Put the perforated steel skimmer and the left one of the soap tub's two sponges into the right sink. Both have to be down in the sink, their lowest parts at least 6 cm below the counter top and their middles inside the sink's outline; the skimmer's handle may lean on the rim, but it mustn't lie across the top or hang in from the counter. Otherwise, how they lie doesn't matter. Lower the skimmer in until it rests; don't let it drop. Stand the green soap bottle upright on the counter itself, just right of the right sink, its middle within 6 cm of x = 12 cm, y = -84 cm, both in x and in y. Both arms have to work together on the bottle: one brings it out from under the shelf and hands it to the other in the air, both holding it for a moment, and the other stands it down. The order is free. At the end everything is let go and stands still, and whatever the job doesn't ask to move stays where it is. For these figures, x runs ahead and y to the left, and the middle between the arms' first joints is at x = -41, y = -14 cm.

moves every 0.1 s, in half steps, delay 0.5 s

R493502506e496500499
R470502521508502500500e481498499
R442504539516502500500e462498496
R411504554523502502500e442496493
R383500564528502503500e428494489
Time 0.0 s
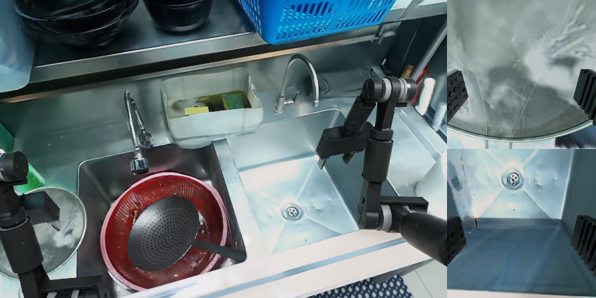C554 R584696381497600495596504526080e601692336 L378696327499600498597502525080e402692282

R359490568533500505500e418490488
R336476569538498508500e412486483
R318460563543498511500e407482478
R307442552546496514500e406478474
R298424536545492519500e409476471
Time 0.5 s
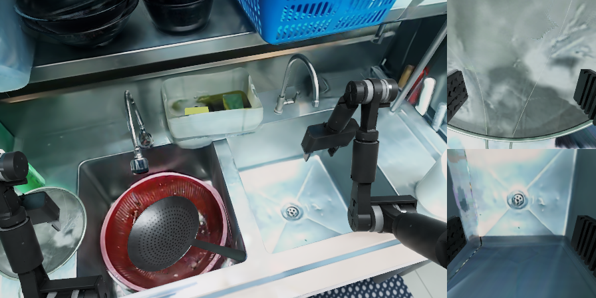C554 R568698394497599512597500523080e592691334 L378696327499600498597502525080e402692282

R300410519543492521500e413472472
R312402505540492524500e422472472
R331402491536490523500e432474473
R360412481530490519500e445476476
R392430478523492514500e460480482
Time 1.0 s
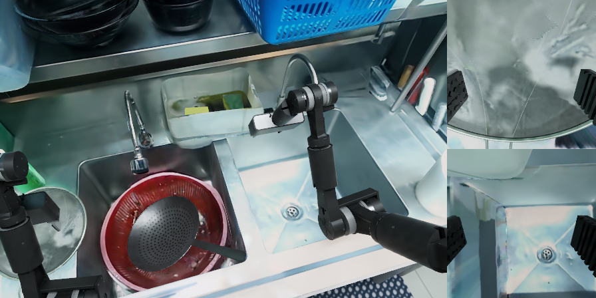C554 R523686411486586550597502524080e572687329 L378696327499600498597502524080e402692282

R435456483513494509500e475486491
R475480491505498503500e488494495
R493492498
R496496499
R498496499
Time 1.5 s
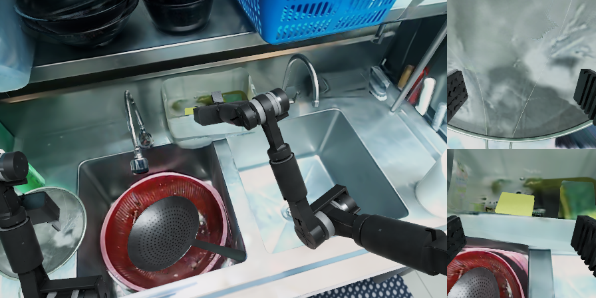C554 R485664410468563571594511532080e557682323 L378696327499600498597502524080e402692282

R498496499
R498496499
hold
hold
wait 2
R497502505e501498502
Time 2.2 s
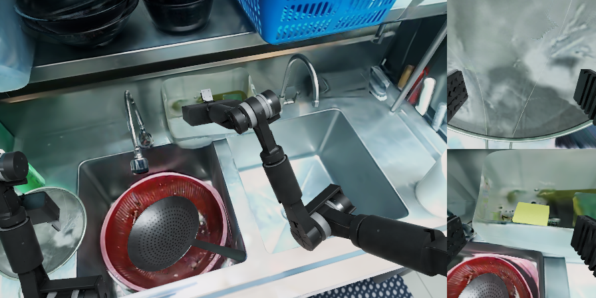C554 R482662409467561572594512533080e554680323 L378696327499600498597502524080e402692282

R492510515498496499500e500492508
R483520530495492497500e500484516
R477528546493490496500e501476525
R474536555489490497500e500466531
R474540561487488499500e501460535
R473544566485488500500e502456537
R475546567484490502500e503450539
R476542563483490507500e503446539
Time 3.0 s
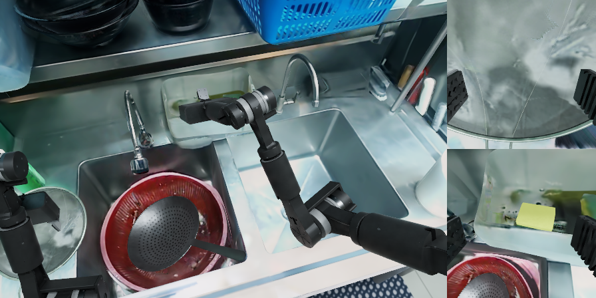C554 R477666414464564568592511538080e554677325 L378696327499600498597502524080e402692282

R481540557482490509500e504446538
R483534552482492511500e506442536
R486528546483496515500e505444534
R488524539483498515500e506446529
R490520532485498514500e506446528
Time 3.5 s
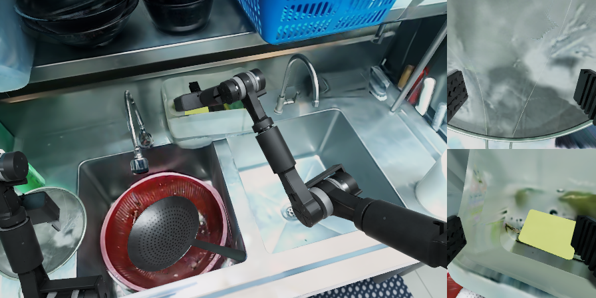C554 R469678430455571555587519546080e554666334 L378696327499600498597502524080e402692282

R492512523487500514500e504452522
R495508518489500511500e505460517
R497504513492500508500e502466514
R498500507495502504500e502482508
Re501492502
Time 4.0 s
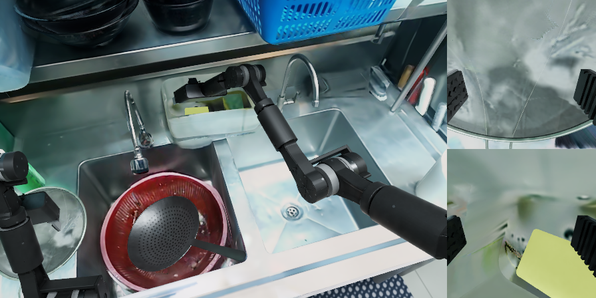C554 R465685441443571541580537546080e556653342 L378696327499600498597502524080e402692282

hold
hold
hold
hold
R493508496500502500461
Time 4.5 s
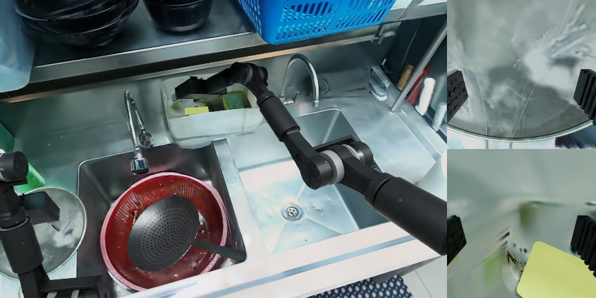C554 R464687443439570537578545543080e556646345 L378696327499600498597502524080e402692282

R485516490498504501461
R481520485496504501477
R480520487498504501495
R482518488498504501500
R489510491498500501460
R497504497500500500460e504494505
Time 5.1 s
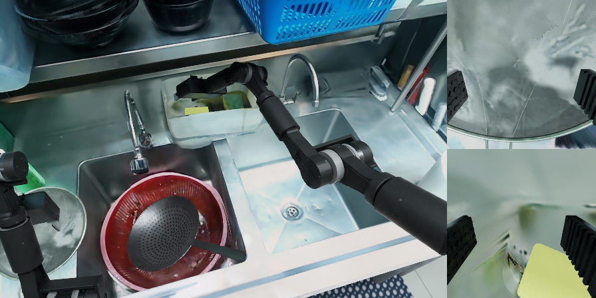C554 R463687443440570538579545542046e556646345 L378696327499600498597502524080e402692282

R500500500500500500474
R502502501501500498494
hold
hold
hold
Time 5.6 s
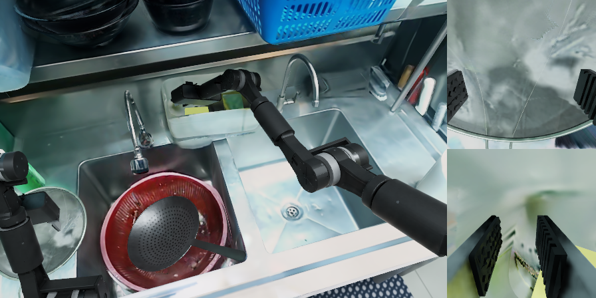C554 R459691440440570538579547539006e554647343 L378696327499600498597502524080e402692282

R499512498
R501524498
R501530498
R501526498
R499518498
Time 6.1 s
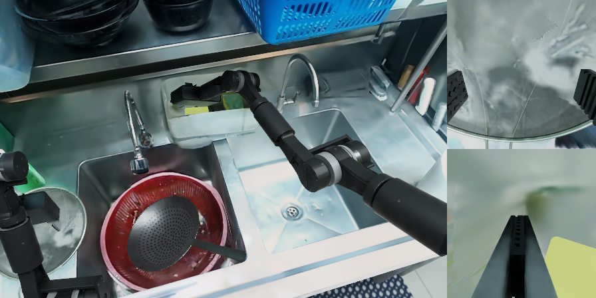C554 R459692440441571538580546539000e555647344 L378696327499600498597502524080e402692282

R499512498
R499508498
R500506500e506492507
R505502505e508492508
R516502512503500495500
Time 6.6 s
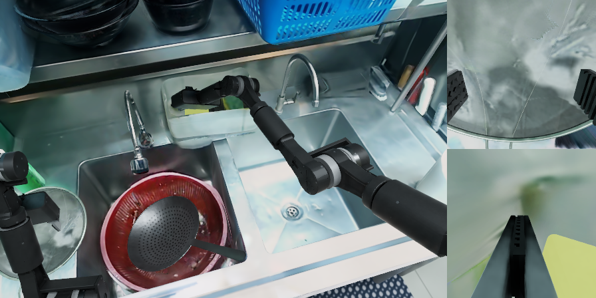C554 R459696440441571539580546539000e555649343 L378696327499600498597502524080e402692282

R519498517505502495500
R522500519505504496500
R522500521505504496500
R524502520505504495500
R521500517505504495500
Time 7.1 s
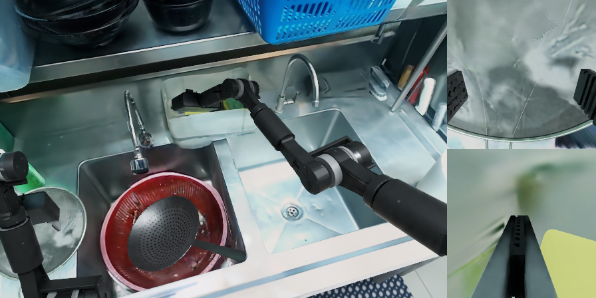C554 R460698440441571539580545539000e556649344 L378696327499600498597502524080e402692282

R522500519506502492500
R522502519507502490500
R522500519507504490500
R524498520507504490500
R524500520507504490500
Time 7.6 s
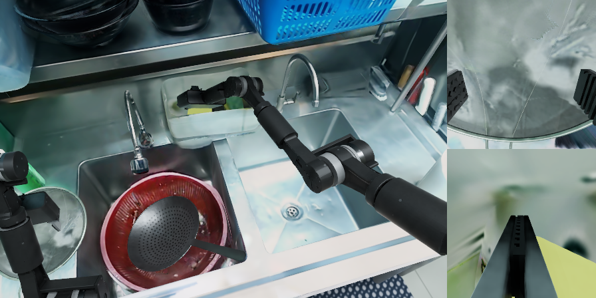C554 R466698446445571544583540538000e558649345 L378696327499600498597502524080e402692282

R519500517506502492500
R508478506e508482508
R499456498e508480508
R509458489500486492514
R518470476497474488509
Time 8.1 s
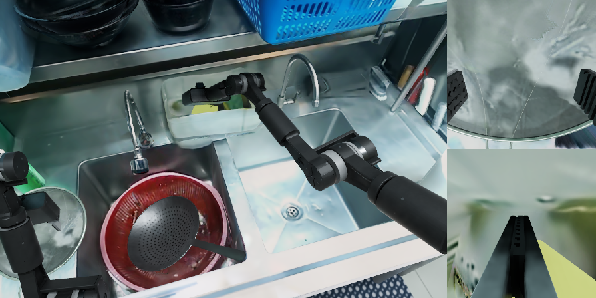C554 R471698450453573550588530538000e559647346 L378696327499600498597502524080e402692282

R526474474497470488529
R528476474496470487525
R528478474494470487540
R524474475495470489540
R515484487496484493530
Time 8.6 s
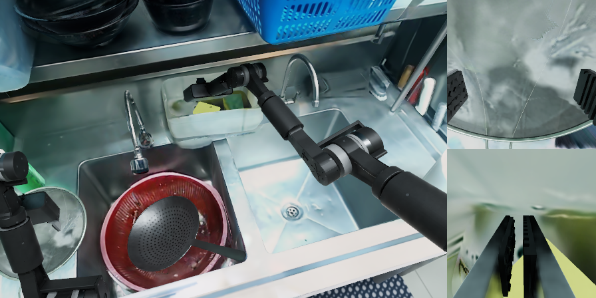C554 R474691448453576545585525547010e562644348 L378696327499600498597502524080e402692282

R506492500499498498509
hold
hold
hold
hold
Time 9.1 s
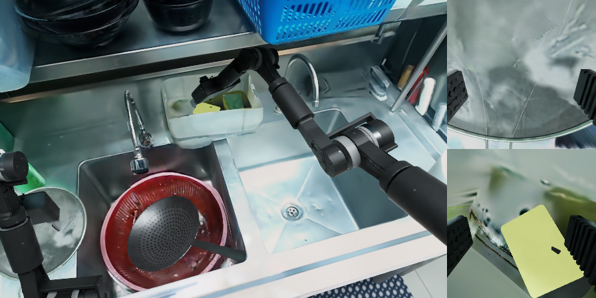C554 R479686441452583529572519566078e566641351 L378696327499600498597502524080e402692282

R497512503
R495524505502498501500
R495528504
R495530504501496502500
R495528505
R495528505501498502500
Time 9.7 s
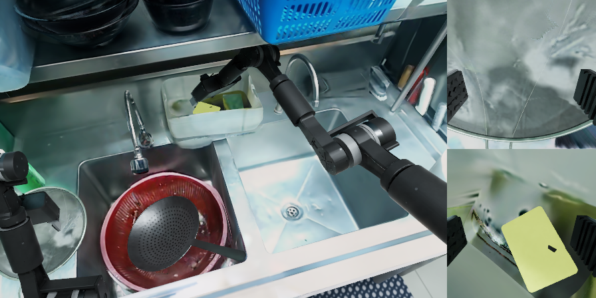C554 R480686442452582530573519566079e566640351 L378696327499600498597502524080e402692282

R495526504
R498526501
R499528496
R499518498
R499512498
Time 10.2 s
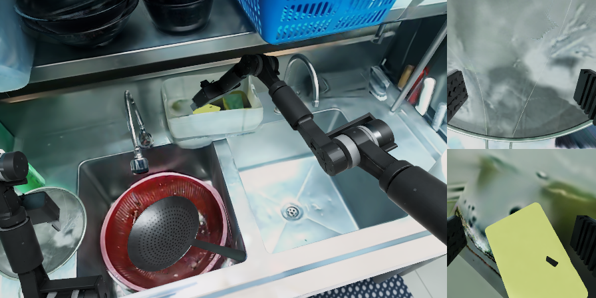C554 R479694443450581530571518568079e565640351 L378696327499600498597502524080e402692282

R500508500
R500506500500500500471
R500502500500500500471
R500500500500500500486
R500500500500500500493
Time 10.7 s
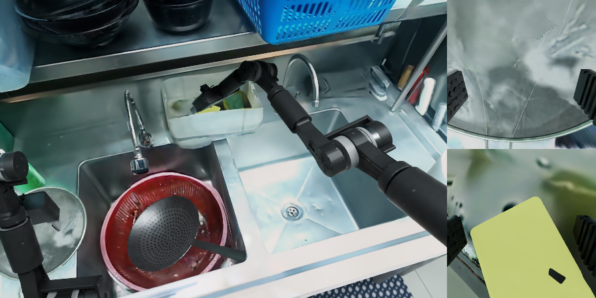C554 R478698443450581530571519568079e564641351 L378696327499600498597502524080e402692282

R500500500500500500494
R500500500502500499494
R502476499502500499504
R504452501
R507436504515504502500
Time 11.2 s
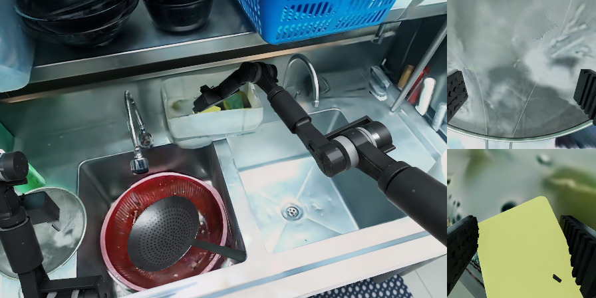C554 R478699443450581530571519568057e564641350 L378696327499600498597502524080e402692282

R509428504528508505500
R513450496532508502500
R514450498532508503500
R503446489531504508500
R493440481530500510500
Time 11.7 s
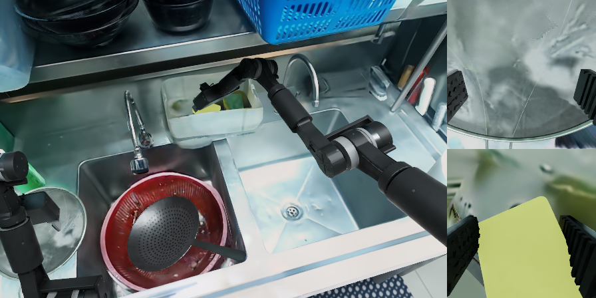C554 R478689444449579534572517568057e567645350 L378696327499600498597502524080e402692282

R485436469527492515500
R478432458524488518500
R503436445516492512500
R524438431508494508500
R531452441505498505500
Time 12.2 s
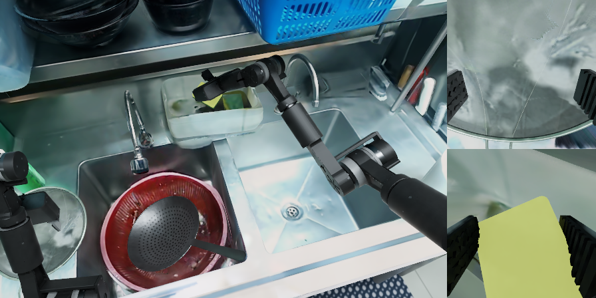C554 R479673442447563557575502566057e577662348 L378696327499600498597502524080e402692282

R530464452
R517482472
R506494492
hold
hold
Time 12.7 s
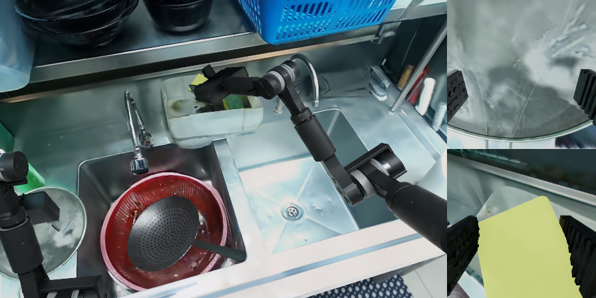C554 R481657429438549561570501571057e585670347 L378696327499600498597502524080e402692282

hold
R496498495502498499500e504500501
R488494487504494499500e510492507
R480490474508490498500e521482515
R476486465509488495500e531470522
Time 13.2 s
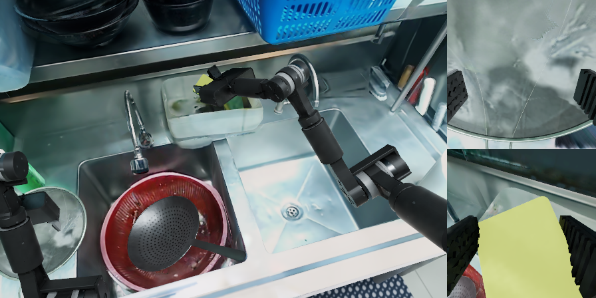C554 R483654426438549561570500571057e589671347 L378696327499600498597502524080e402692282

R475490455510484493500e539458529
R479498446511480489500e548450530
R486514442511478487500e557442532
R498530440508480485500e565432532
R515548444505482482500e573426530
R535562449502484479500e575420525
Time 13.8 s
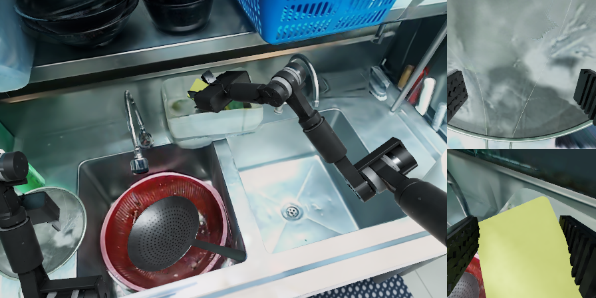C554 R477653417433547557563495578057e595666351 L378696327499600498597502524080e402692282

R557574457500486477500e580416519
R576582466496490478500e582416512
R595586477492496477500e583416506
R608584484488500479500e579418499
R615578489486504479500e575422494
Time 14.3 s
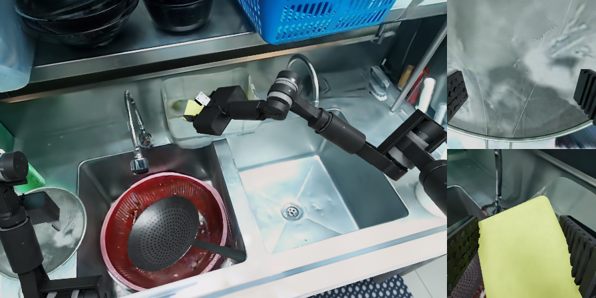C554 R478663401430554547546484587057e611650357 L378696327499600498597502524080e402692282

R619570494486508481500e571430488
R615560495487510485500e564438484
R605550498489510489500e558446484
R589538498491510490500e546458485
R566526500493508491500e532470487
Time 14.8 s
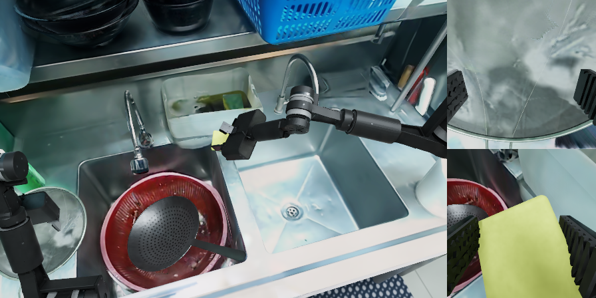C554 R501685393440571537539486591056e630630359 L378696327499600498597502524080e402692282

R537514498495504495500e519482493
R515506500e507492496
R504500501
hold
hold
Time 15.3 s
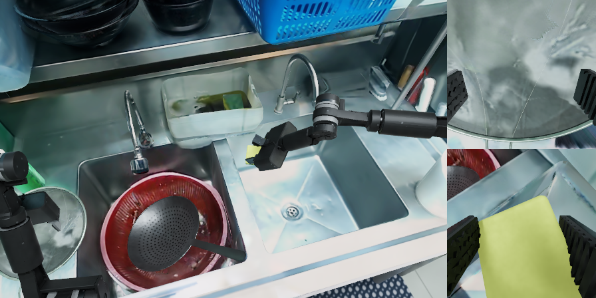C554 R524698391451580534546491589056e642618356 L378696327499600498597502524080e402692282

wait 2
R501530487495498497500e493508504
R502604456483494490500e474530511
R511688414468488482500e449556518
R527750374458484476500e429580520
R544770353458482474500e417594517
R557758347461482473500e413602510
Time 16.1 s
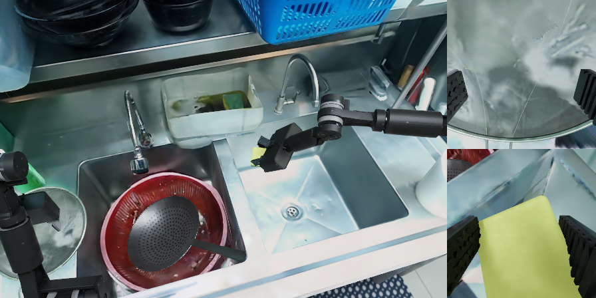C554 R527700390452581532546492589056e642619356 L378696327499600498597502524080e402692282

R563720360471486477500e421596499
R552666388479488483500e436578495
R534600428489492489500e459550495
R512540470496496495500e481522497
R502508493
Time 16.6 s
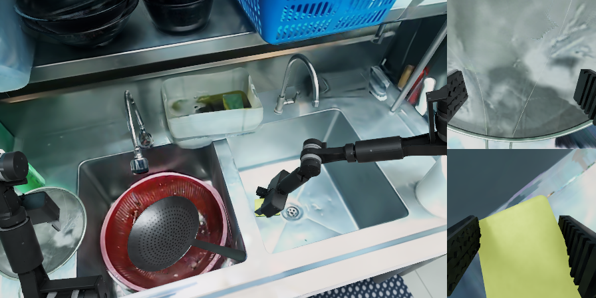C554 R535758361466594497534515593056e629634359 L378696327499600498597502524080e402692282

hold
hold
hold
R500500500500500500525
R500500500500500500525
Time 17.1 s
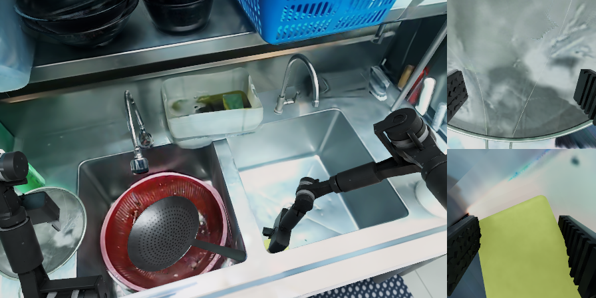C554 R542781345475596486530521593056e618647358 L378696327499600498597502524080e402692282

R500500500500500500512
hold
hold
hold
R500470500502502499500
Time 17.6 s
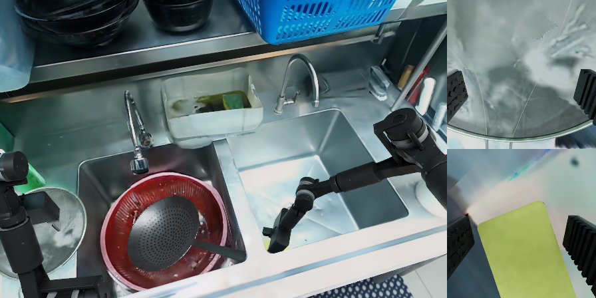C554 R542781345475596486530521593080e618647359 L378696327499600498597502524080e402692282

R502440499504502499500
R502410506508500498500
R504394505510500497500
R502386508512500499500
R502386508512500499500
R502386508510498497500
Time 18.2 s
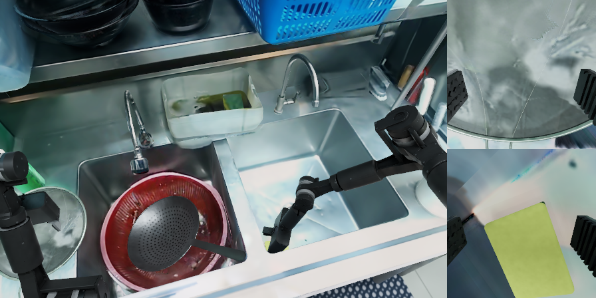C554 R542775344475596487531521593080e618640360 L378696327499600498597502524080e402692282

R500384508510500497500
R500384508510502499500
R502384506512500499500
R497386505512502499500
R490386503510502499500
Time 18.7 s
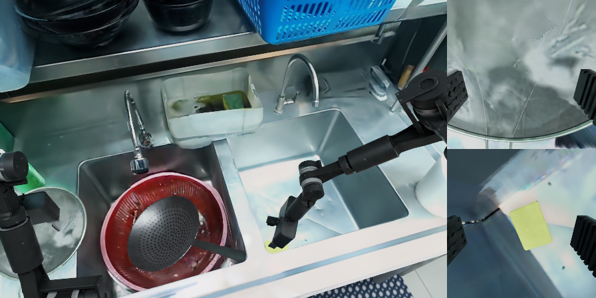C554 R543748344478597495532512594080e618615361 L378696327499600498597502524080e402692282

R466396491508502498500
R445404482506504498500
R424420472504504501500
R414434468502506501500
R411442463501506502500
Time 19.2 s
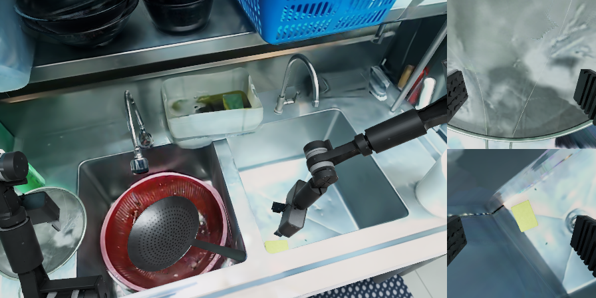C554 R544719345480598504534503594080e618592357 L378696327499600498597502524080e402692282

R410442461501506502500e418458473
R410442461502504499500e416458467
R411442463502504499500
R422452466500504500500
R436460472502504499500
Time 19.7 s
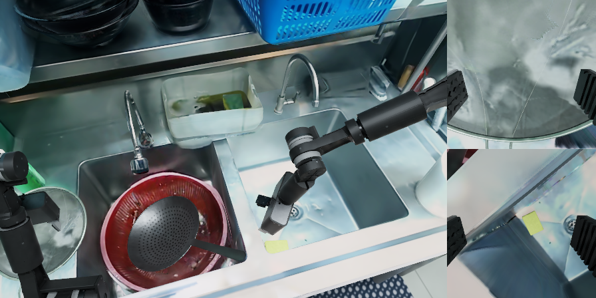C554 R526700338481598507541501591080e606578351 L378696327499600498597502524080e402692282

R465478485
R488492495
hold
hold
R489516505e490518509
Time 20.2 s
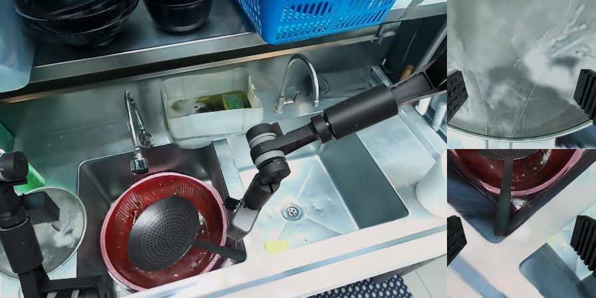C554 R506687329482598508546501589080e590571346 L378696327499600498597502524080e402692282

R462560519e462564527
R433616527496502499500e432618540
R420658518495502497500e413660537
R424674505495502495500e411674523
R440658486495502495500e425656506
R463606479496502495500e451606497
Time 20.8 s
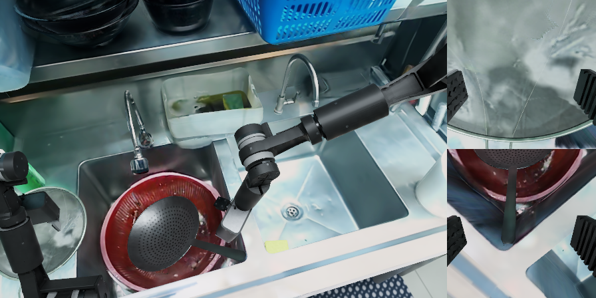C554 R500690331481598510546500589080e583578346 L378696327499600498597502524080e402692282

R486546481e478546496
R496512493
hold
hold
hold
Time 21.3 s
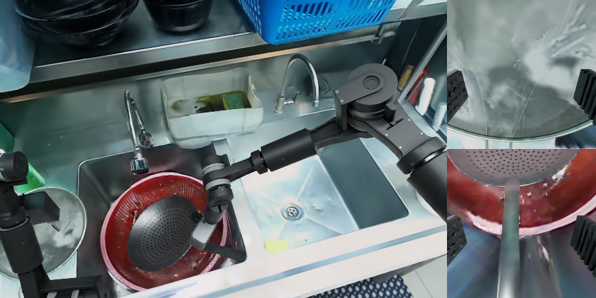C554 R484726334485599508548500588080e567608351 L378696327499600498597502524080e402692282

hold
R498510499501500502484
R496522499501500504484
R497530497501500504493
R497530497e508544508
R497530497501500504500e513550509
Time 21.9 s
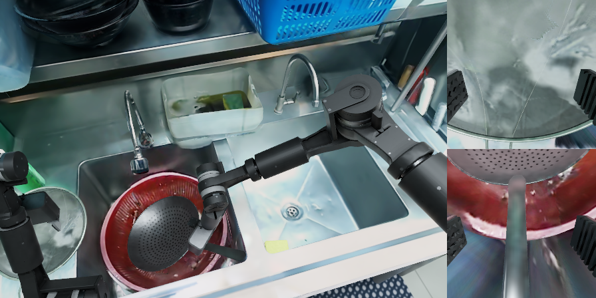C554 R484727333485599508548500588080e565613351 L378696327499600498597502524080e402692282

R494530493
R496530495501500504500
R497522497
R498524499500500500488e509540504
R494526502500500500488e511550503
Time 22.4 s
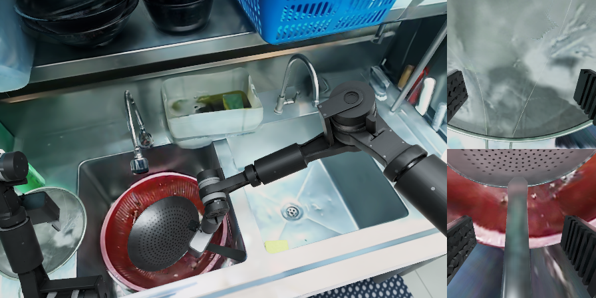C554 R482734334482598510548500588064e565619351 L378696327499600498597502524080e402692282

R494530500498500501495
R496530501
R496530501
R498522499e508536498
R498514499e511536501
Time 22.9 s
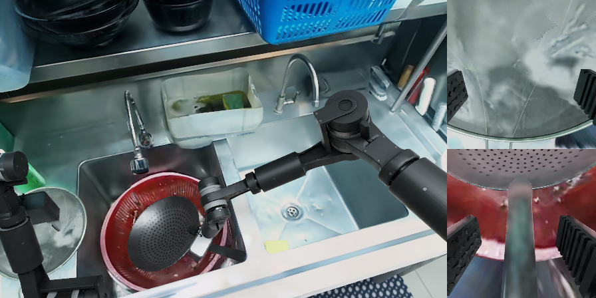C554 R481740333480597511547500588053e566627351 L378696327499600498597502524080e402692282

R497512497
R499508498498502501460
R500502500498500501460
R501500502500500500464
R501500502500500500472
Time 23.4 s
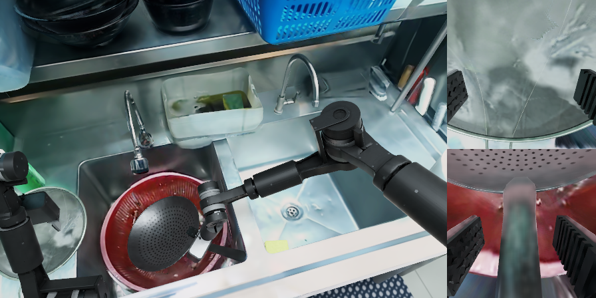C554 R480746334480597510547500588052e566635351 L378696327499600498597502524080e402692282

R500500500500500500472
R500500500500500500472
R500472500501500502490
R500444500503500503490
R499414502504498505490
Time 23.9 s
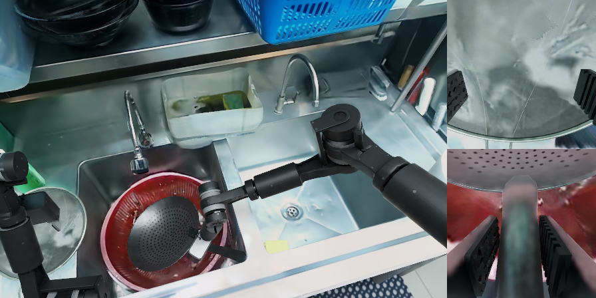C554 R480747334480597510547501588029e567636351 L378696327499600498597502524080e402692282

R499396502504496507490e530446517
R498388507504496507490e533444516
R499390504504498507490
R502390508504498507490
R506390507504496507490
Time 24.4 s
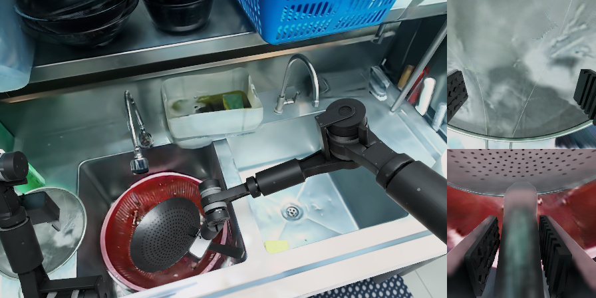C554 R480738333478597510547501588029e569631353 L378696327499600498597502524080e402692282

R511390509504496507490
R513390509504496505490
R517390510503496503490
R521390509503494503490
R524392510503494503490
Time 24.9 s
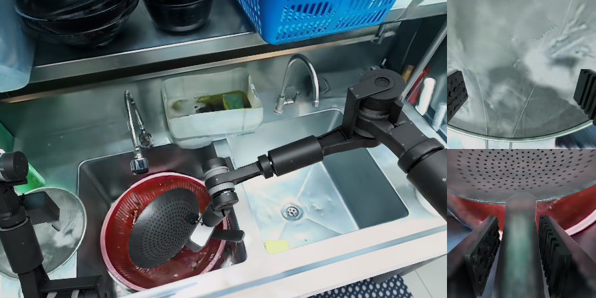C554 R481710333473595512545501589029e577615356 L378696327499600498597502524080e402692282

R525392509501494504490
R525392509501494504490
R526394511503494503490
R525394509503494503490
R527392509501494504490
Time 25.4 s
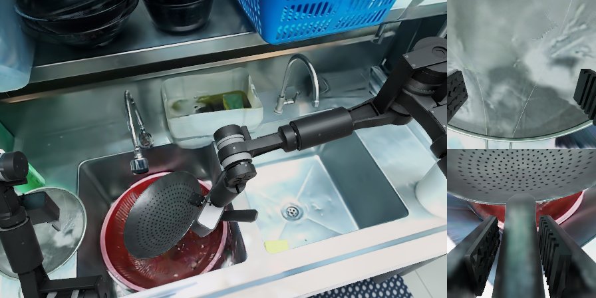C554 R486683334470595512540501592029e587598356 L378696327499600498597502524080e402692282

R523408508
R517424508503498503490
R507458504
R501484504
hold
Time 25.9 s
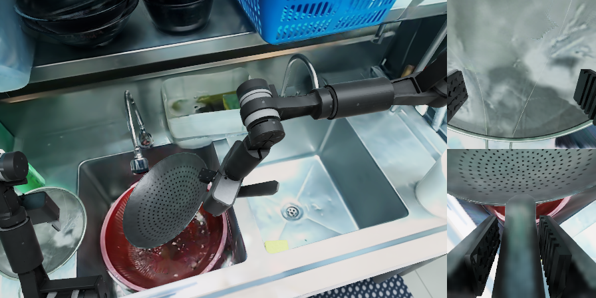C554 R494656335467594510533501594029e598586354 L378696327499600498597502524080e402692282

hold
hold
hold
R513500511499500498490e514496498
R554502539505500495490e550480492
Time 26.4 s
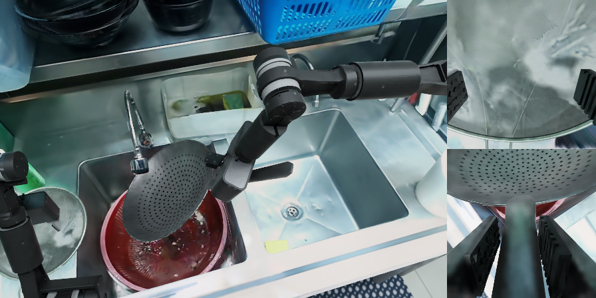C554 R496647336466593511532501595029e606579352 L378696327499600498597502524080e402692282

R607500572509500489490e598458479
R657494595511502487490e641444461
R696488601509506487490e675442436
R724486587504508491490e698452414
R731488560497510497490e704470391
R718494530493510506490e700494376
R691500501492506515490e684520370
R654508480489504520490e657542377
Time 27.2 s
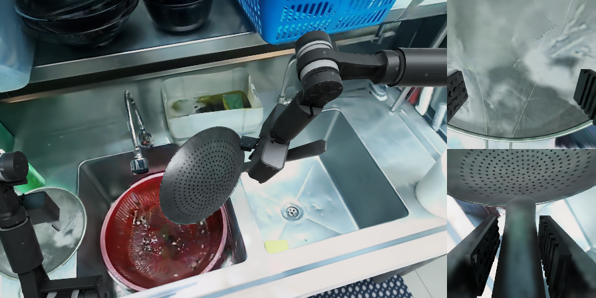C554 R526647353475595516530492595029e630573343 L378696327499600498597502524080e402692282

R614512470489504522490e624552393
R575512471493502519490e588550419
R540508480497502513490e551534451
R514502492500502506490e521514478
R504500499
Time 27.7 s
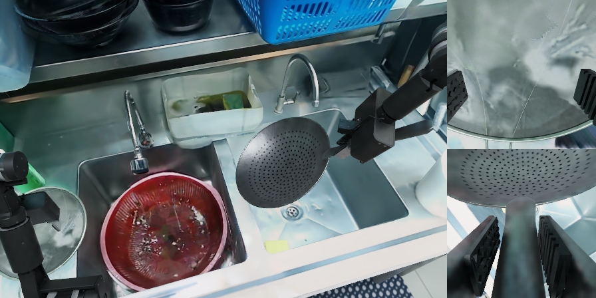C554 R576648357470595510533501595029e673570318 L378696327499600498597502524080e402692282

hold
hold
hold
hold
hold
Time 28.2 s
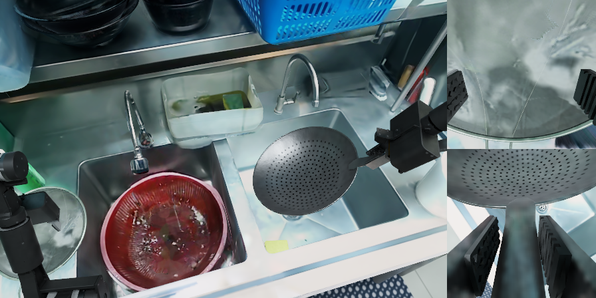C554 R586649353461592507534507594029e688578305 L378696327499600498597502524080e402692282

hold
R498510509e494498508
R491538534498504499490e481494528
R484578561497510497490e462490556
R481622580496512495490e442494583
R484660585495512491490e427504601
R487690578497510488490e414520615
R488710561499504488490e407540620
R492716538499498490490e407560613
R494706514500494492490e412572599
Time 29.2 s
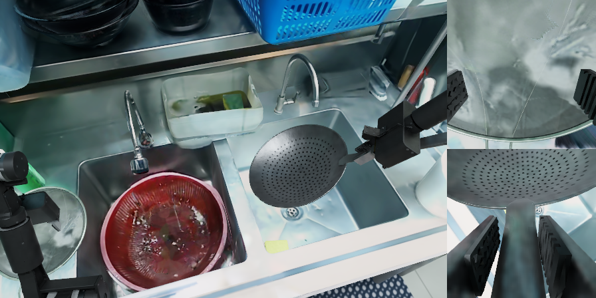C554 R583663365461592510539507592029e680578315 L378696327499600498597502524080e402692282

R496682495500492492490e423574582
R498638484498492494490e439566558
R497586482497494497490e464544535
R499536490e485518513
R499510496
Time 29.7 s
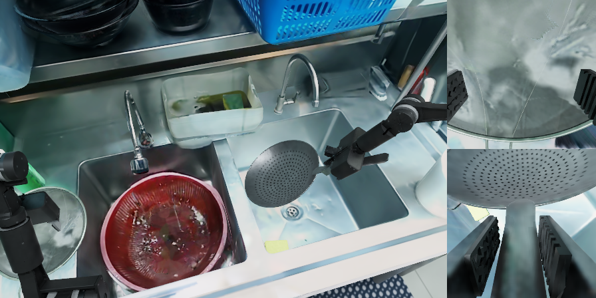C554 R580713382469594513542501591029e661586339 L378696327499600498597502524080e402692282

hold
hold
hold
R508522500499502496490e490510507
R526580497492508488490e466544526
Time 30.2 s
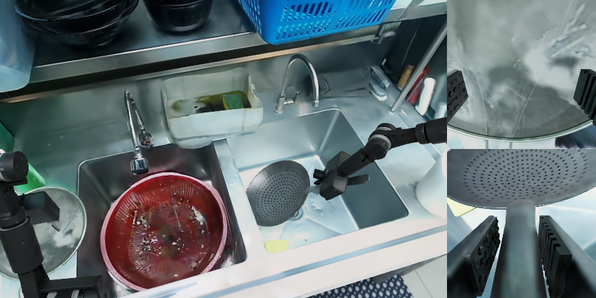C554 R580732379471595511539501592029e650598351 L378696327499600498597502524080e402692282

R545646483486512479490e436586545
R557690465484512471490e418620550
R556696447485508469490e414634541
R542670441487506475490e426624525
R524612454490504486490e451586512
R509548475496500495490e480538503
R504512491
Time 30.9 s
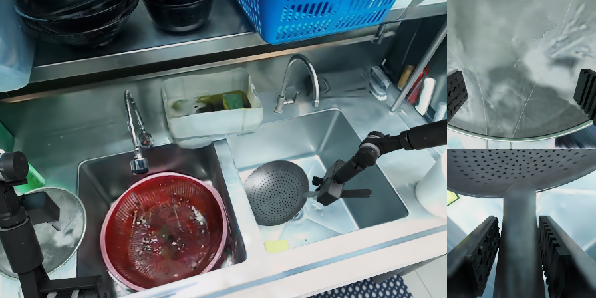C554 R587756379484599507547501588028e642609356 L378696327499600498597502524080e402692282

hold
hold
hold
R502500499500500500514
hold
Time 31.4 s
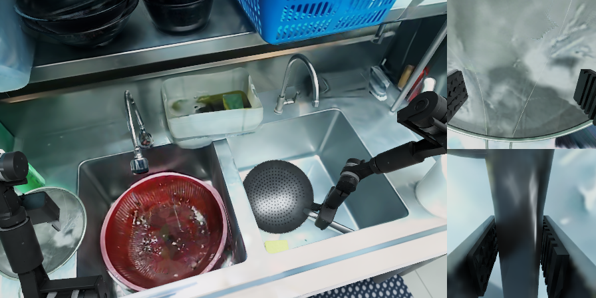C554 R594781370497600501550501587027e630629360 L378696327499600498597502524080e402692282

hold
R500500500500500500490
R500500500500500500490
hold
hold
hold
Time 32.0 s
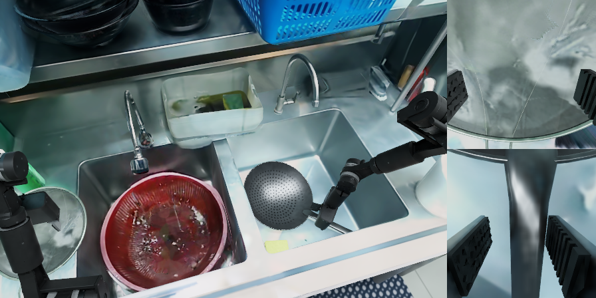C554 R594781370497600501550501587041e630629360 L378696327499600498597502524080e402692282

hold
hold
hold
R500500500500500500520
R500500500500500500520
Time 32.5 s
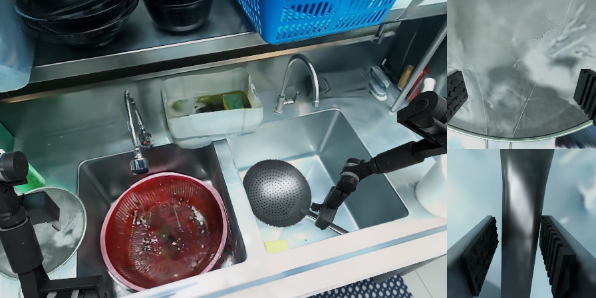C554 R594781370497600501550500587032e630629360 L378696327499600498597502524080e402692282

R500500500500500500507
hold
hold
hold
R497470497501496502500
R494442493504490505500
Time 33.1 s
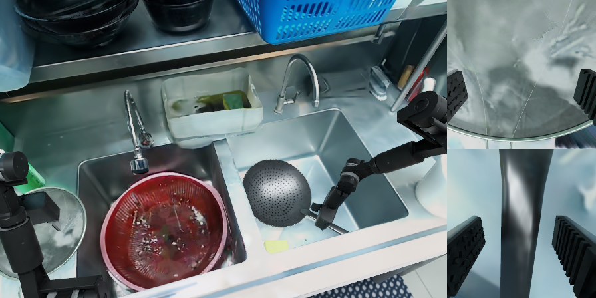C554 R594781370497600501550500587051e631627360 L378696327499600498597502524080e402692282

R491412496507486510500
R490394493510482512500
R490386494510482512528
R490386494510482512528
R490386494510484512513
R490386494510484512500
R488388495510484512500
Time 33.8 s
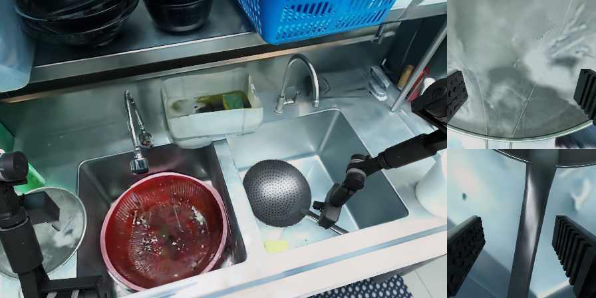C554 R592765367490599504540500592051e635615358 L378696327499600498597502524080e402692282

R488388495510484512500
R490386494512484513500
R488386495510484514500
R490402494509488510500
R491418498507492510500
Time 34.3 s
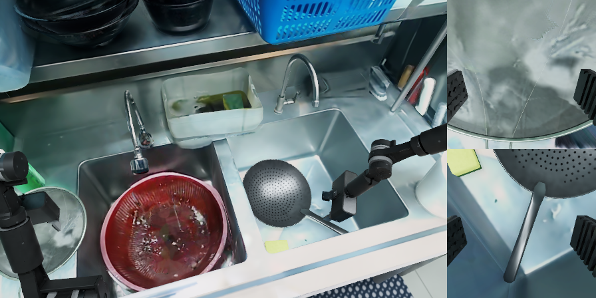C554 R589737364479597509524496597079e648593349 L378696327499600498597502524080e402692282

R496454499504494505500
R499484504
hold
hold
L499498502501502502500e498500501
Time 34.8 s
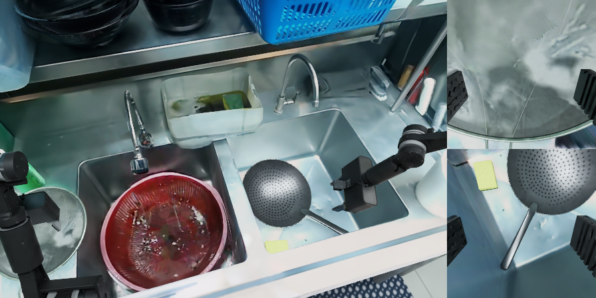C554 R587712362468594512510491599079e663581336 L378696327499600498597502524080e402692282

L496494507501510504500e492496502
L492488517502520508500e487494504
L488482524501528512500e479490506
L486476531500536516500e473486508
L483472536502544520500e467482509
L482468540501548525500e463480510
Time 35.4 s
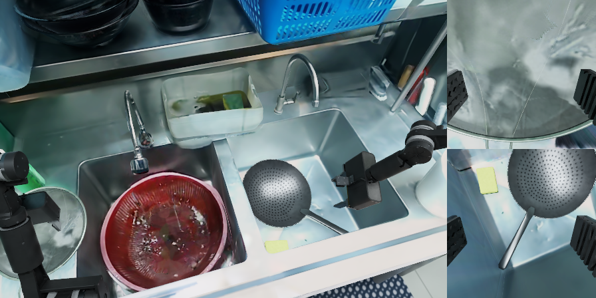C554 R587709362467594513511490599079e667580332 L378696327498600499598502521080e401691282

L481466543497554528500e459476509
L481464545494558531500e455472510
L481464545491560534500e453470511
L481466545487562535500e453468511
L483468544483562536500e453466509
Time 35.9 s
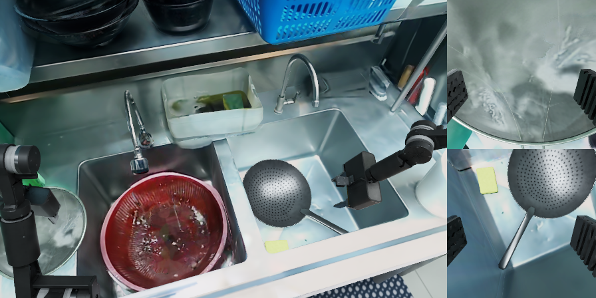C554 R587709362467594513511490599079e667580332 L375690336483598503597518485080e395688284

L483470542479560537500e455464509
L484472538475558538500e457464508
L485476535475556536500e458464506
L484480532473554537500e457466504
L483484528472548535500e461468503
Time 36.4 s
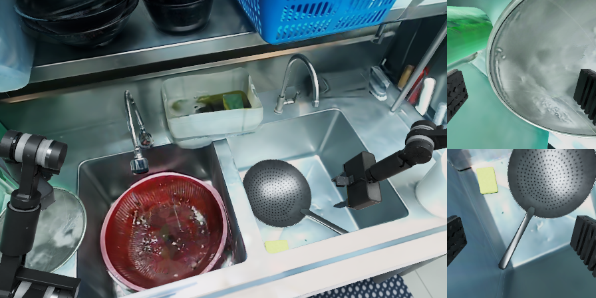C554 R587709362467594513511490599079e667580332 L371682348459590511564538433080e384681286

L484490523472542533500e465468501
L485492519471538531500e469470500
L484494517473534528500e473474499
L485496514477528523500e477478498
L488498510482522517500e481482499
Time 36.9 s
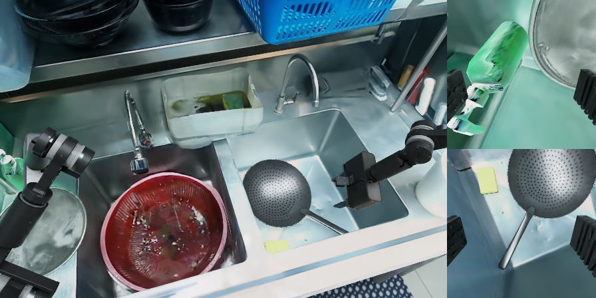C554 R587709362467594513511490599079e667580332 L367676357439577518508529404080e373672288

L491500507487514514500e487488499
L495500504492508508500e494492500
Le496496501
hold
hold
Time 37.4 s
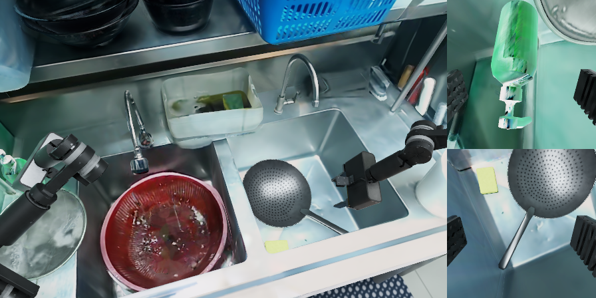C554 R587709362467594513511490599079e667580332 L364675361428566522474504403080e367666288

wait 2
L491508505
L484514509
L479518508
L480518510e508522492
L478520510e510526491
L482524509
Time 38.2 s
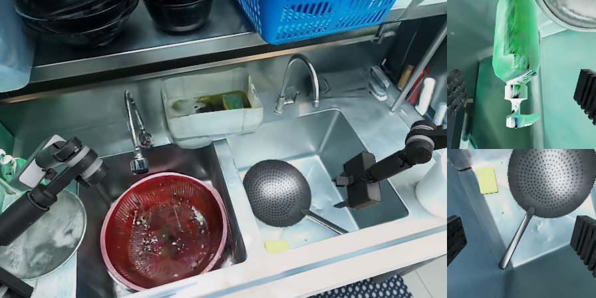C554 R587709362467594513511490599079e667580332 L363676363427564522471500404080e366666287

L482520509
L483516507
L483516505
L481518505e504516491
L478520504e504518491
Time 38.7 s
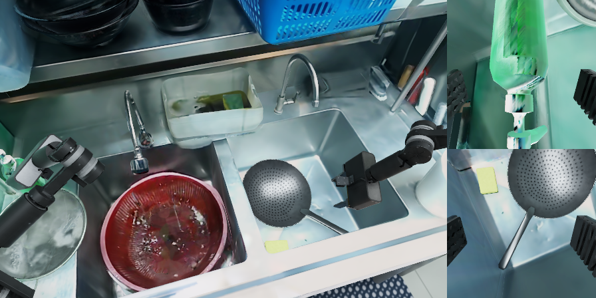C554 R587709362467594513511490599079e667580332 L358680365427564522471500404080e365668286

L480522503
L479520506
L479520506
L478520504
L482516503
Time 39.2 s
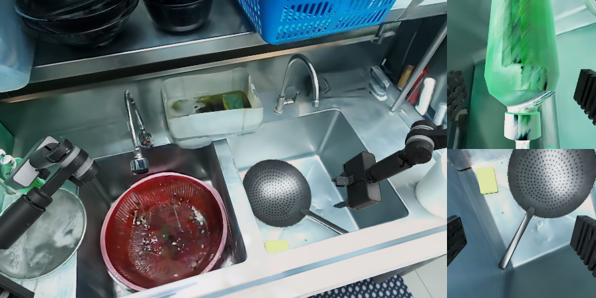C554 R586709362467594513511490599079e667580332 L353684367426564522471500404080e364670284

L486510502
L488508501
L494504502500500500460
L498502501500500500460
L500502500500500500460
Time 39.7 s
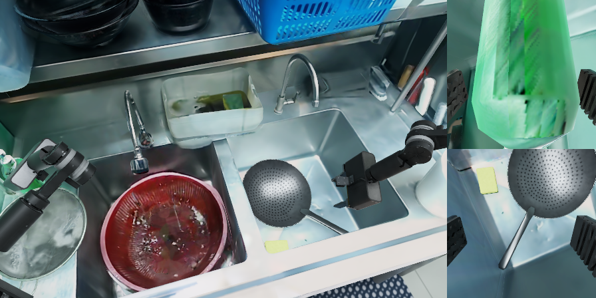C554 R587709362467594513511490599079e667580332 L348689369427564523470500404080e363672282

L499502498500500500460
L500500500500500500460
L518476497
L536452494
L564436492500510500490
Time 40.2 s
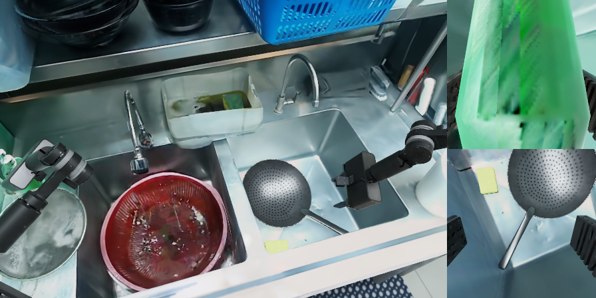C554 R586709362467594513511490599079e667580332 L347690369427564523471500404070e363672282

L586430488502518499490
L594430486502520499490
L594430486502522499490
L596430486502522499490e545496529
L595432484502522499490e553498533
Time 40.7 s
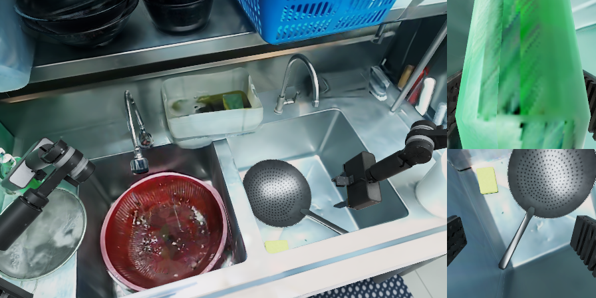C554 R586709362467594513511490599079e667580332 L353683367427564522469498405070e365670284

L600436485501522498490
L597432483501520498490
L598430485502522499490
L598430485502522499490
L597428483502522499490e579478538
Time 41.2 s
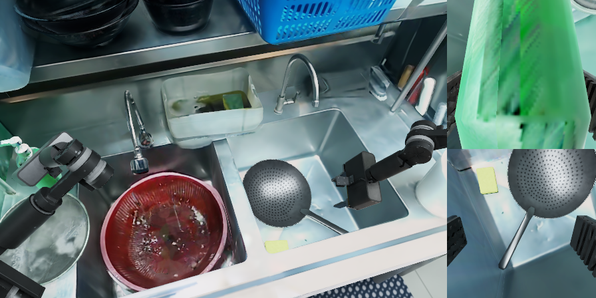C554 R586709362467594513511490599079e667580332 L376666362432564536452498412070e373667291

L597428483502522499490e587476536
L601434484501522498490
L599430483502522499490
L585438485502518499490
L571448488502516499490
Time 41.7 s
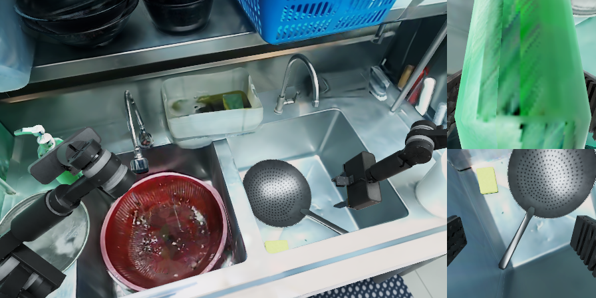C554 R586709362467594513511490599079e667580332 L400648358440564547437498423070e387660300

L540470493502508499490
L514488498e521500502
Le510506499
hold
hold
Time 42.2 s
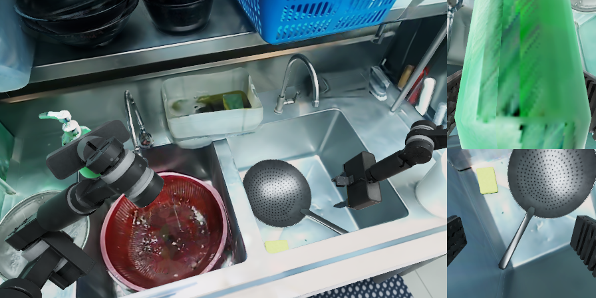C554 R586709362467594513511490599079e667580332 L422633353449565557425499434070e403653307

hold
hold
L515498508500508500490e502498501
L557492526501528502490e509490504
L611486542501552502490e519480507
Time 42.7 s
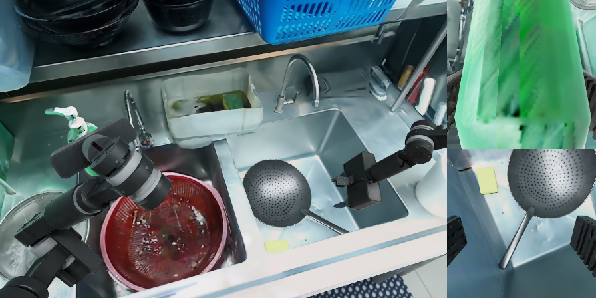C554 R586709362467594513511490599079e667580332 L424632353450565558424499435070e408651308

L661482542501570502490e525472509
L698482526501580502490e532466510
L720484499501586502490e534464509
L716486469500582500490e534466509
L689492449499572498490e531468506
L647494446499556498490e524476504
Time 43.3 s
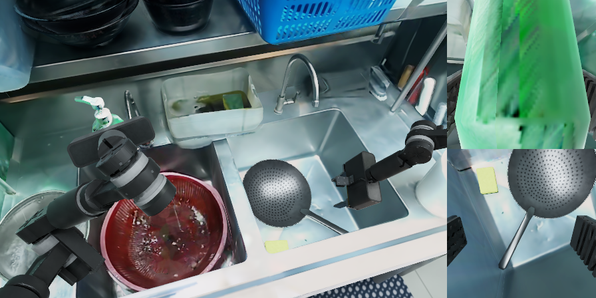C554 R586709362467594513511490599079e667580332 L446630361472565571406499465069e410648309

L587496461499532498490e515484502
L533498483500512500490e506492500
L507498496
hold
hold
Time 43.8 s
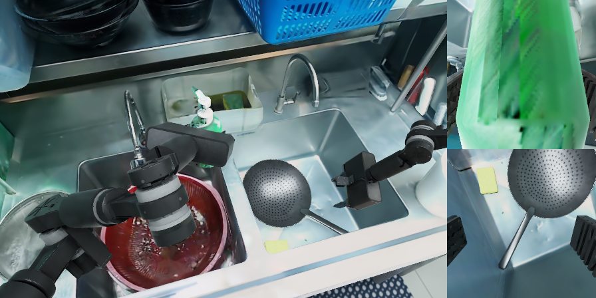C554 R586709362467594513511490599079e667580332 L497628354525565572406499533069e417641311

hold
hold
R495498505504496501500e498498501
R484490525515486502500e492496502
R470478548528472503500e487492506
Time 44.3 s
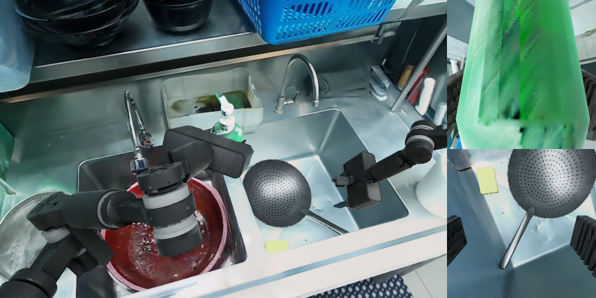C554 R586709362467594513511490599079e666579333 L501628352529565570408499538069e419639311

R452464567538458504500e479488508
R433448579551446504500e474484509
R415432584561436504500e468480511
R399416578569426503500e462478513
R387404565575420502500e458474512
R377396543581416498500e455474510
R371390515584410497500e453472509
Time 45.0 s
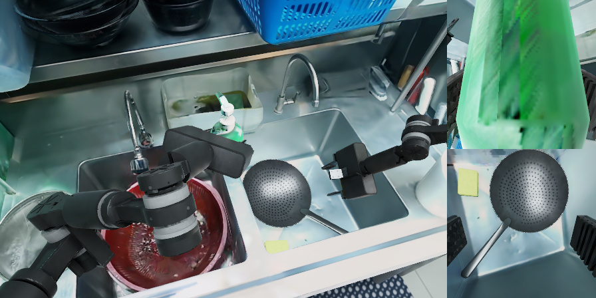C554 R577702375458586528481461590079e663577334 L501628352529565570408499538069e419639311

R370388487587406499500e448470508
R382400463586408497500e448470506
R396416442582410498500e449472504
R410428423579412499500e451474503
R431448417576416497500e452476501
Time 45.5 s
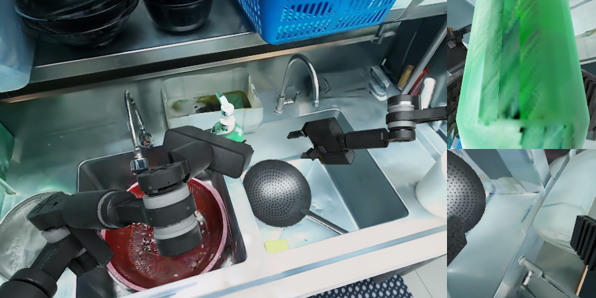C554 R546677389429559538439421508079e653571337 L501627352529565570408499538069e419639311

R450462416568422498500e456478500
R465476420558430500500e460480499
R479484431550440501500e466482497
R491494444539452499500e472486497
R495496460527464501500e481490497
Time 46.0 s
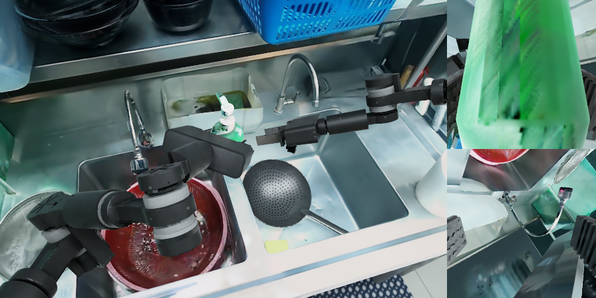C554 R521656373409542505475457413079e641565338 L501627352529565570408499538069e419639311

R498498478515480500500e487494499
R500500494506494498500e496496499
hold
hold
hold
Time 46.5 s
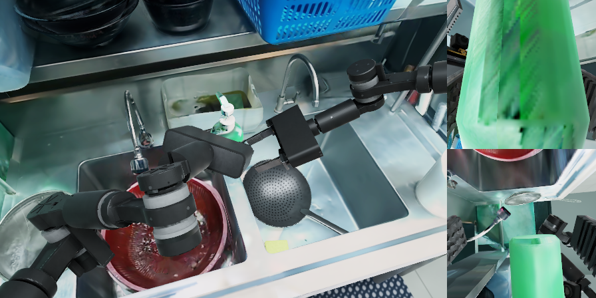C554 R516652356414546477524497403079e633561338 L501627352529565570408499538069e419639311

hold
R477484492
R454470484
R445464482
R448466483
R452468484
R456472485
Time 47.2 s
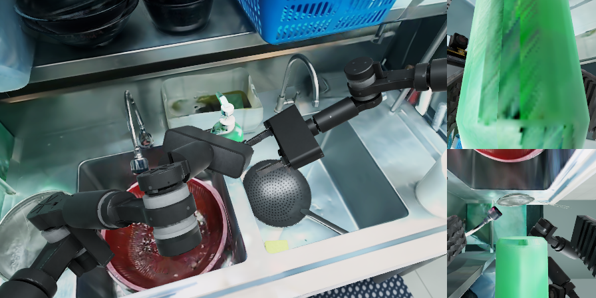C554 R515651355415547476527499404079e630559337 L501627352529565570408499538069e419639311

R468480488
R477486492
R486490496
R491494498
R496498501501500502460
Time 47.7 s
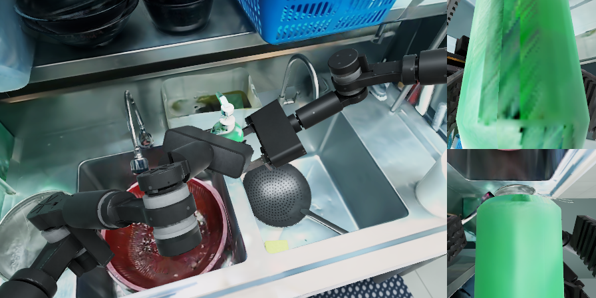C554 R502643351415547476527499404079e623555335 L501627352529565570408499538069e419639311

R500500500501500502460
R499500498500498500460
R500498500500498500460
R500500500500500500460
hold
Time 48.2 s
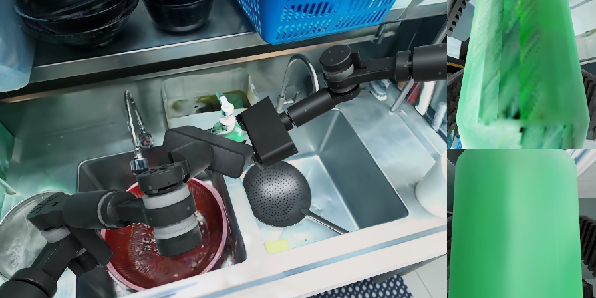C554 R498640350415547476527500404070e620553333 L501627352529565570408499538069e419639311

hold
hold
hold
L500500500500500500514
L498500501500500500511
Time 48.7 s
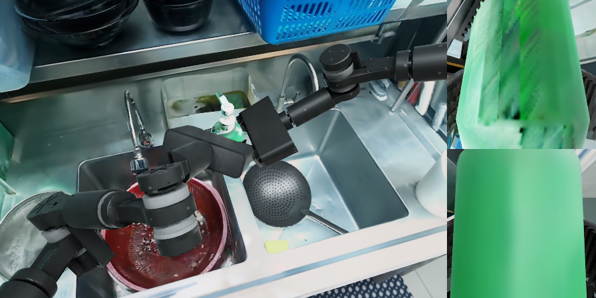C554 R499640350415546476527500404070e620553334 L501627352529565570408499538069e419639311

L498500501500500500508
hold
hold
hold
L494484487
L488468472496500501500
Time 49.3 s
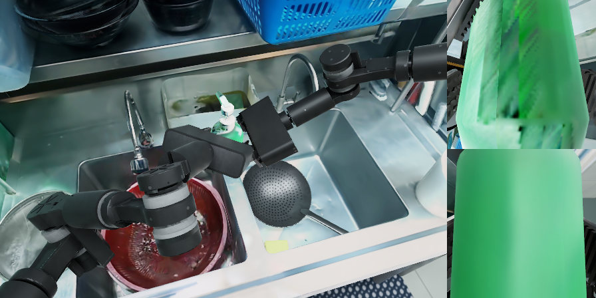C554 R499640350415547476528500404070e620553334 L501627352529565570408499538081e419638311

L484446457494500502500
L482432449494500502500e538456502
L485436454494502502500e535460500
L491450461
L497472480
L500490494
hold
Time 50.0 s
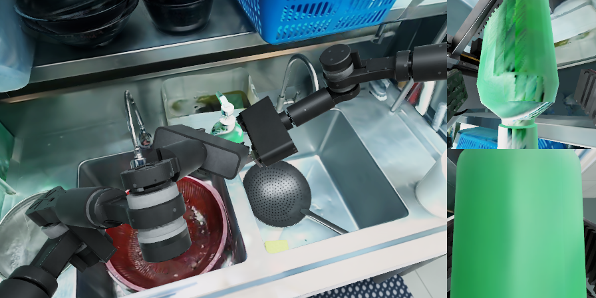C554 R499640350415547476528500404070e620553334 L497618344527568568407499537081e422633312

hold
R530502525503510497490e523490487
R610502588514536490490e582470452
R710496643523564487490e650456404
R783488649524582489490e693464365
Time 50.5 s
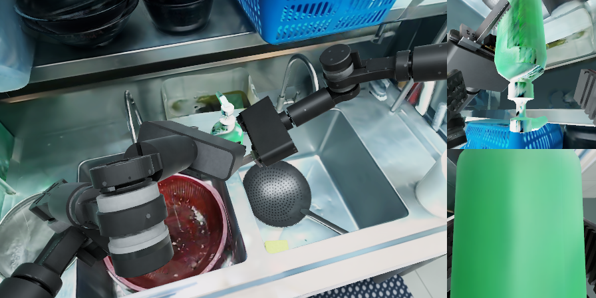C554 R499640350415547476528500404070e625552330 L496612339527569567408499539081e426628312

R797492612518584497490e697492349
R752496561514570504490e668518366
R660502522505544505490e610524409
R561500502501516504490e545514460
R510496499
hold
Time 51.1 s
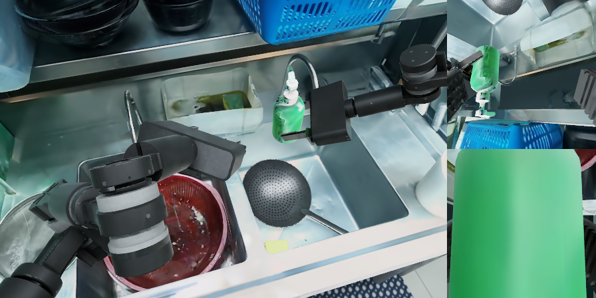C554 R552642380422555531473515405070e650547313 L496612339527569567408499539081e426628312

hold
hold
hold
R502502506500502500490e497498503
R508510521496510501490e493500510
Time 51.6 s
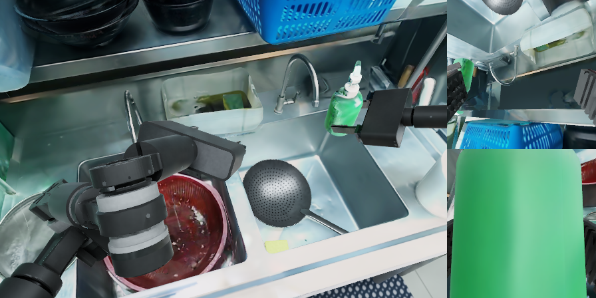C554 R572643382428552546455516412070e668549299 L496612339527569567408499539081e426628312

R520524540492522500490e488502522
R528536556488532501490e481504535
R538548568487540504490e476506546
R553562579485548504490e470512556
R564574582484554502490e464514564
R576582578484560502490e459520570
R587588573485564504490e458526574
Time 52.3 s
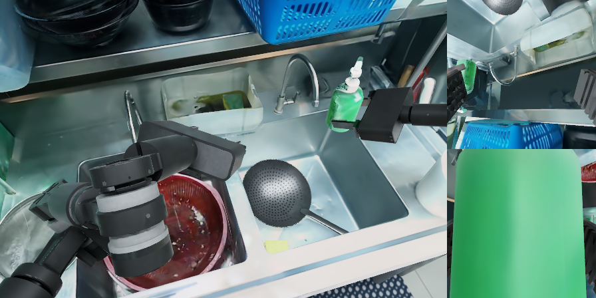C554 R576646390435554554442511420070e666550303 L496612339527569567408499539081e426628312

R596592562488566501490e457534576
R603596550492568500490e456540579
R607594534496568499490e455548577
R609588519499564498490e454552573
R605580506501560498490e457554568
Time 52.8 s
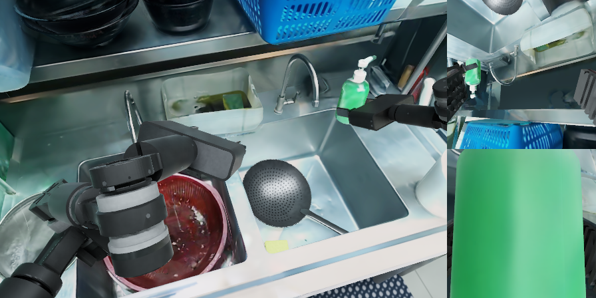C554 R595664412468560573408499461070e657555318 L496612339527569567408499539081e426628312

R602574492505558495490e460560563
R593562482508554492490e462562558
R580554474510546491490e465560551
R569544470510540491490e469556544
R556534470507532490490e472550535
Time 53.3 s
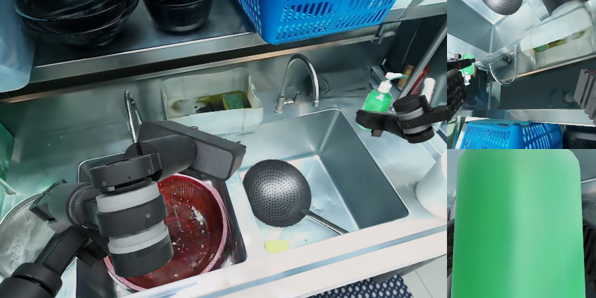C554 R625685420518562577403498524070e646566336 L496612339527569567408499539081e426628312

R542524472508526492490e478542527
R529518477507518494490e485532519
R517512487503510497490e491520511
R507504496e495508505
R502502499
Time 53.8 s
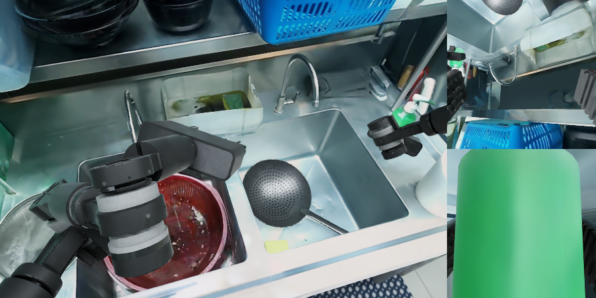C554 R646697414553552567421501562070e639579348 L496612339527569567408499539081e426628312

hold
hold
hold
hold
R500502500
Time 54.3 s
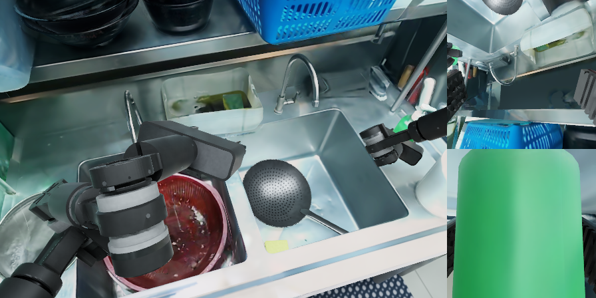C554 R650699411560548564427500569070e636584352 L496612339527569567408499539081e426628312

R500506500
R500506500
R500506500
R498504501
R498504501
R500504500
R500504500
R500504500
R500506500
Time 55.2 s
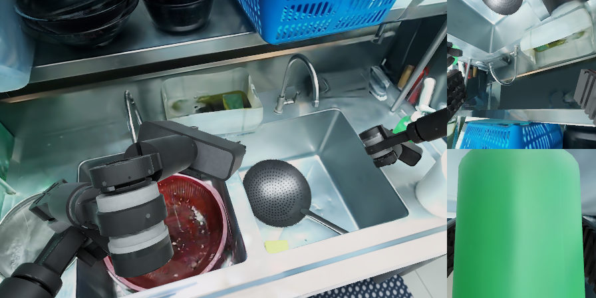C554 R650701411561548564427501569070e636585352 L496612339527569567408499539081e426628312

R500506500
R500506500
R500506500
R498506501
hold
R500504500
R499504498
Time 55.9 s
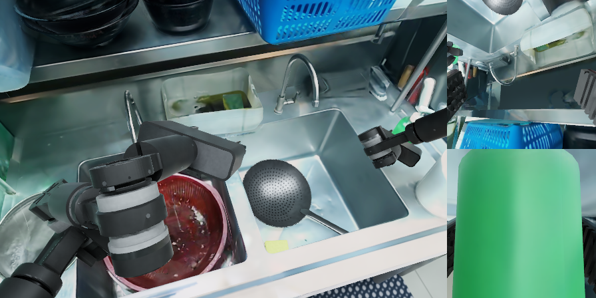C554 R651702411561548564427500569070e635586353 L496612339527569567408499539081e426628312

R500504500
R500506500
R500500500
hold
hold
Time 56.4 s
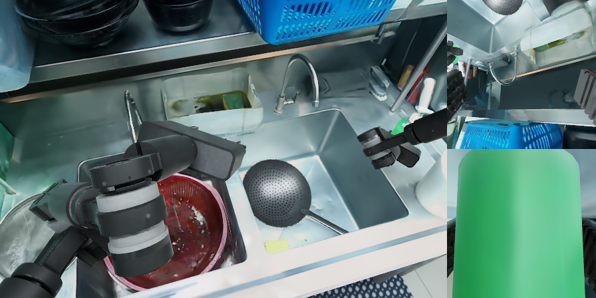C554 R650702411561547564427500569070e635587353 L496612339527569567408499539081e426628312

hold
R500502500500500500514
R500502500500500500511
R500502500500500500508
hold
hold
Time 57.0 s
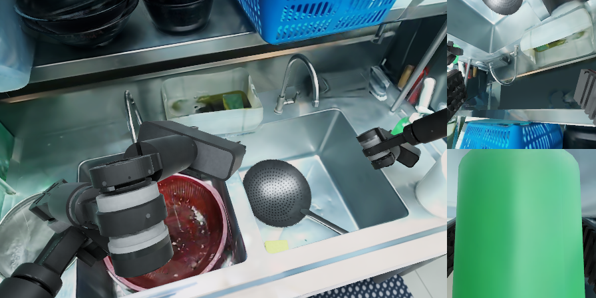C554 R651702411561547564427500569070e635588353 L496612339527569567408499539081e426628312

hold
R487486485
R473472470
R457456458
R448446448
R452450455
R459460466
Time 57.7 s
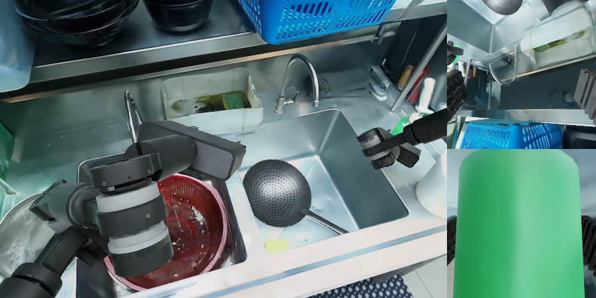C554 R650702410561547564428501569080e634586353 L496612339527569567408499539081e426628312

R479478483
R491494496
hold
hold
hold
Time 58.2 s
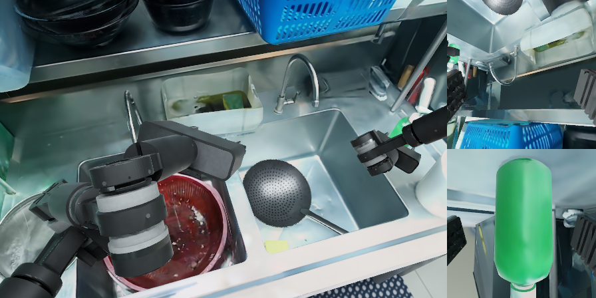C554 R639691398561547564428501569080e631579350 L496612339527569567408499539081e426628312

hold
hold
hold
hold
hold
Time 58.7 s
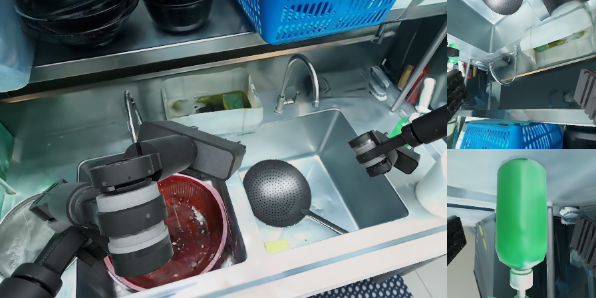C554 R638690398561547564427500569080e630577350 L496612339527569567408499539081e426628312

hold
hold
hold
hold
hold
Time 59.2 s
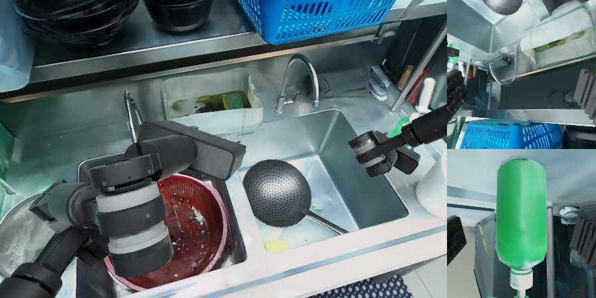C554 R638690398561547564427500569080e630577350 L496612339527569567408499539081e426628312

done
